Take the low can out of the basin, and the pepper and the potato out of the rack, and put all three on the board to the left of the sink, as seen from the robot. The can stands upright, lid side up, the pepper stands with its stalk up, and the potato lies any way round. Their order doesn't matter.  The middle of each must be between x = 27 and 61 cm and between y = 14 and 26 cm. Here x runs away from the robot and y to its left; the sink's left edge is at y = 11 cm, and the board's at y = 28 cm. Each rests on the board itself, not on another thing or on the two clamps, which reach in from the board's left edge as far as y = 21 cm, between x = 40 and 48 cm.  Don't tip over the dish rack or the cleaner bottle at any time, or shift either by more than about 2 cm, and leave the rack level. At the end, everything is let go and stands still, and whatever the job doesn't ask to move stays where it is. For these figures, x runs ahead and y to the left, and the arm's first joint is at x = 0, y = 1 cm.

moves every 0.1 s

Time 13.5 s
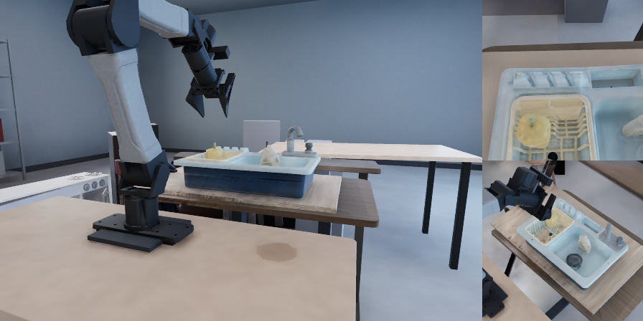C510 R476502468527564572593500464073

R501503503498494500493
R501506505496488500493
R501510509493481500500
R502516509490477500500
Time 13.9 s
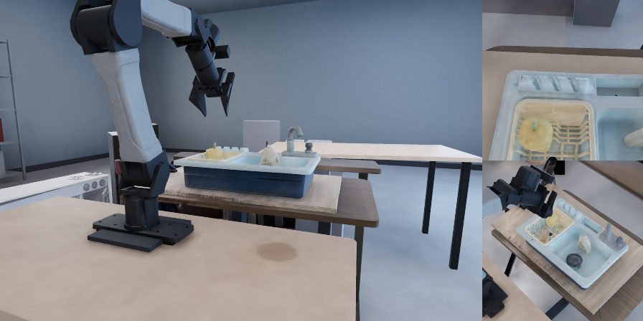C510 R477501471521564574596498474065

R500520508488475500500
R497522505487473501500
R496521504487473501500
R496520503488472501500
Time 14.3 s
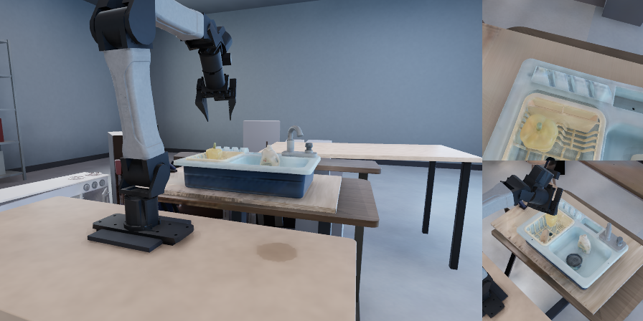C510 R479505475505570571600496497065

R496521502488473501500
R496522501487473502500
R496522501487473502500
R496521500487473502500
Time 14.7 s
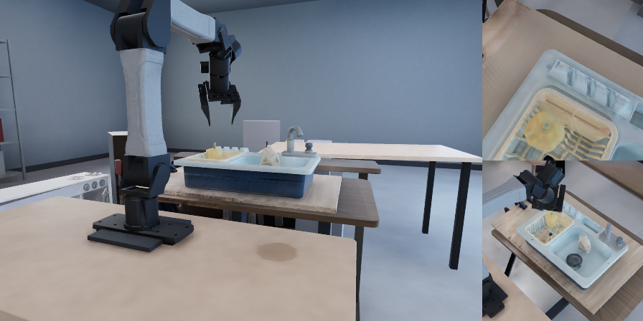C510 R480508478491576565598495519065

R495518496490480502500
R495517494490482503500
R495516494490483503500
R498516497490483503500
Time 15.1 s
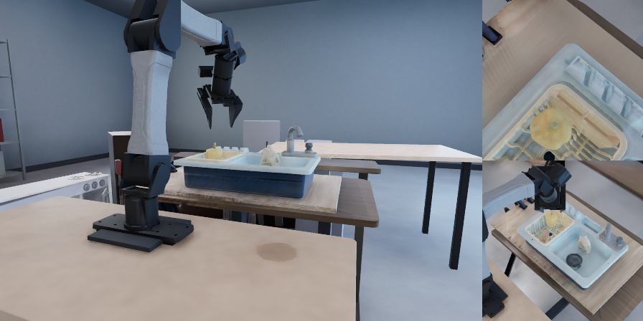C510 R480510479480580557593497537065

R497515495492487503500
R496516494491488503500
R497514494491487503500
R498514498491486503500
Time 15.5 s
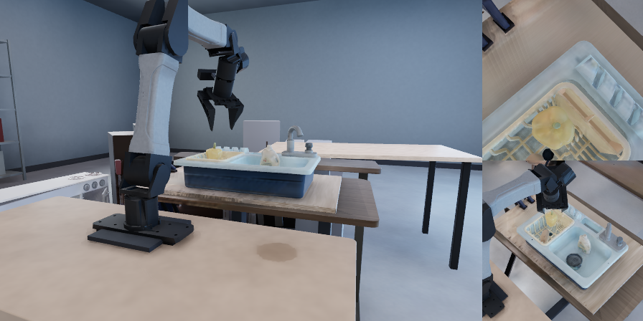C510 R480512480474583550588498548065

R497514496492489503500
R495513492493493504500
R494510491494496504500
R495509493496497504500
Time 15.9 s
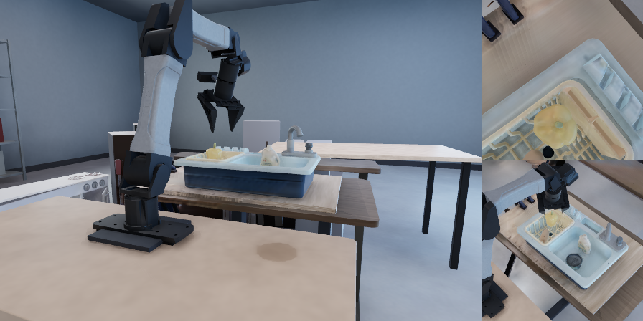C510 R480513481471584545584500555065

R496508495496498503500
R497508495496499503500
R497508496496499503500
R498506497497500503500
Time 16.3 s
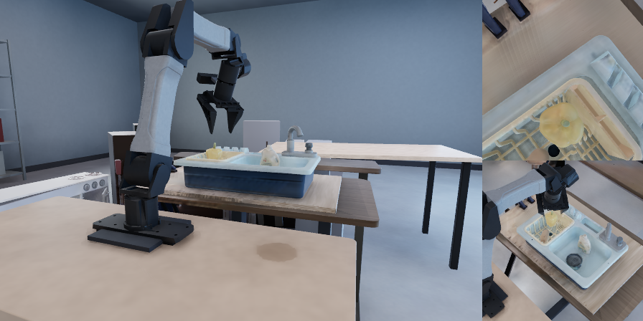C510 R480515480469585543583502556065

R500503498
hold
hold
hold
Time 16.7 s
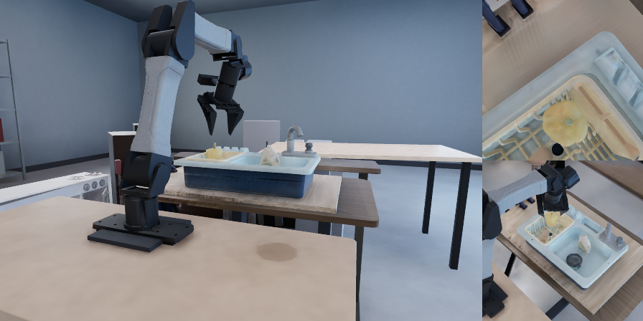C510 R479516479467585541583505556065

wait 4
R498506505499500498500
R496513508497500497500
R493523514495500495500
R491532518493500494500
R491535518494501495500
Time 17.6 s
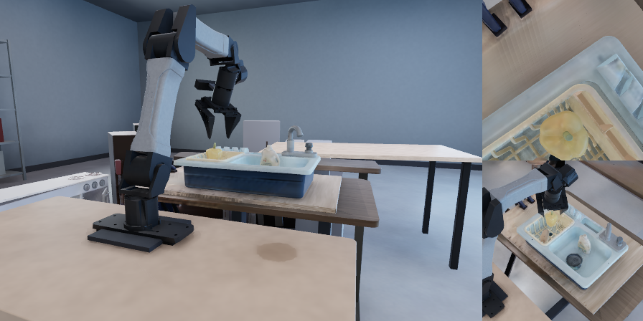C510 R477520483468587538582504558065

R493535515495502496500
R496530511497503497500
R496526511498503497500
R495523511499502498500
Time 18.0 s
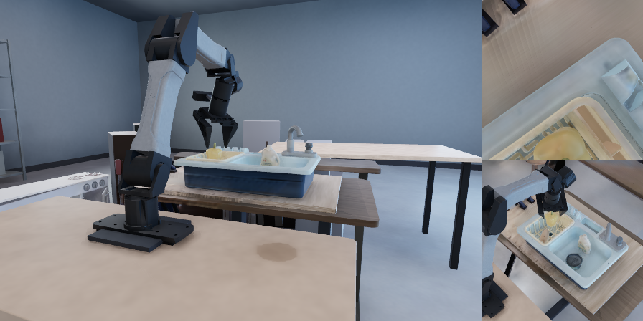C510 R476527486470588536582505557065

R495522510
R495520508
R496519506
R496515504
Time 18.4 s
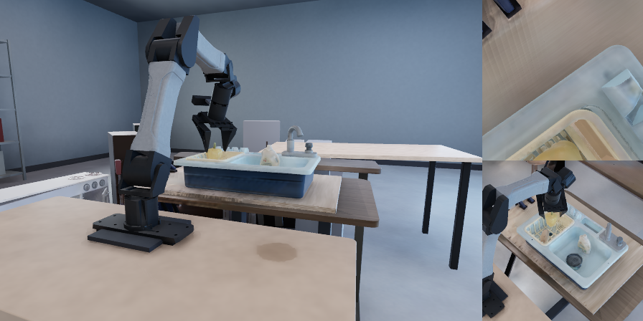C510 R475530489470588537582504557065

R497513502
R497511500
R497511499
R497511498497501499500
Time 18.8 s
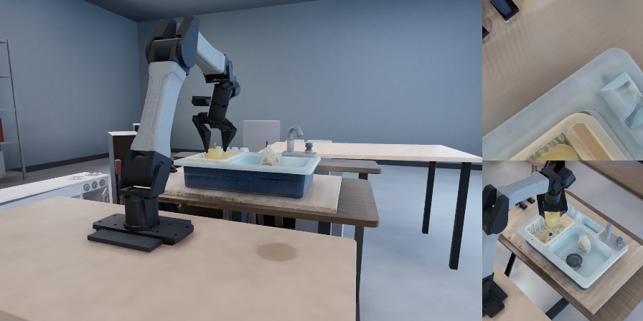C510 R475531489471588537582503557065

R497511498497501499500
R497509499
R499506500
R501502500500501499495
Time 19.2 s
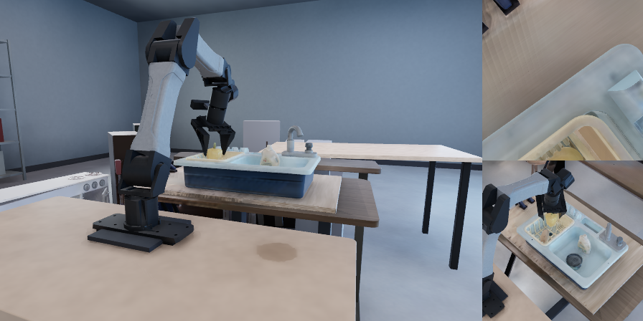C510 R474533489471589535583504556065

R501500500500501499495
R501499500501500500491
R500498500501500500491
R500498500501500500495
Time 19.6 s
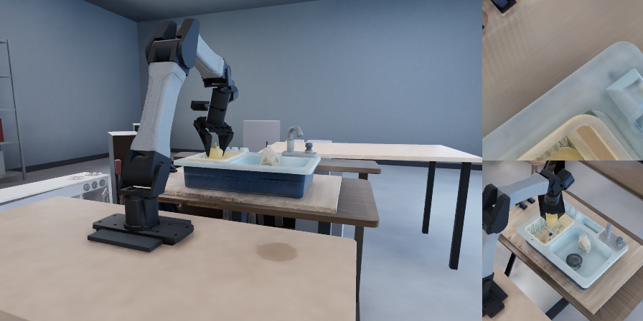C510 R474534489472589535583504555049

R499498500501500500491
R499498500501500500495
R500497500501500500495
R499490499501499500491
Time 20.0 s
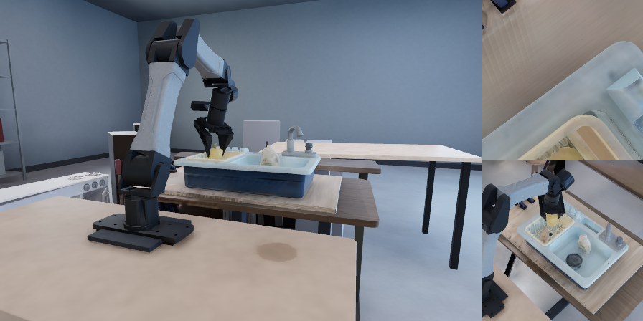C510 R474534489472589535583504555048

R499482497501499500495
R499468496501499500495
R499455495501499500491
R499451497502499500495
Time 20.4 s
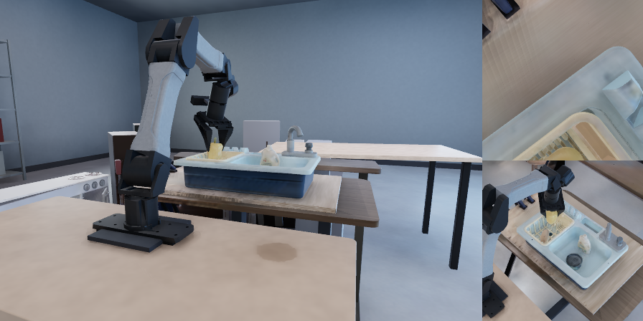C510 R474527490472589536583503555046

R499456495501500500495
R497473490498500501495
R497485489497499501506
R497492490497499501500
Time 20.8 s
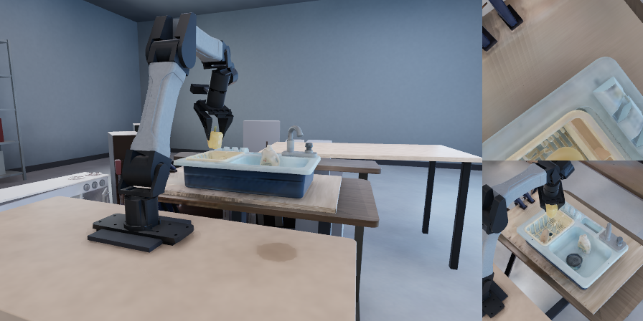C510 R474520489473589537583502555046

R498493493
R499492496
R500492497
R500493499
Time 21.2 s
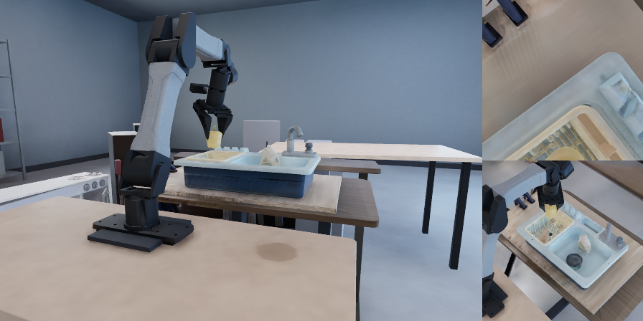C510 R474520488472589535583504555046

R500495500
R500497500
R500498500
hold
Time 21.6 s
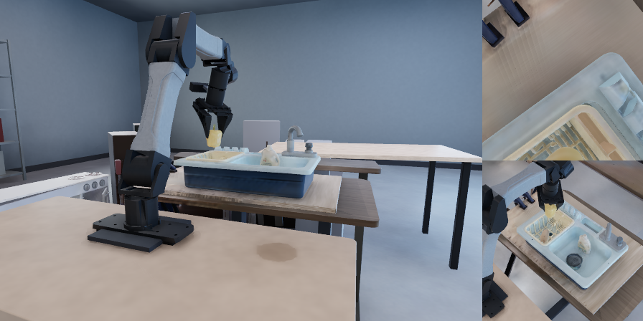C510 R474519488472589535583504556046

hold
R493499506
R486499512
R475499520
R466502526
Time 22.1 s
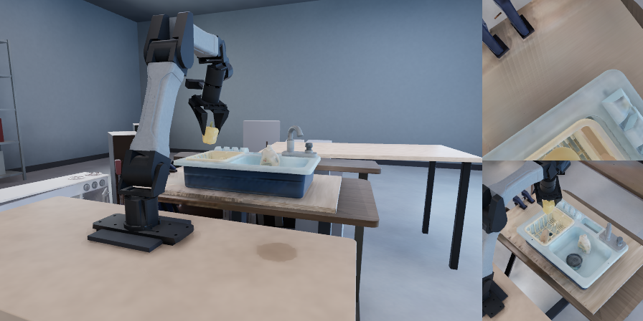C510 R469516491472588537581502558041

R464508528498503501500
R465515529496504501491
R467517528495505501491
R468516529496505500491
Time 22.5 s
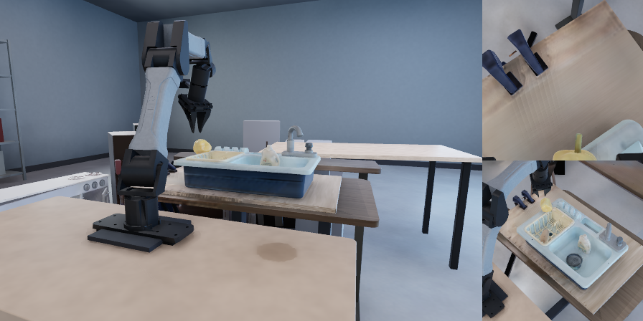C510 R457515501471588538580501559027

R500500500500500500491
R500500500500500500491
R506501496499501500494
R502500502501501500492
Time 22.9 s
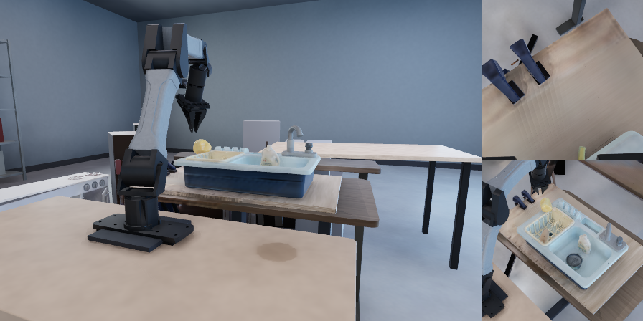C510 R455515502470588538580501560007

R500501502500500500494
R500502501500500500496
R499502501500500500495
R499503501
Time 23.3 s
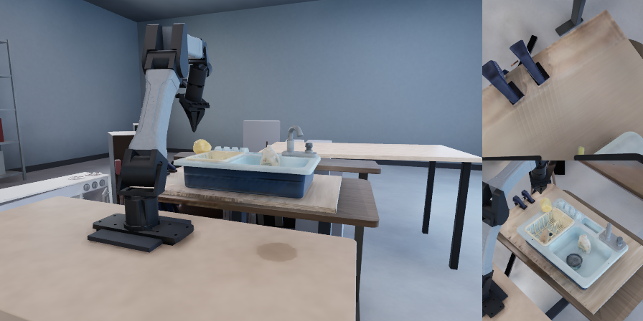C510 R455515502470587538580501560000

R500503501
R501503498497503493540
R503504495495505486540
R505505492493507480540
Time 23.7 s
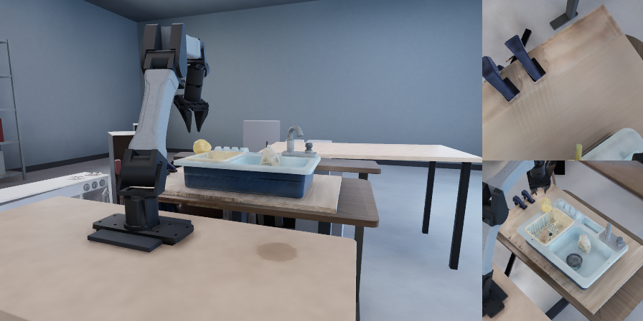C510 R456515502475589538581498559033

R507504489491509476539
R511504487491511474525
R515504487490512473509
R514507489492510480500
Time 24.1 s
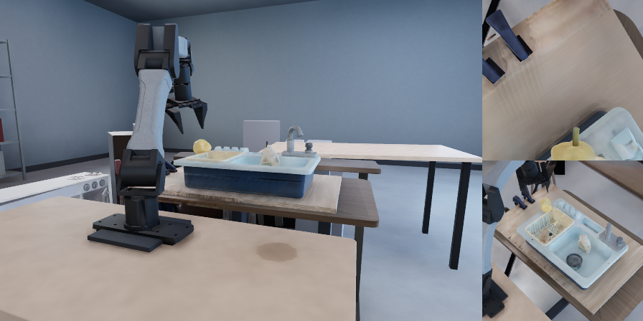C510 R455514499500594533581481556073

R514508490491510481500
R514510489491511480500
R511511490491509482500
R509511489491509481500
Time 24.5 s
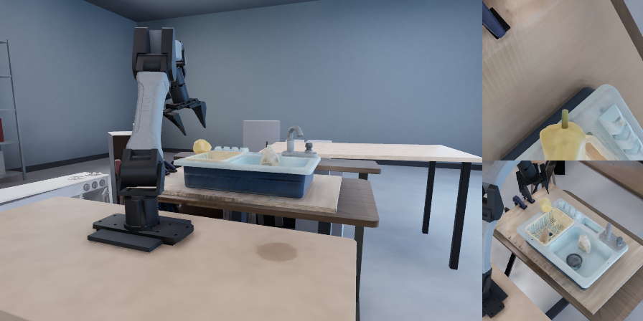C510 R457515498516595528580471552072

R510508489491510479500
R509507491493508483500
R507506494495506488500
R506506495496505493500
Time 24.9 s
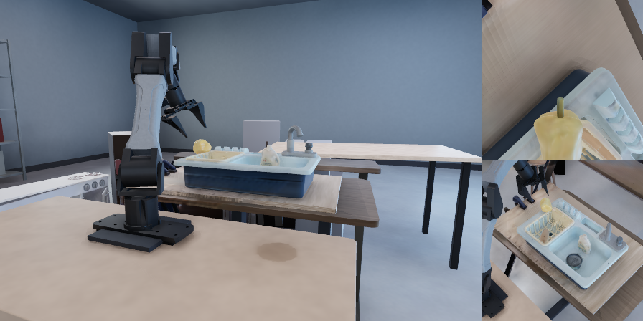C510 R458515496531592522578462550072

R506506496497504496500
R504507498497503497500
R503507499497503498500
R502507499497502498500
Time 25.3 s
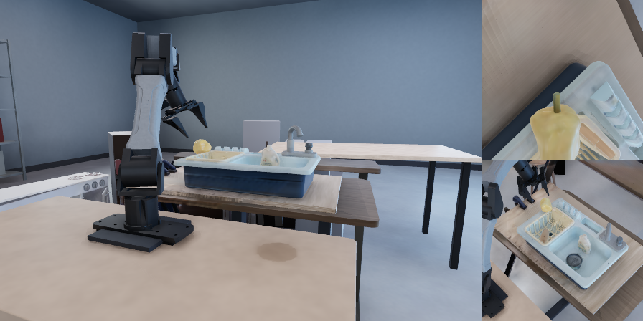C510 R459516495534592519578461549072

R501505499
hold
hold
hold
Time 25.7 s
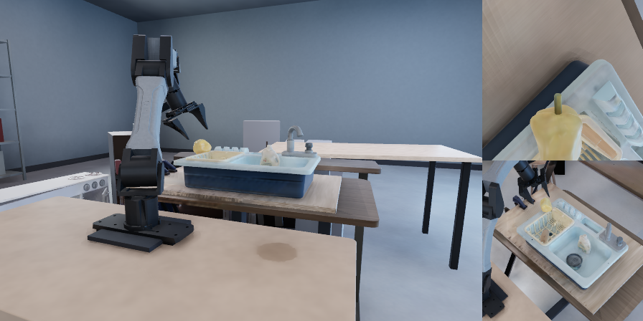C510 R459517495535592518578461548072

hold
R498505507500498500500
R496511513
R495519520499496500500
R495525524498495499500
R498525521499495500500
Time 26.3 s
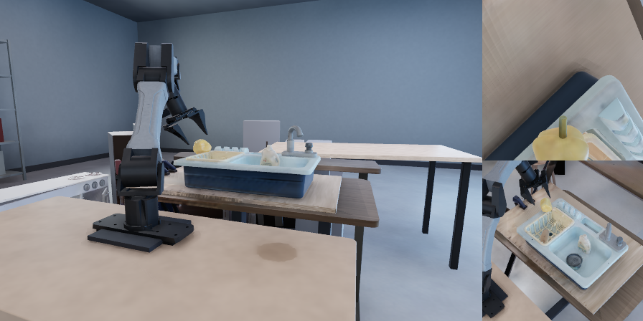C510 R459523499536592515578462550072

R502522517501496500500
R504517513503497500500
R506517511502497500500
R506513510503497500500
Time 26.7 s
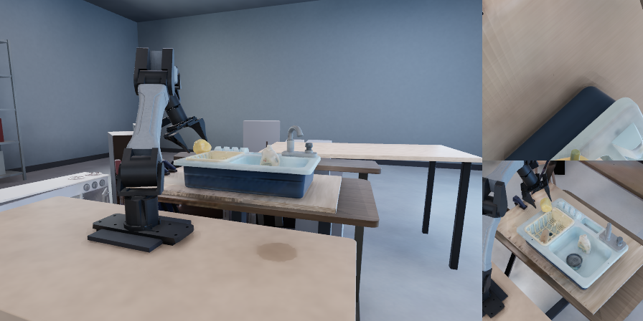C510 R459529501536592515576462552072

R507509510504498500500
R506505508503498500500
R506499507503499501500
R505496507503499501500
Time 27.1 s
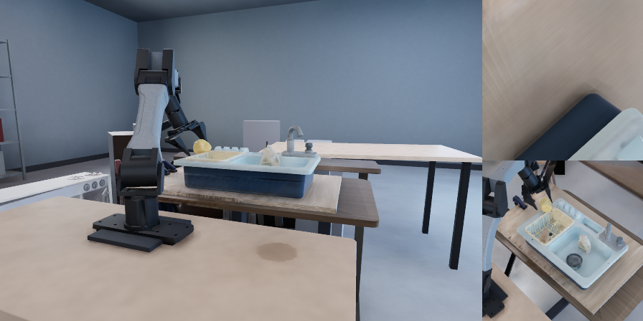C510 R459532502536592515576462553072

R505496506503499501500
R504496506503499501500
R503496506503499501500
R503496505503499501500
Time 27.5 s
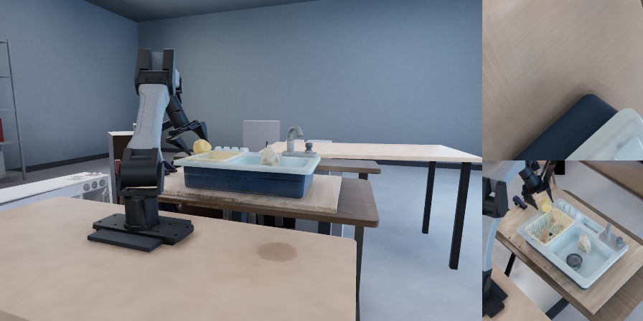C510 R460532502536592516576462553072

R501497504
R500497503502499501492
R499497501501499501492
R498497500501500500483
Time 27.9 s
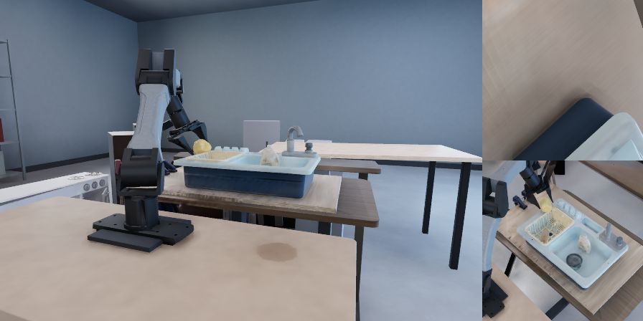C510 R461532503535592517575461553059

R499497499501500500483
R499497499501500500483
R499497499501500500483
R499498498500500500483
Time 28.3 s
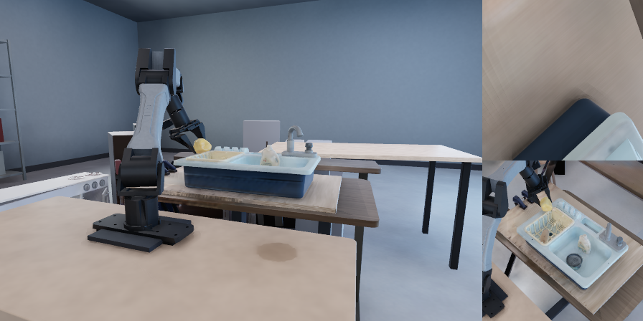C510 R461531504535592519575461552044

R499499498499500500483
R499501498499500500483
R499502498499500500492
R499502498499500500492
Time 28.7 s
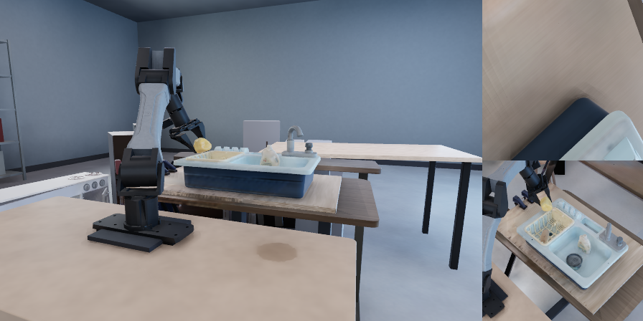C510 R461531503535592519575461552043

R498493496499500500492
R496484495
R495476494
R494470494
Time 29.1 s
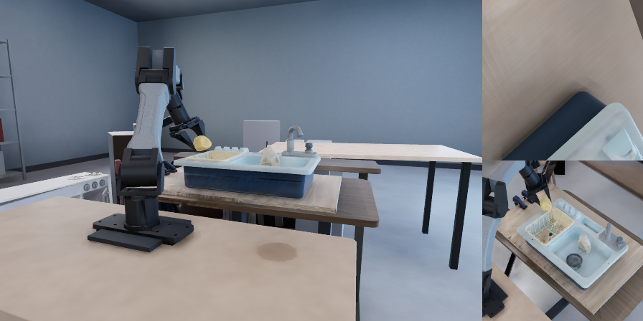C510 R461528503535592518575461553043

R494477495
R495487494
R496495494
R497497496
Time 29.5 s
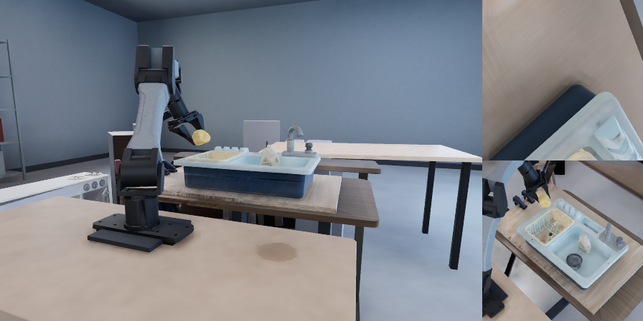C510 R460524502535592518575461553043

R497497498
R497497499
R497497500
R498498501
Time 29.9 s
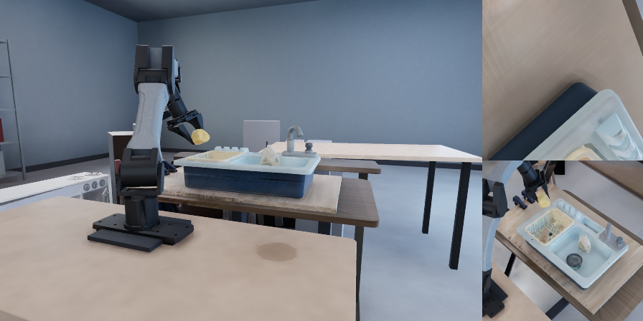C510 R459523501535592518576461553043

hold
hold
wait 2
R497500503507502502490
R494500505513503505490
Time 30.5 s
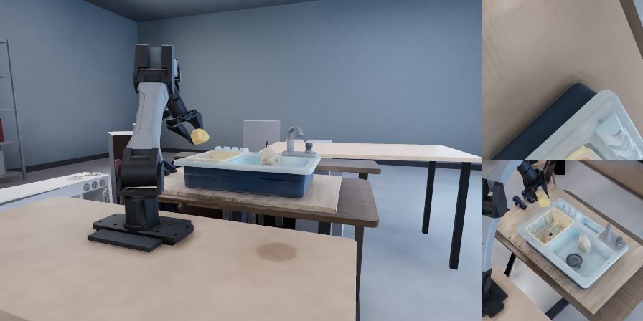C510 R459523501535592518576461552043

R491499507520505507490
R488496513526505509490
R487495519529506510490
R486496523531506510490
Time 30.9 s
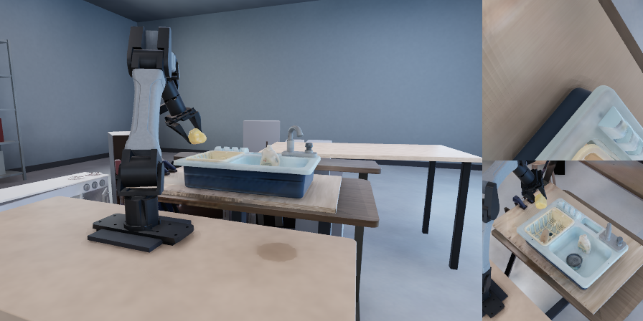C510 R457522499530589535581457539043

R485498524530506511490
R485500523530506511490
R484499523530505511490
R485497523531505511490
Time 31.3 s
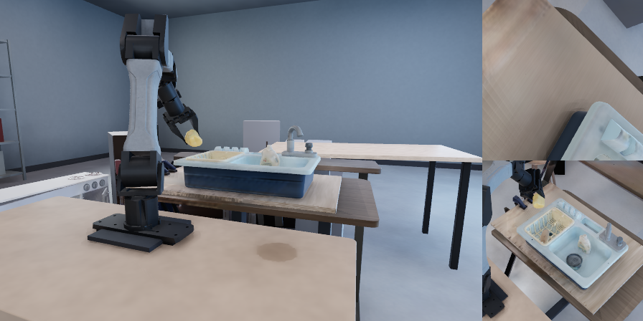C510 R454523501526580554587456523043

R485495524531506511490
R486494524531506511490
R486494523531506511490
R486495521531506511490
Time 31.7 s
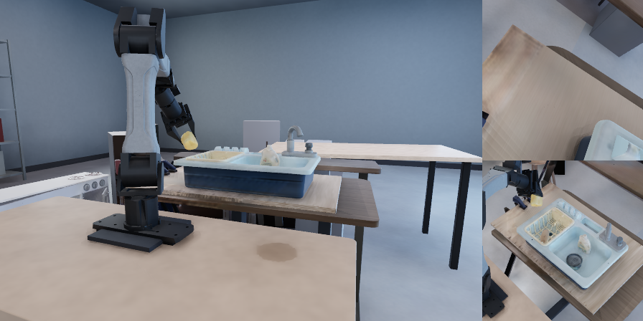C510 R450524504523566571592460507043

R487495520531506510490
R489494520531507510490
R492495519532507510490
R494495518532508510490
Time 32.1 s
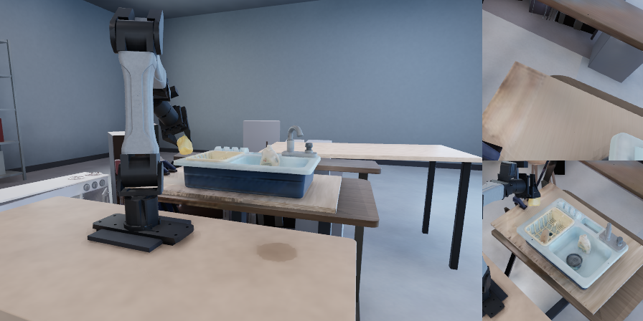C510 R447526507522551583595468495043

R497495515532508510490
R498493514533508510490
R500493512533508510490
R501493511533508510490
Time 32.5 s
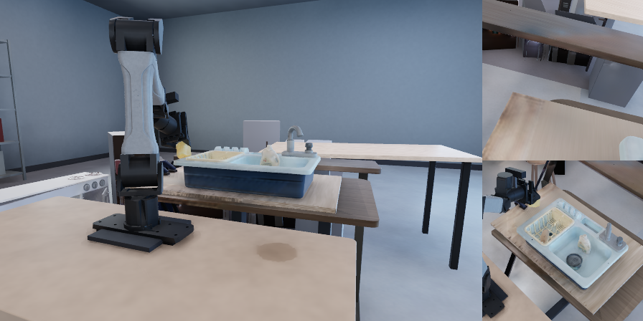C510 R445529508524531592596479482043

R501497510532508510490
R501503508531508510490
R502510505524506508490
R502513503519505506490
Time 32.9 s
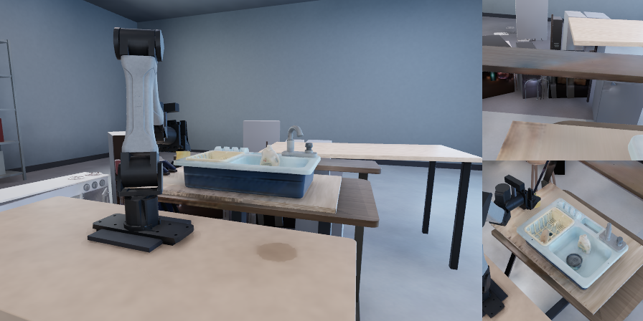C510 R445533511529508595596493471043

R503516501513503504490
R503519500510502503490
R503522497506501502490
R503521496504501501490
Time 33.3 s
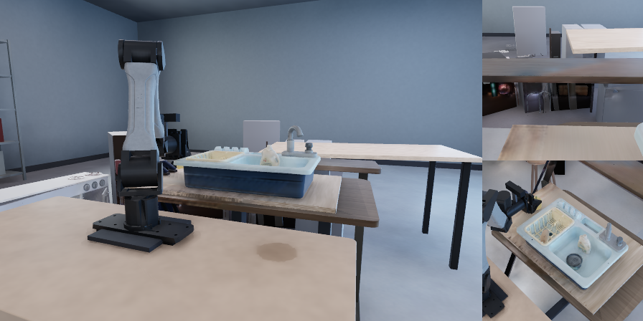C510 R445539512530501595595498470043

R503518496
R503516496
R503517495
R503518495
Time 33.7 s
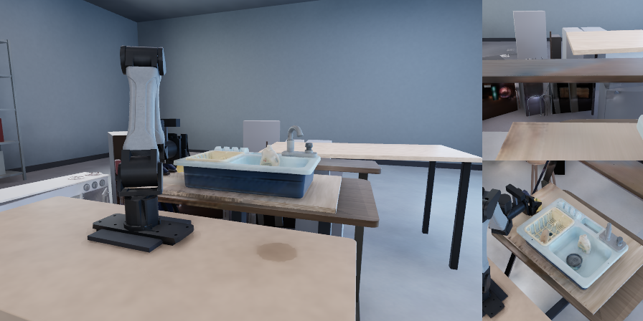C510 R445541512530498595595499470043

R503517494
R503517494
R503517494
R503518494
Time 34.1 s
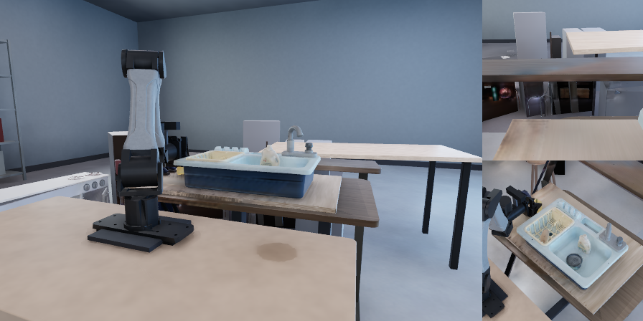C510 R445543512530498595595500470043

R503516494
R503515494
R503515493497501499490
R503515493497501499490
R503515493497501499490
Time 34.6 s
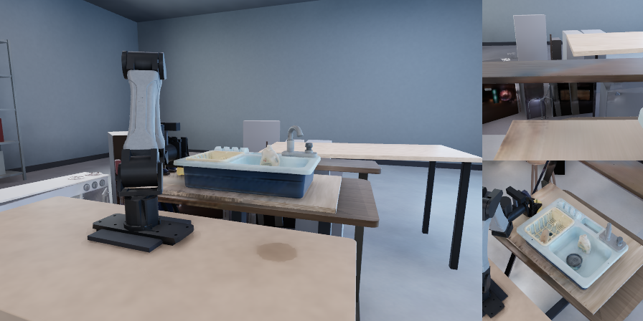C510 R445543513530496595595500470043

R503515493497501499490
R503515494496501499490
R503514494496501499490
R503514495495501499490
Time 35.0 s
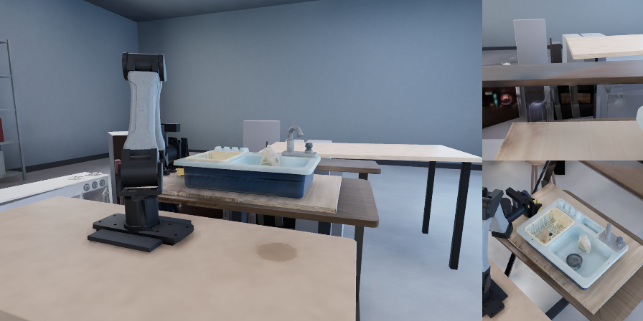C510 R445543512530494595595502470043

R503514495495501499490
R502514496494501499490
R502514496494501499490
R502514496494501499490
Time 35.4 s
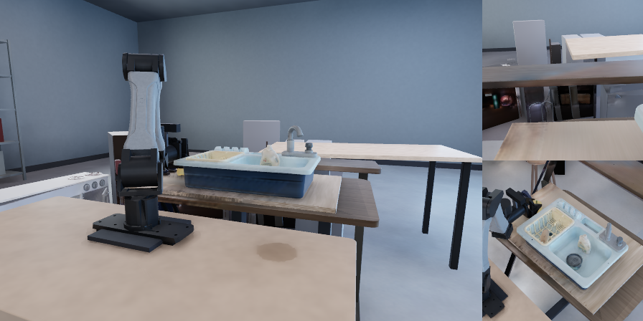C510 R445543512531494595595502469043

R502513496494501499490
R502513497494501498490
R502513497494500498490
R502513497494500498490
R501512497494500498490
R501511497495500498490
R501510497495500499490
R502511497495500499490
R501511497495500499490
R501510497495500498490
R501511497495500498490
R501510497495500499490
R501510497495500499490
R501510497495500498490
R501510497495500498490
R501507499495500498490
R500504501495500499490
R500504501495500498518
R500504500496500499518
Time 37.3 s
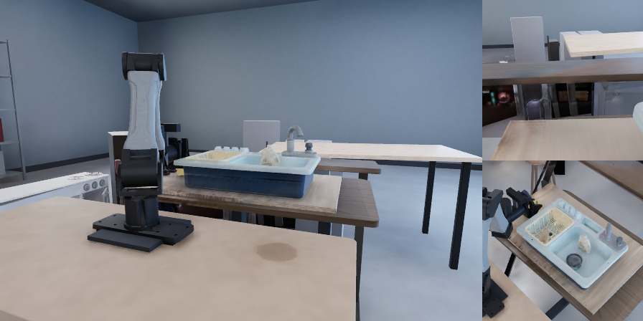C510 R446547511532500595595499468054

R500503501497500499513
R497478509508499501500
R496468513512498502500
R496468512512499502500
R495461510512499502500
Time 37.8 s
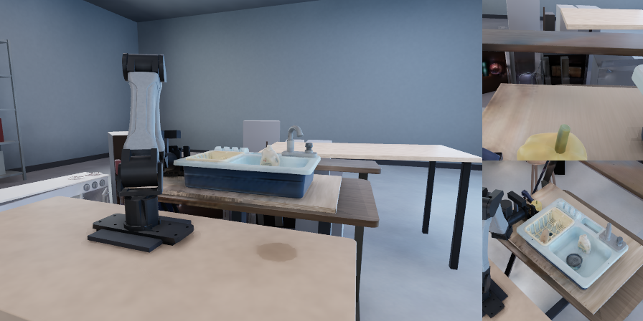C510 R446553509532508594595495468061

R495453508512499502500
R494440503512499502500
R492429500513499503500
R493429495507496503492
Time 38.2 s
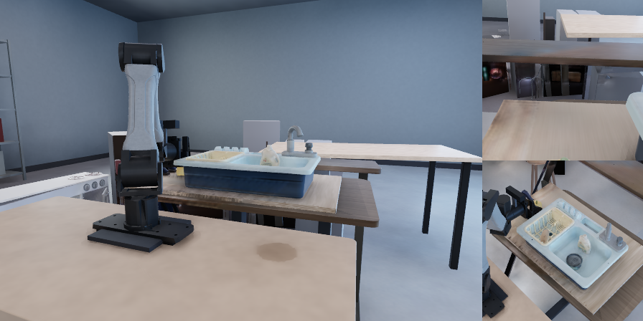C510 R446542508532506594595495468058

R495437492499494503492
R499448488490491503500
R499458486484489503500
R505466484481488503500
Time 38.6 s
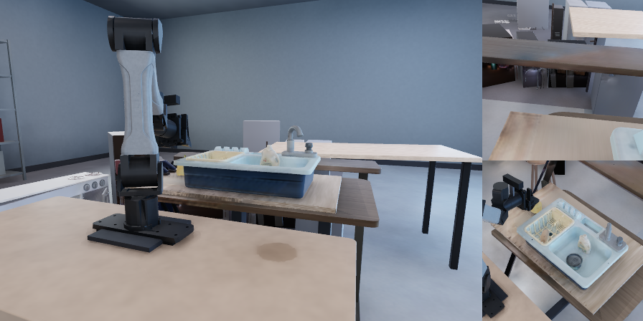C510 R447527504527518595596491475052

R507472481480487503500
R509482476478486503500
R511487473478486503500
R512490473479485503500
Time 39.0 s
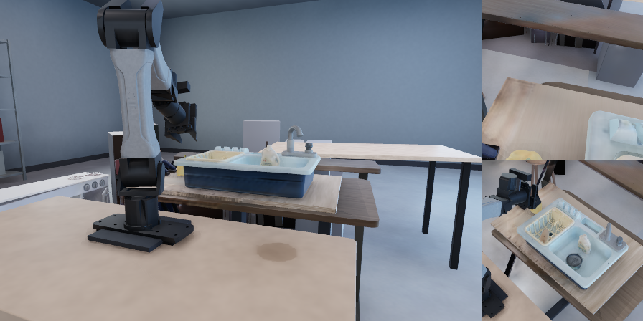C510 R453523495518543589598488486052

R513490473480485504500
R513488474481485504500
R513486476483485503500
R513484477484484503500
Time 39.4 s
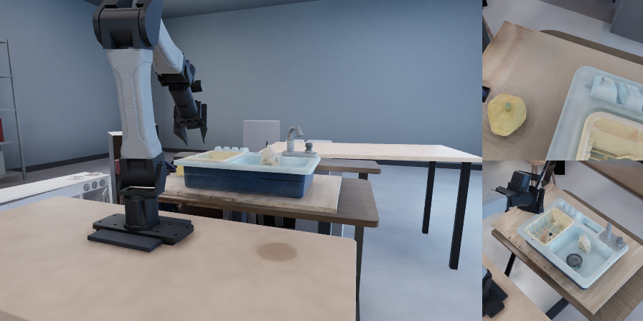C510 R460523485508566575599489499052

R514487478484484503500
R516490479483484503500
R517494479482485502500
R517495478482485502500
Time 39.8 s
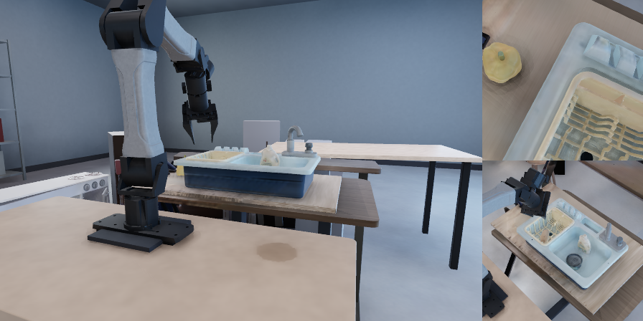C510 R467522476498582557599493513052

R517493480484486502500
R512492489491489501500
R512492493494490501500
R511492497496491500500
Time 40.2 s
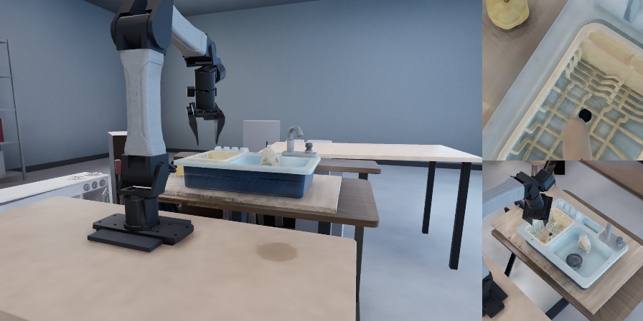C510 R470522467491592538597500523052

R514491501497492500500
R515491505500494499500
R512492509503495499500
R511493511504496499500
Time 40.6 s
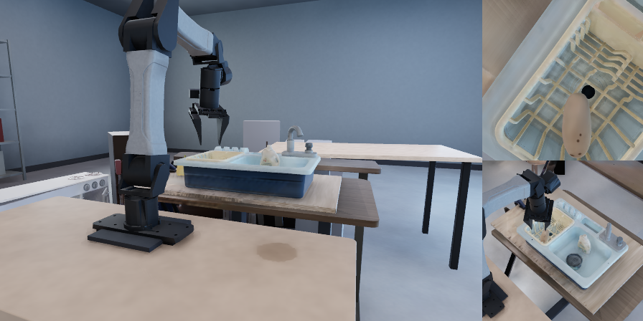C510 R473522462487596526596505529052

R511493514505497499500
R513493515506498498500
R514493515506498498500
R515493515506498497500
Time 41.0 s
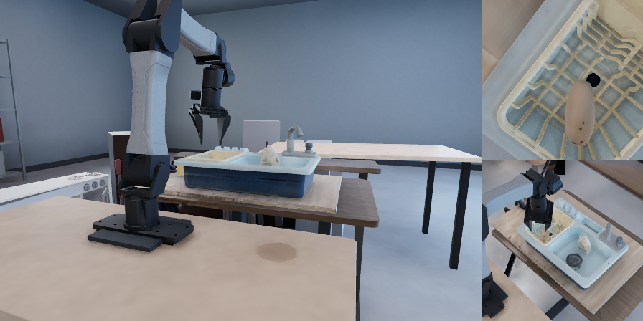C510 R474521459485597520594508532052

R514493517507498497500
R512494519508499497500
R511494521509500496500
R511494522510501496500
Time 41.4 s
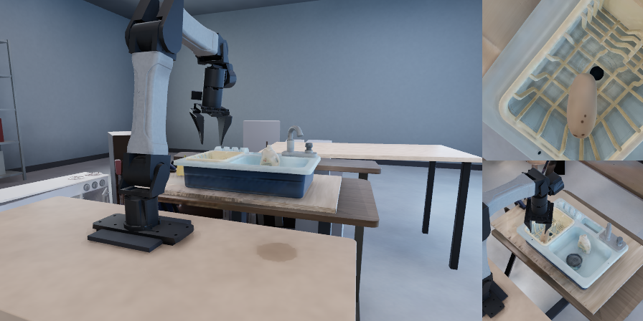C510 R474521458484597517594510534052

R512495523511501496500
R511495524512501496500
R511495524511501496500
R509496522510501497500
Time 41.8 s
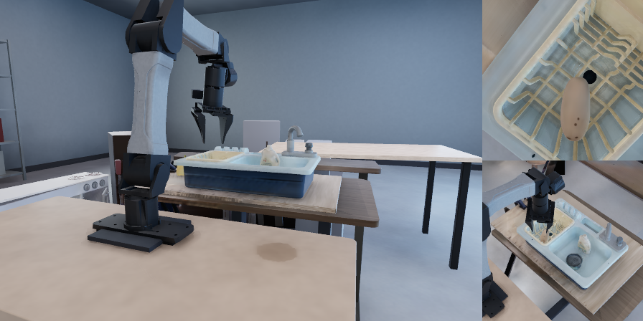C510 R475520460485597520594507534052

R507497518509501497500
R505500512506501498500
R502501507503501500500
R500501502
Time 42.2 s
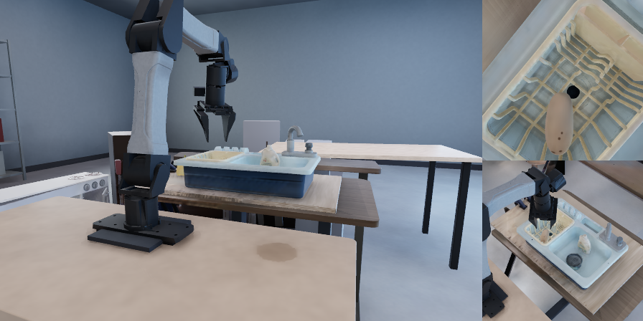C510 R477520464488596526594502534052

R498501499
R498501498
R498501498
R498501498
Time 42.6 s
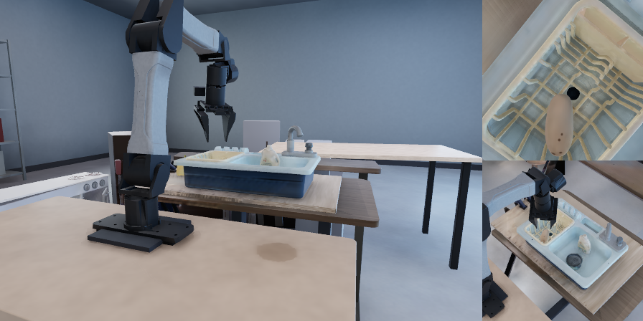C510 R477520464487596527594503534052

R499501498
R499501498
R499501498
R499501498
R499501498
R498506505497501499500
R497511512494501498500
R495522519491502497500
R494528525490502495500
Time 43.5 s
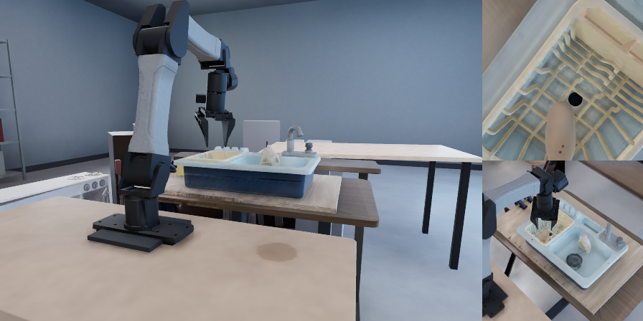C510 R476525467487597519595507531052

R495523519493502494500
R499523514498502494500
R502524510502501494500
R503526506503501495500
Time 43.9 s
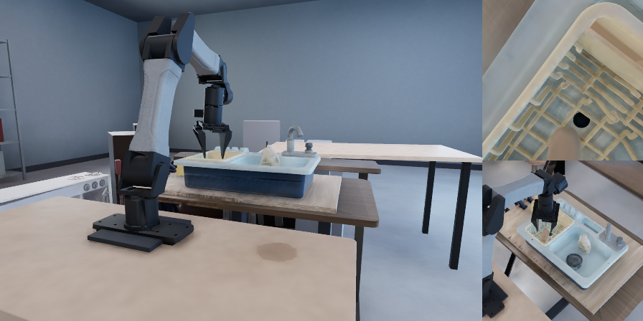C510 R474533470488598513595507530052

R501527504503500496500
R502521507504499496500
R503517508505499496500
R504512508505499496500
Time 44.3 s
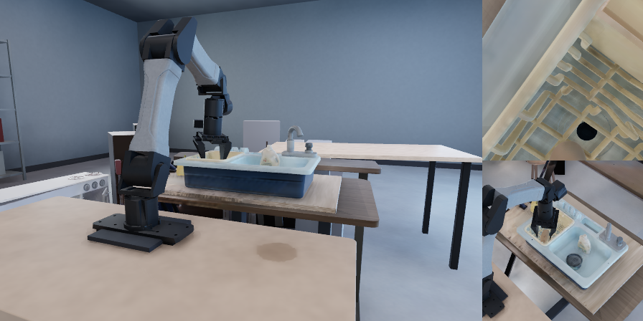C510 R474541469489599512596507529052

R503510506504499496500
R503505505503499497500
R503501505503499497500
R503499505503499497500
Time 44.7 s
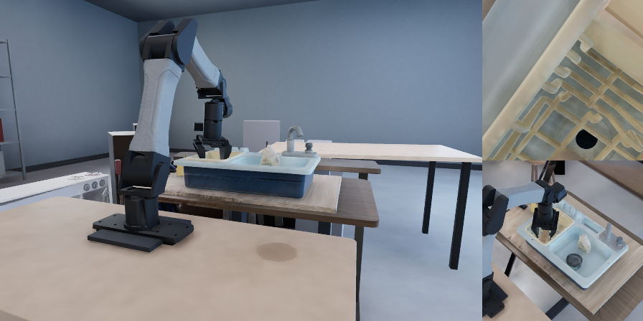C510 R474544469489598514596506529052

R502499504502498497500
R502499503502498497500
R502499503502499497500
R502499502502499498500
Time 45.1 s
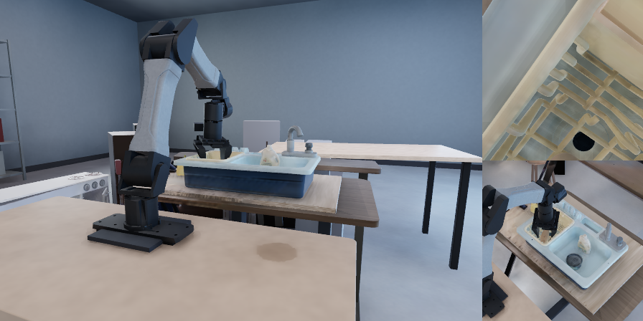C510 R475544470490598514596505529052

R501498502
R500497502501499499492
R500497501501499499492
R500497501501499499483
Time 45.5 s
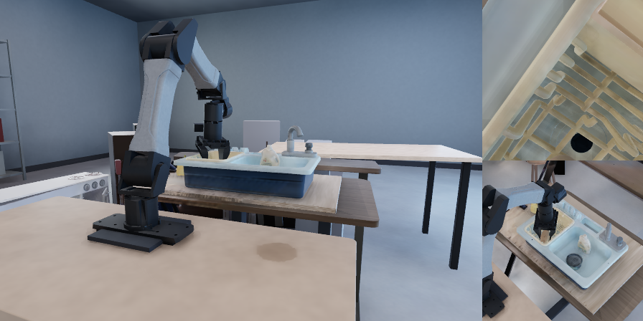C510 R475545470491599515596504529039

R500497501501499499483
R500497501501499500483
R499498500501499500483
R500499500500500500483
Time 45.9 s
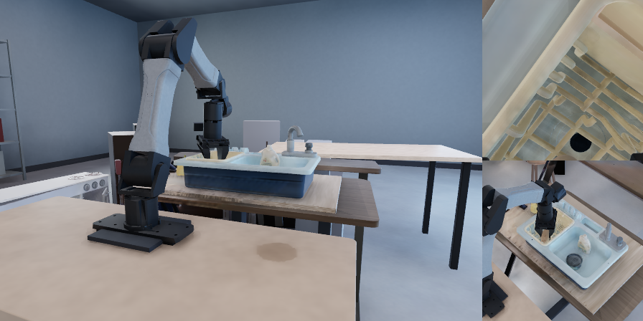C510 R475544470492598515595503530027

R499499500500500500483
R499500500500500500492
R500500500500500500492
R499494499500500500492
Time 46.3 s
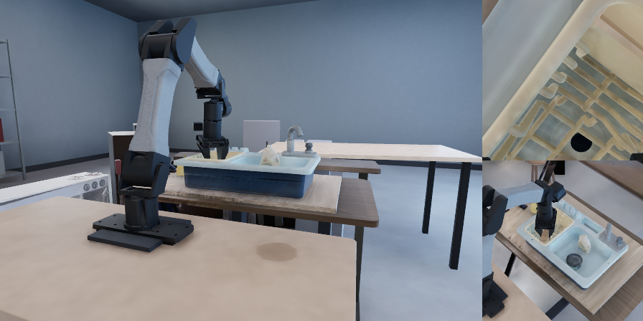C510 R475544470492598516595503530027

R499489498
R499478496
R498469495
R499459497
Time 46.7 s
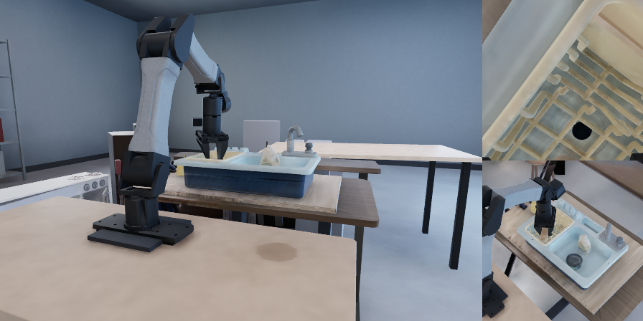C510 R475540469492598516595503530027

R499453497
R498460495
R497470492497500501490
R496484489495500502490
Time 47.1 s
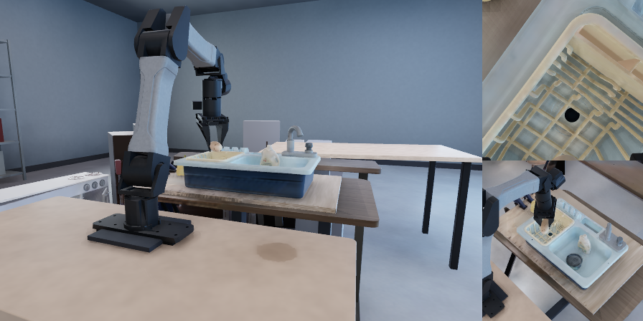C510 R475527471493598519595501530027

R497493490495500502490
R498497493496500501490
R499498496
R499498499
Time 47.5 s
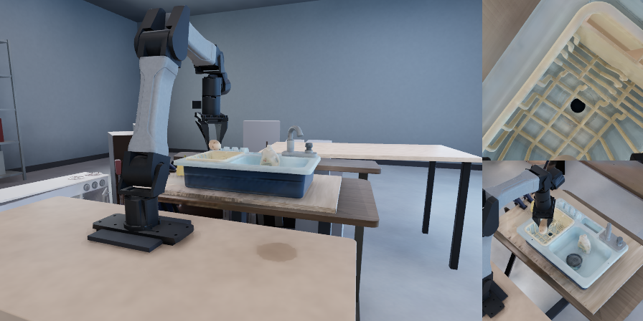C510 R474526469492598516595503530027

R500498499
hold
hold
hold
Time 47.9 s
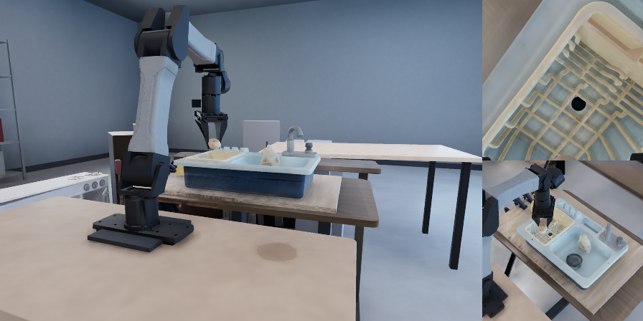C510 R474525468492598516595503530027

R500502500
R500502501
R500502501
R500502501
R500503501
R500503501
R500502501
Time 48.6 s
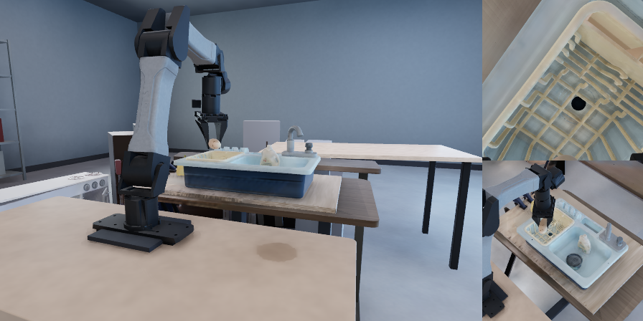C510 R474526468492599515595503530027

hold
hold
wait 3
R493500504
R486500507
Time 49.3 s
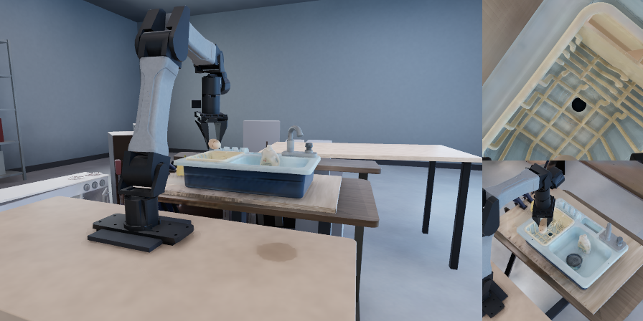C510 R474525469492599515595503531027

R473500514
R465501517
R465501518
R464501517500504501490
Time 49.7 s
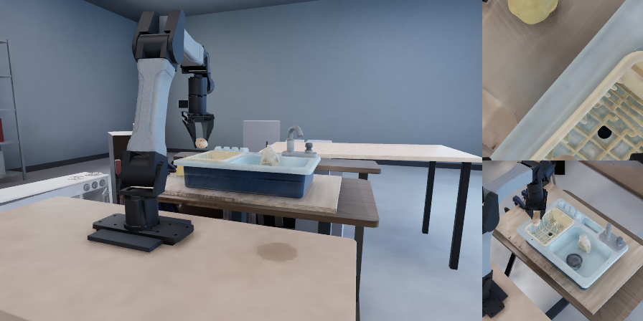C510 R463525475492598515594503534027

R465501517500505501490
R464501516499505501490
R462502517499505500490
R462503517498505500490
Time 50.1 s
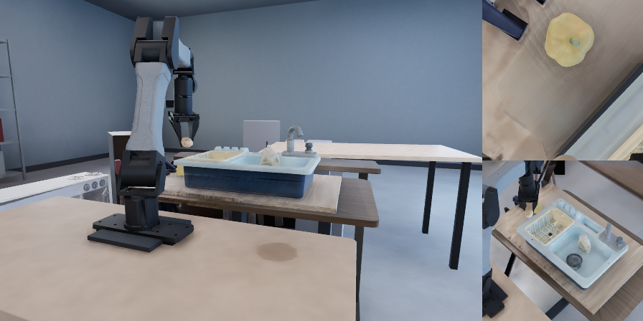C510 R450526483492598516594502534027

R463504515498505500490
R467513514498505500490
R470521511498505500490
R477524509498505500490
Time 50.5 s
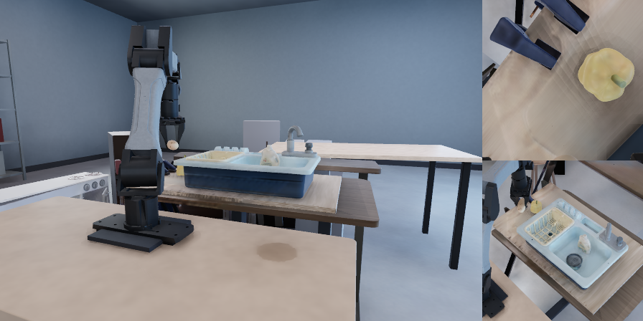C510 R440528487492599515594503534027

R486533509500504500490
R494538508501504500490
R499541505501504500490
R500533504502503500490
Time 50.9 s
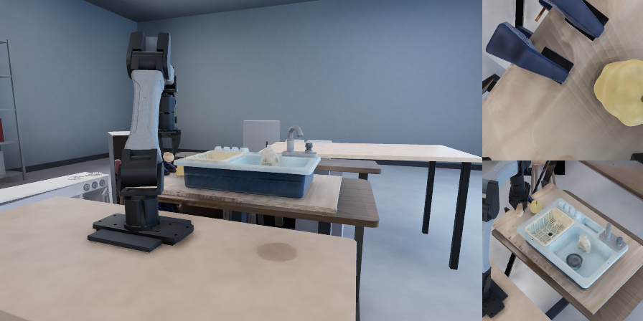C510 R436539488493599513595503532027

R500529506503502500490
R500525506503502500490
R500523506502502501490
R500522504
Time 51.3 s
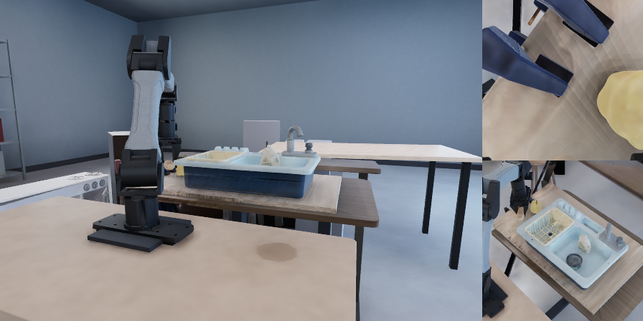C510 R436545489493599514595502531027

R500519502
R500518500
R500516499
R500517499
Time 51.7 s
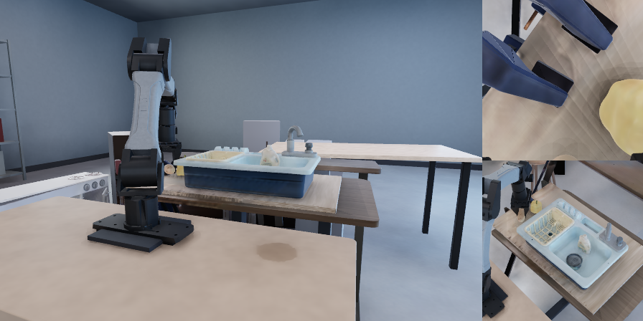C510 R436549490493599515595502531027

R500517498
R500517498
R500514498
R500511498
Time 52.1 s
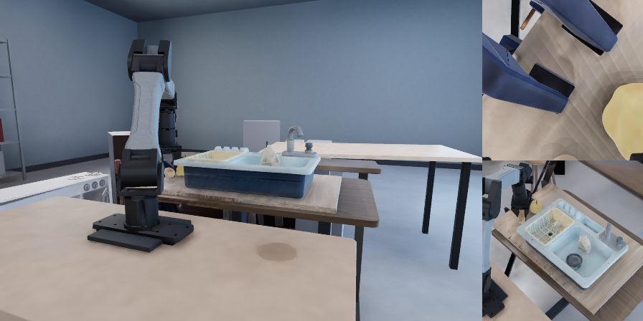C510 R436551490493599515595502531027

R500509497
R500508497
R501508496
R501506497
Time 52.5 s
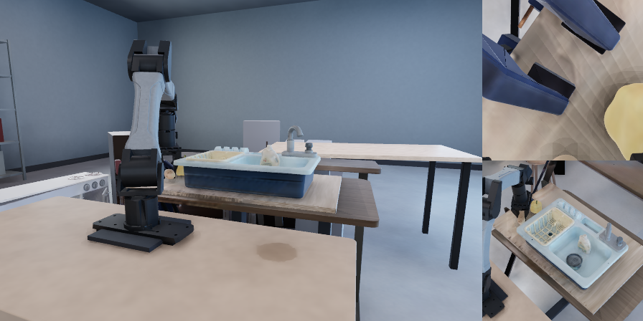C510 R436553489493599515595502531027

R501504498
R501502500
hold
hold
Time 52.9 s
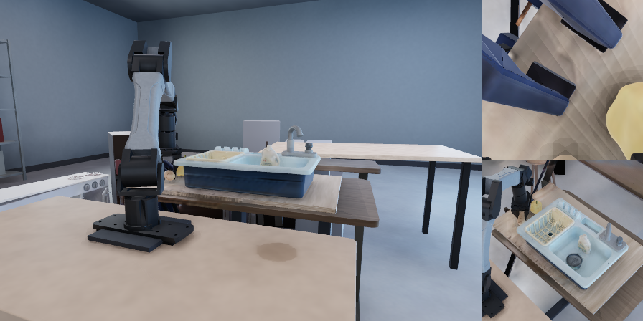C510 R436553489493599515595502530027

hold
R499500500500500500529
R500500500500500500529
R500500500500500500521
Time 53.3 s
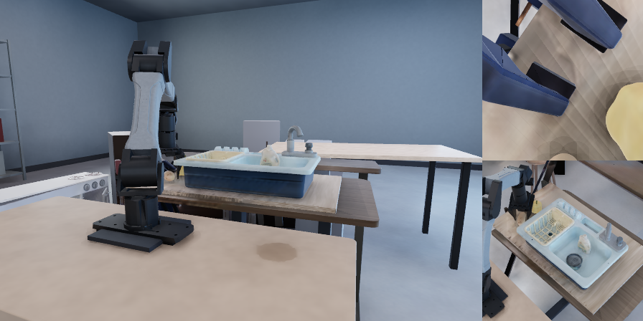C510 R436553489493599515595502530055

hold
hold
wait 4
R500491500
R500482500
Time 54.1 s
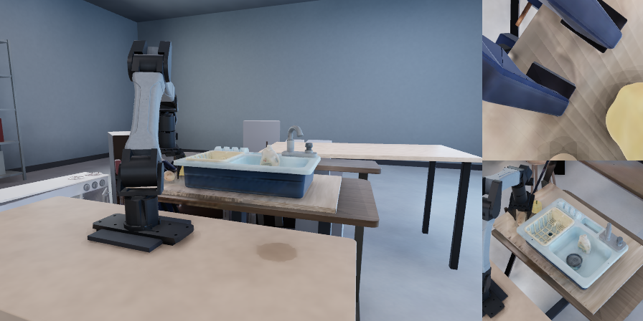C510 R436553489493599515595502530055

R500460500
R500439501
R500424500502501500519
R500419495501502500519
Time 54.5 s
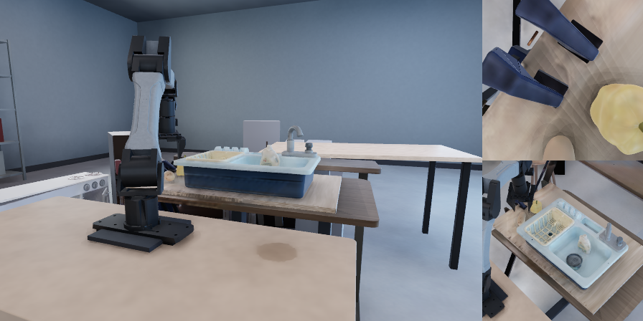C510 R436539493492598518595502530069

R512429482499503500510
R523439473498504500500
R535461464497504500500
R543471463498504500500
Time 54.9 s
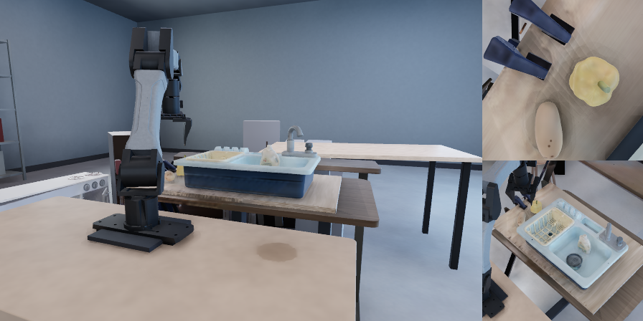C510 R442525489493598518597502525074

R544478466501502500500
R529482476
R526485480503499500500
R529487482505499500500
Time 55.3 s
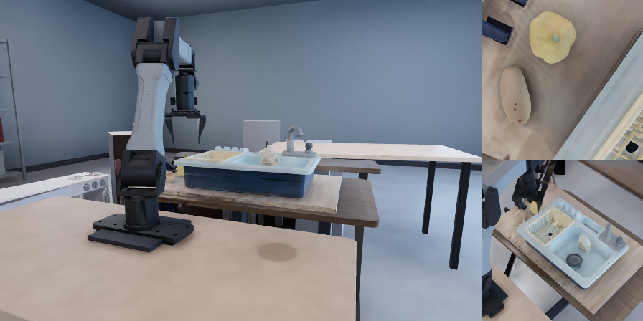C510 R453523480494599516598503520074

R535488479505499501500
R530486485506499500500
R531484488507499500500
R530486487507498500500
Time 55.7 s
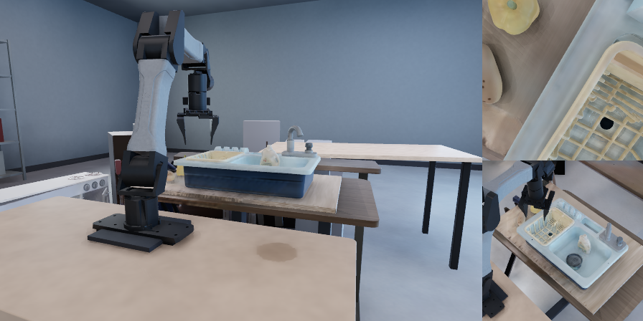C510 R463523475494598516599503517074

R534488482507498500500
R528488485506499499500
R529487486507499499500
R531487486507498499500
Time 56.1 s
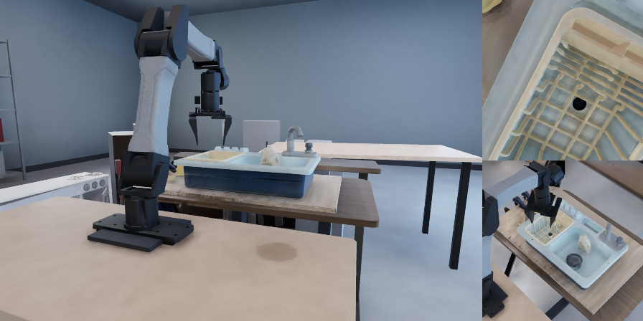C510 R473523469494598518599504514074

R535488482507498500500
R529488485506499499500
R528487485506498498500
R529488485506497498500
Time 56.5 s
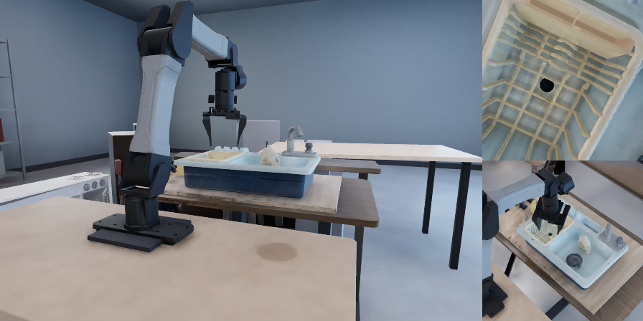C510 R483523464493598520599504511074

R534488482506498499500
R529488484506499499500
R528488484505498498500
R528488485505497498500
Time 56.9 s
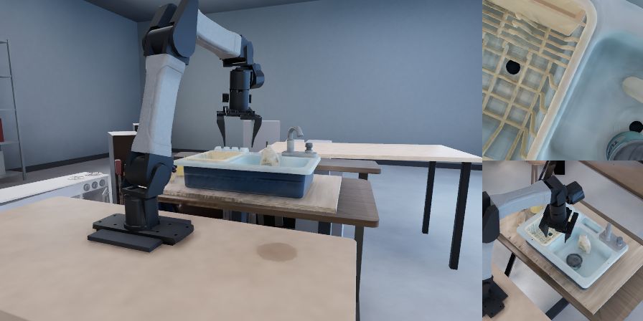C510 R494523458493597522600505508074

R534488482506498499500
R528488485505498498500
R527488487505498498500
R523489490504497499500
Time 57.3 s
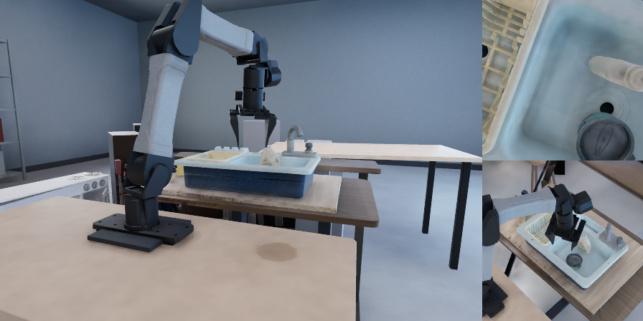C510 R502522453495597525600504506074

R523490491504497499500
R523492489
R518494489501498500500
R511494493
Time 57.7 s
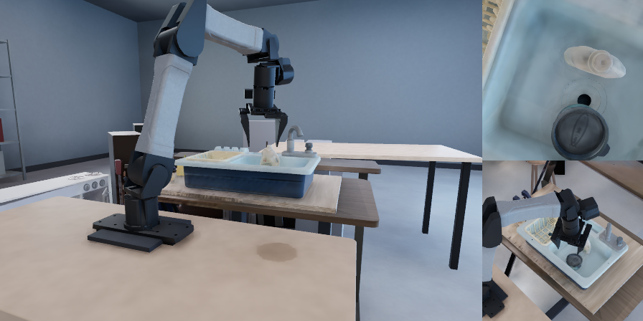C510 R510521450495596527600503505074

R509493495
R507492495
R508492495502498500500
R508493494
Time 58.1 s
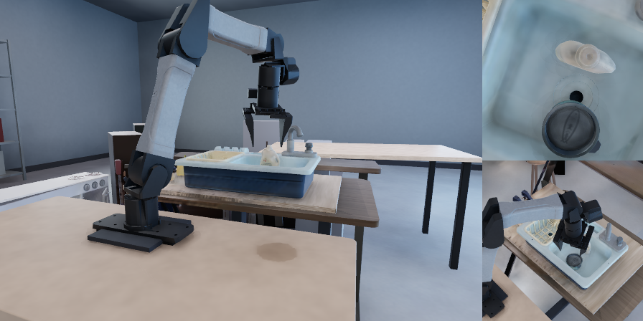C510 R513521449495596528600504506074

R508493494
R508493495
R505493497
R502493498
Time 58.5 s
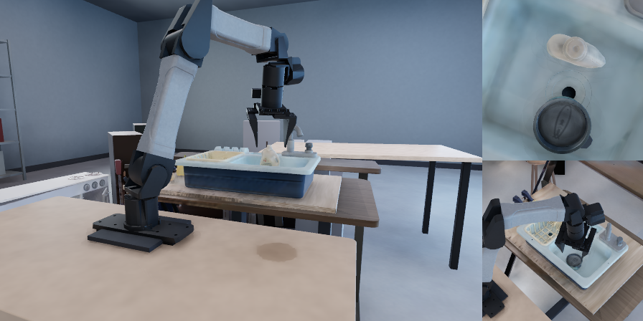C510 R515521447495596528600504506074

R500493498
R500493498
R500493499
R500493499
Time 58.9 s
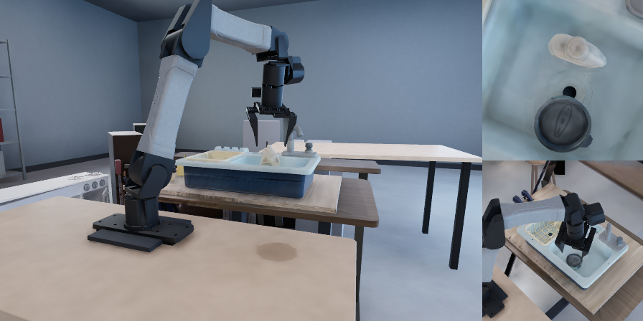C510 R515521447494596528600504507074

R500495499
R500497499
hold
hold
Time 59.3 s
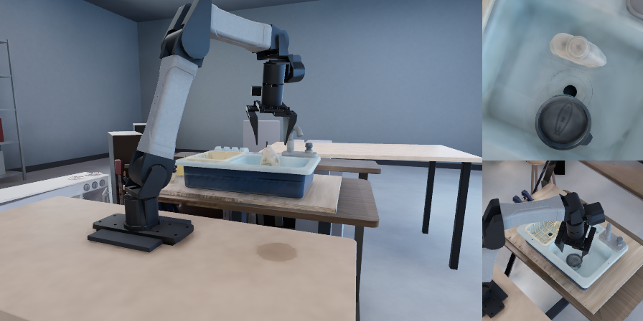C510 R515520447494596528600504507074

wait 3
R502504508502502500500
R503508515503504500500
R503516527505506500500
R503524538506507500500
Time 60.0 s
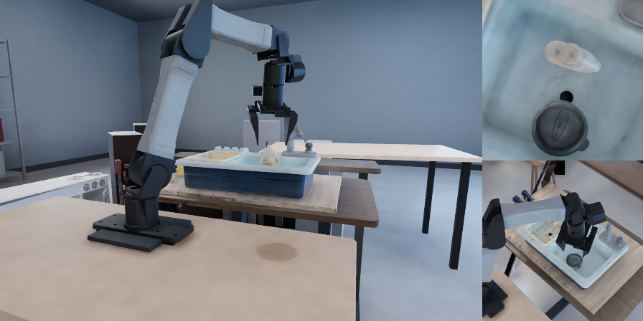C510 R516521450495595531600503504074

R502525537506507500500
R499533534505506501500
R498539529504506501500
R498543520503505501500
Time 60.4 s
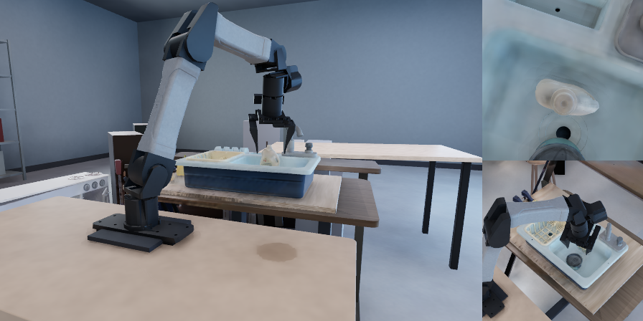C510 R516529458497593536600503500074

R498544514502504501500
R499537509502503500500
R500530508
R500525505
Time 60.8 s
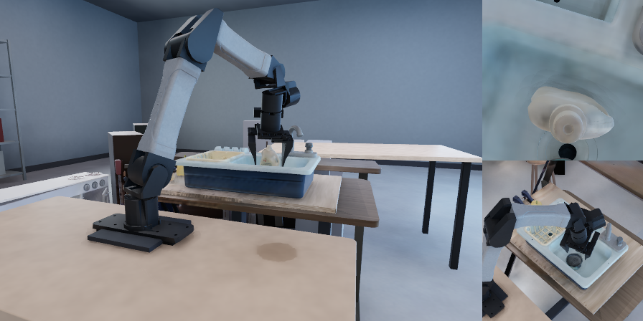C510 R515538459497593536600504498074

R499523501
R498519496
R498513492
R499507492
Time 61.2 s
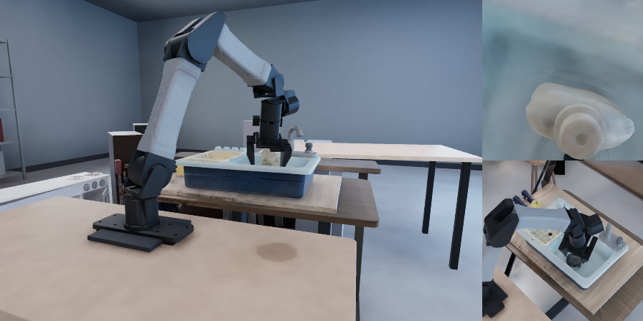C510 R514544457495593535600506498074

R500502491
R501498495502500497500
R501496499503499497500
R501496501503499497500
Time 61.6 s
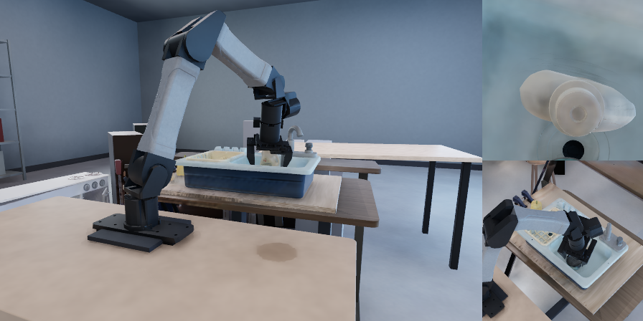C510 R514545455496593536600505497074

R500497501502499498500
R500498500
R500498500
R500498500
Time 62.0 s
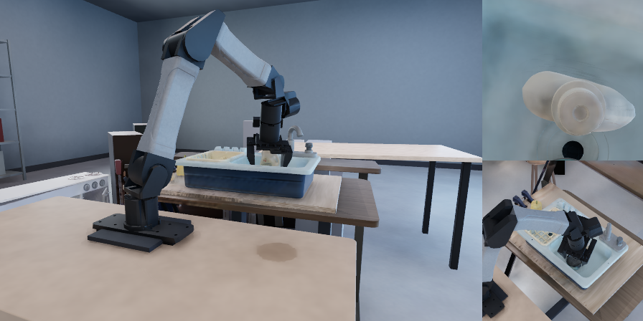C510 R514545455496593536600505498074

hold
R500499500501500499492
R500500500500500500492
R500501500500500500483
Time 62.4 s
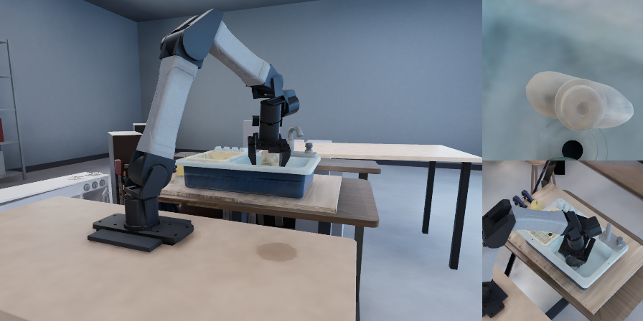C510 R514544455497593537600503498064

R500501500500500500483
R500501500500500500483
R500501500500500500483
R500501500500500500492
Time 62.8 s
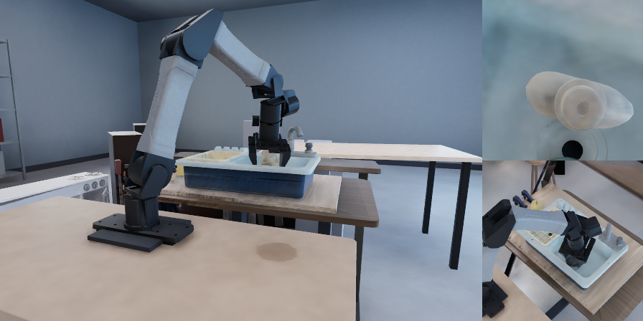C510 R514544455497593537600503498062

R500501500500500500492
R499494499500500500492
R498488498
R497477498
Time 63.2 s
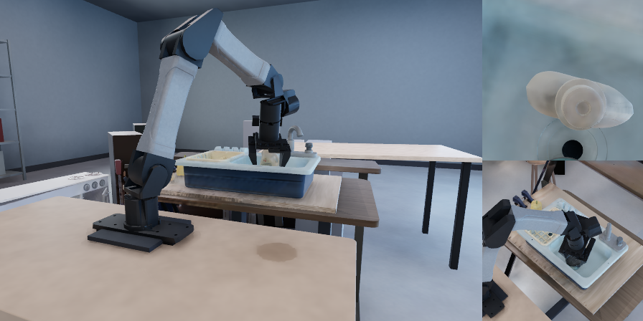C510 R514544455497593537600504498062

R495466497
R496452497
R496444497
R495452496
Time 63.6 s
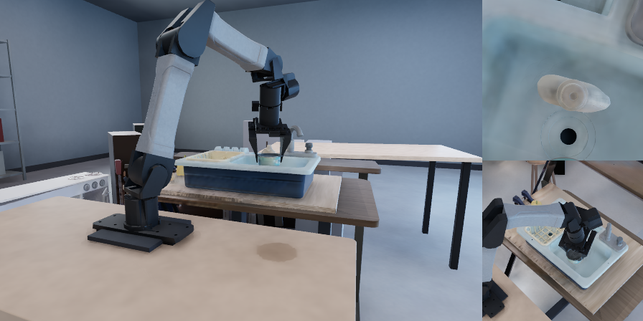C510 R515531456500592539600501498062

R492464494498500502490
R490482492496500504490
R490492492496500504490
R493496494497500503490
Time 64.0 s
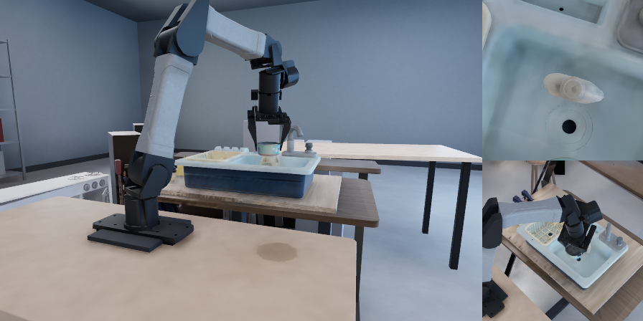C510 R513525455499592539600502498062

R495497497498501502490
R497497498
R498496498
R498496499
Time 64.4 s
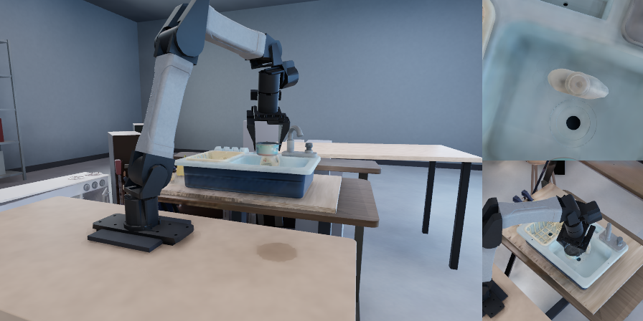C510 R513525454498593538600503498062

R499497500
hold
hold
hold
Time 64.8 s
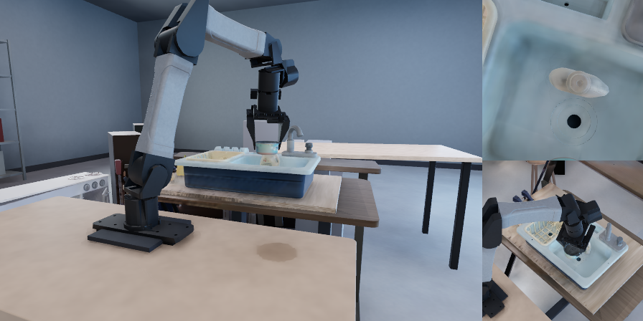C510 R512524454497593537600504498062

hold
hold
R492500503
R484500505
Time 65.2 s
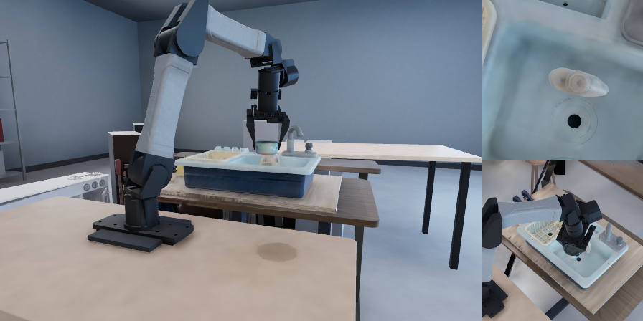C510 R512524454498593537600504497062

R470500508500501500490
R459501511500502500490
R456501512500503499490
R458502513501504499490
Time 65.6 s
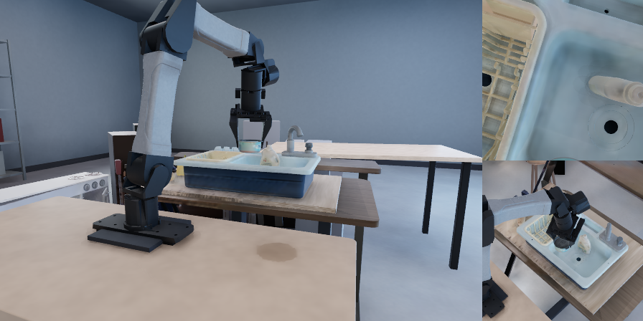C510 R499523457497593536600504498062

R460503513501505499490
R461504513501506499490
R473504510501505499490
R472504510501505499490
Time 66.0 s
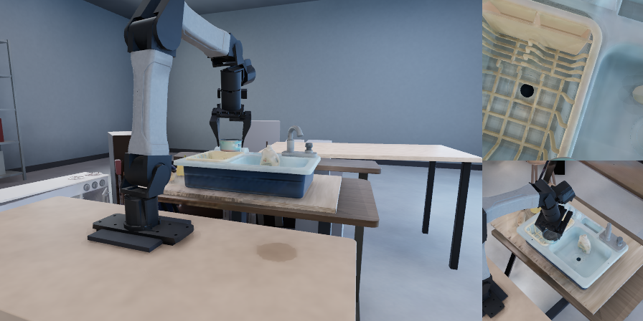C510 R486523461498593537600504496062

R469504510501506499490
R462504511501506499490
R470503509501504499490
R471503509501505499490
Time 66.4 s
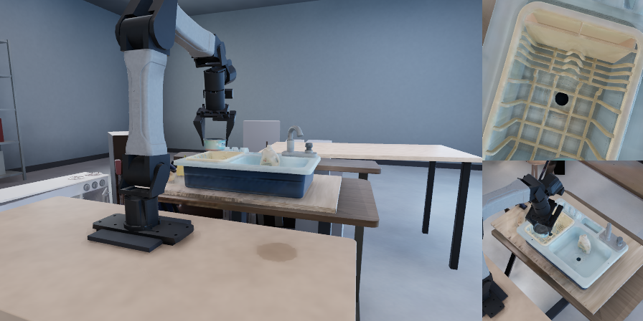C510 R475523465499593537600504494062

R470504510501506499490
R463505510500506499490
R469505508500504500490
R470504508501505500490
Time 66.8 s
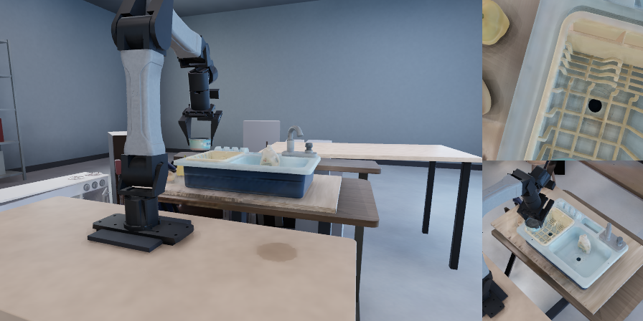C510 R464523468500593536600503492062

R469504508501506499490
R463504510501506499490
R469504509501504499490
R471504509501505499490
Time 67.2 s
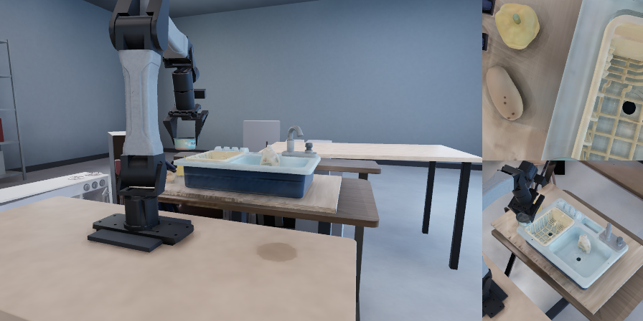C510 R453523470501593536599503490062

R470504511501506499490
R464504515501506499490
R470505514501504500490
R470506514500505500490
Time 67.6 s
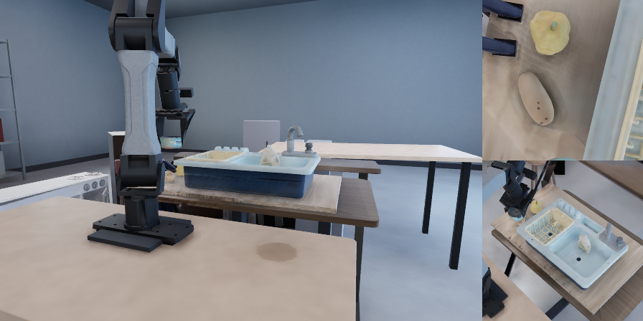C510 R443522473502593538599502488062

R469508513499505499490
R463507516499505499490
R469508511499504499490
R472515508498505499490
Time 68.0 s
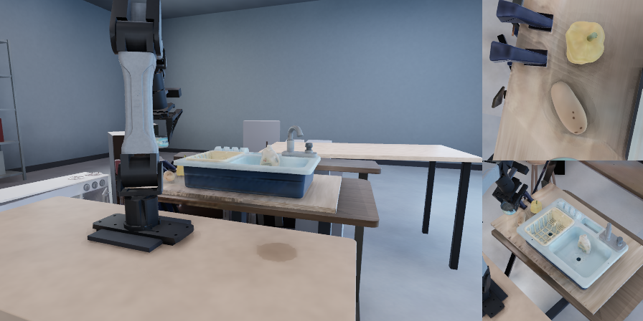C510 R431522477503592539599503485062

R473522507497505499490
R470526510498505499490
R474536510499503499490
R484543509
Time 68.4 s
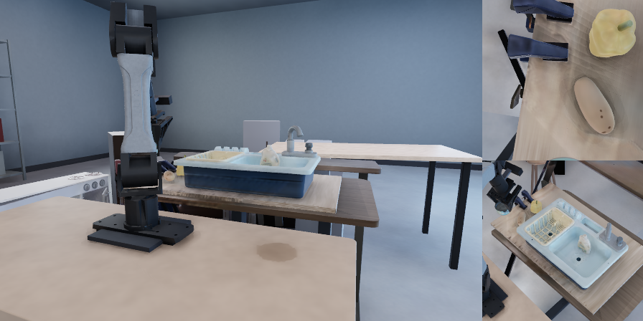C510 R423529479505593537598502482062

R493548508
R497542505
R498538506
R497532507
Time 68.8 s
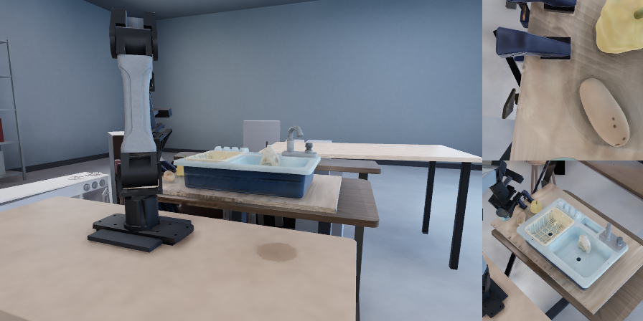C510 R422538479506593536598501480062

R498532505
R498531503
R498527502
R498524502
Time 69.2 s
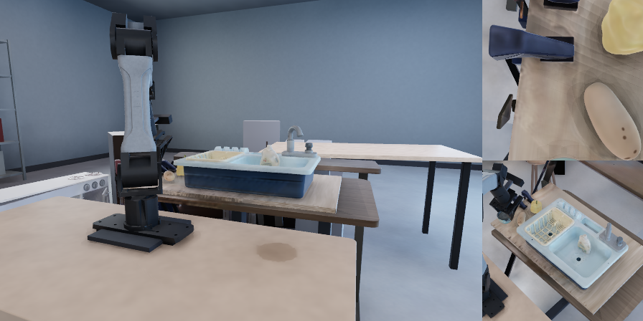C510 R422544480506593537598502480062

R499522501
R499523500
R500524498
R500525498
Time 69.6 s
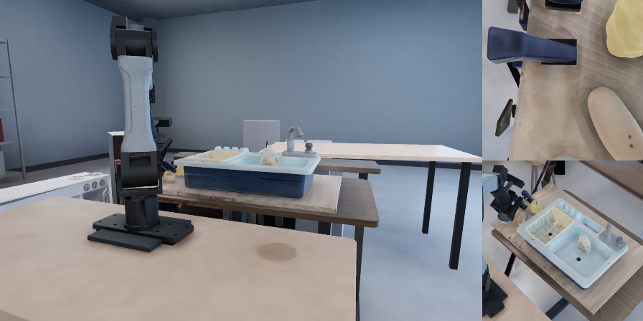C510 R422546481506592538598502480062

R500522497
R500519497
R500516497
R500515497
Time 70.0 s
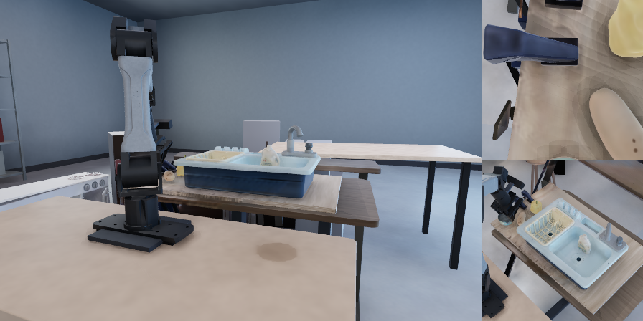C510 R422548481506592539598502480062

R500515496
R500515496497499499490
R500513496497499499490
R500508498
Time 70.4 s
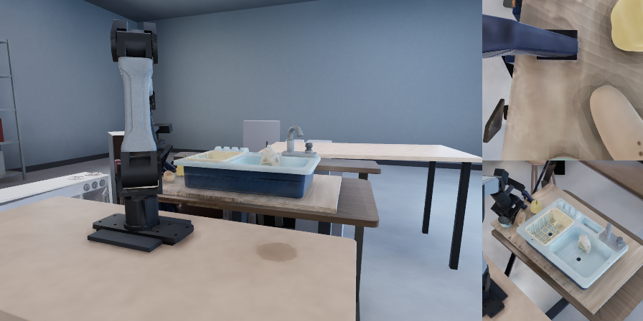C510 R422551480507593537598501480062

R499502499
hold
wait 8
R499502500500499500514
R499502500500499500512
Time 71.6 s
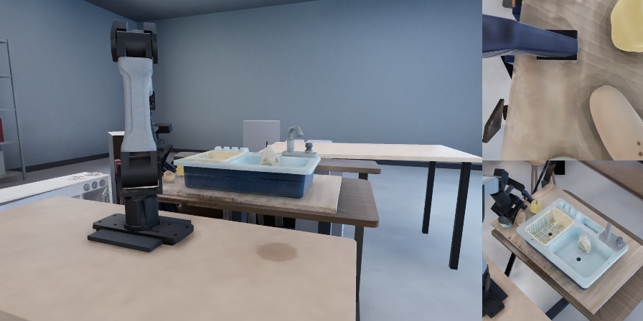C510 R422551480507593537598501480069

R499502499500500501510
hold
R500497501
R500497501
R501490501
R501483501
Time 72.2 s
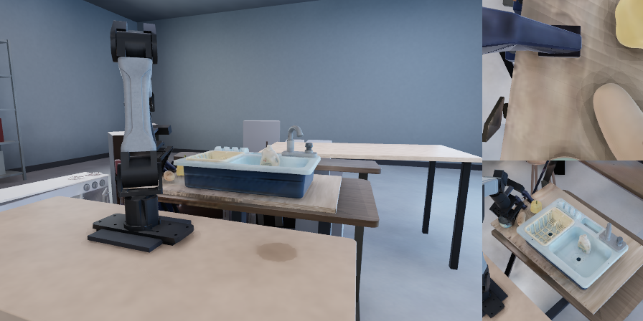C510 R422552480507593536598500481074

R501465501
R500448501
R502434498
R504427492
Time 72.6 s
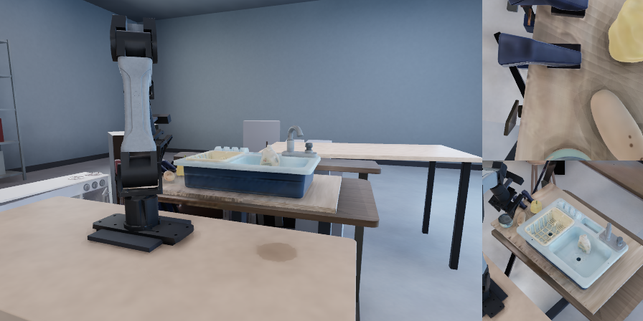C510 R421543482507593537598501481074

R507428483
R509433476
R510449474496500499500
R510461475496500499500
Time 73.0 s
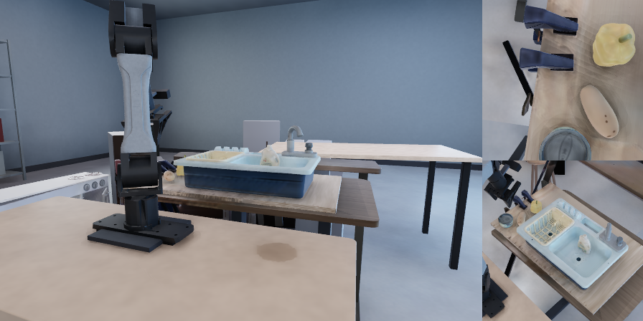C510 R422522480506592540598502481074

R509476480496500499500
R508484485497500499500
R506487490
R505487493
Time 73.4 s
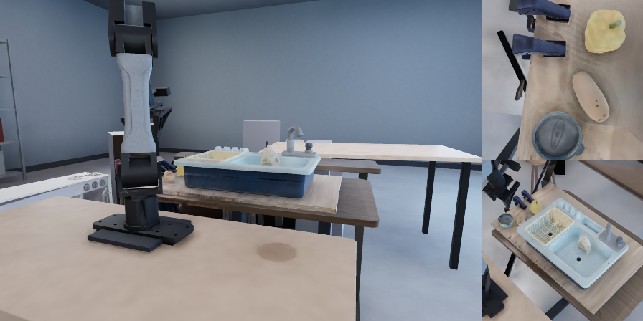C510 R422521477507593536598500481074

R504487496
R504486497
R504487498
R503490499
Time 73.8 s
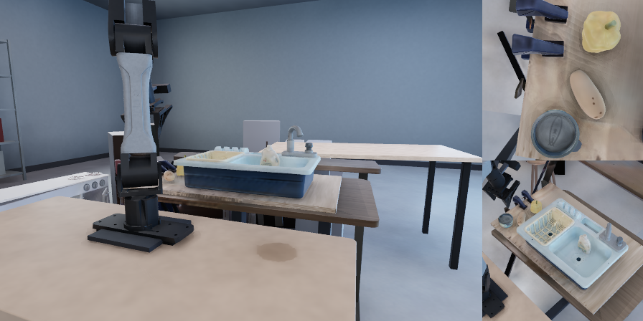C510 R423519476507593536598501481074

R502496499
hold
R500503500
R500503500
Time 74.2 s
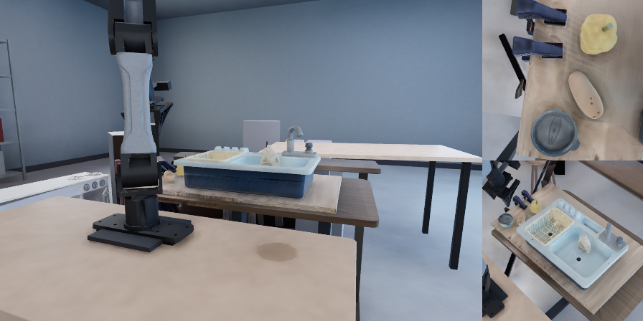C510 R424517476506592538598501481074

R500503500
R500503500
R500503500
R500503500
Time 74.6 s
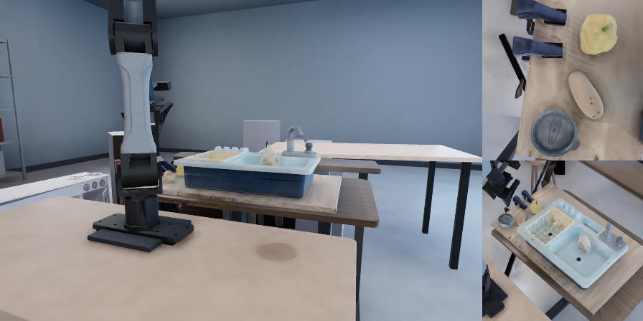C510 R424517476506592538598501481074

R500503500
R500502500
R500502500
R500503500
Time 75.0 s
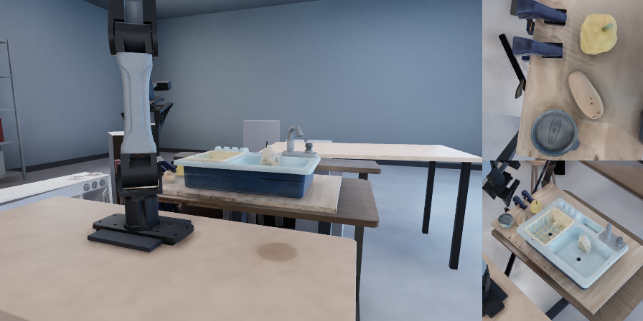C510 R424517476506592538598501481074

R500502500
R500502500
R500502500
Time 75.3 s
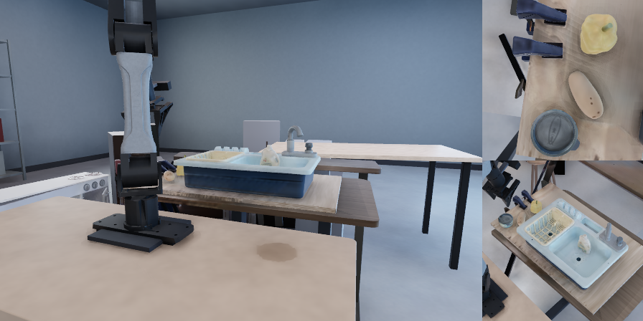C510 R424517476506592538598501481074

R500502500
R500502500
R500502500
R500502500
R500502500
done
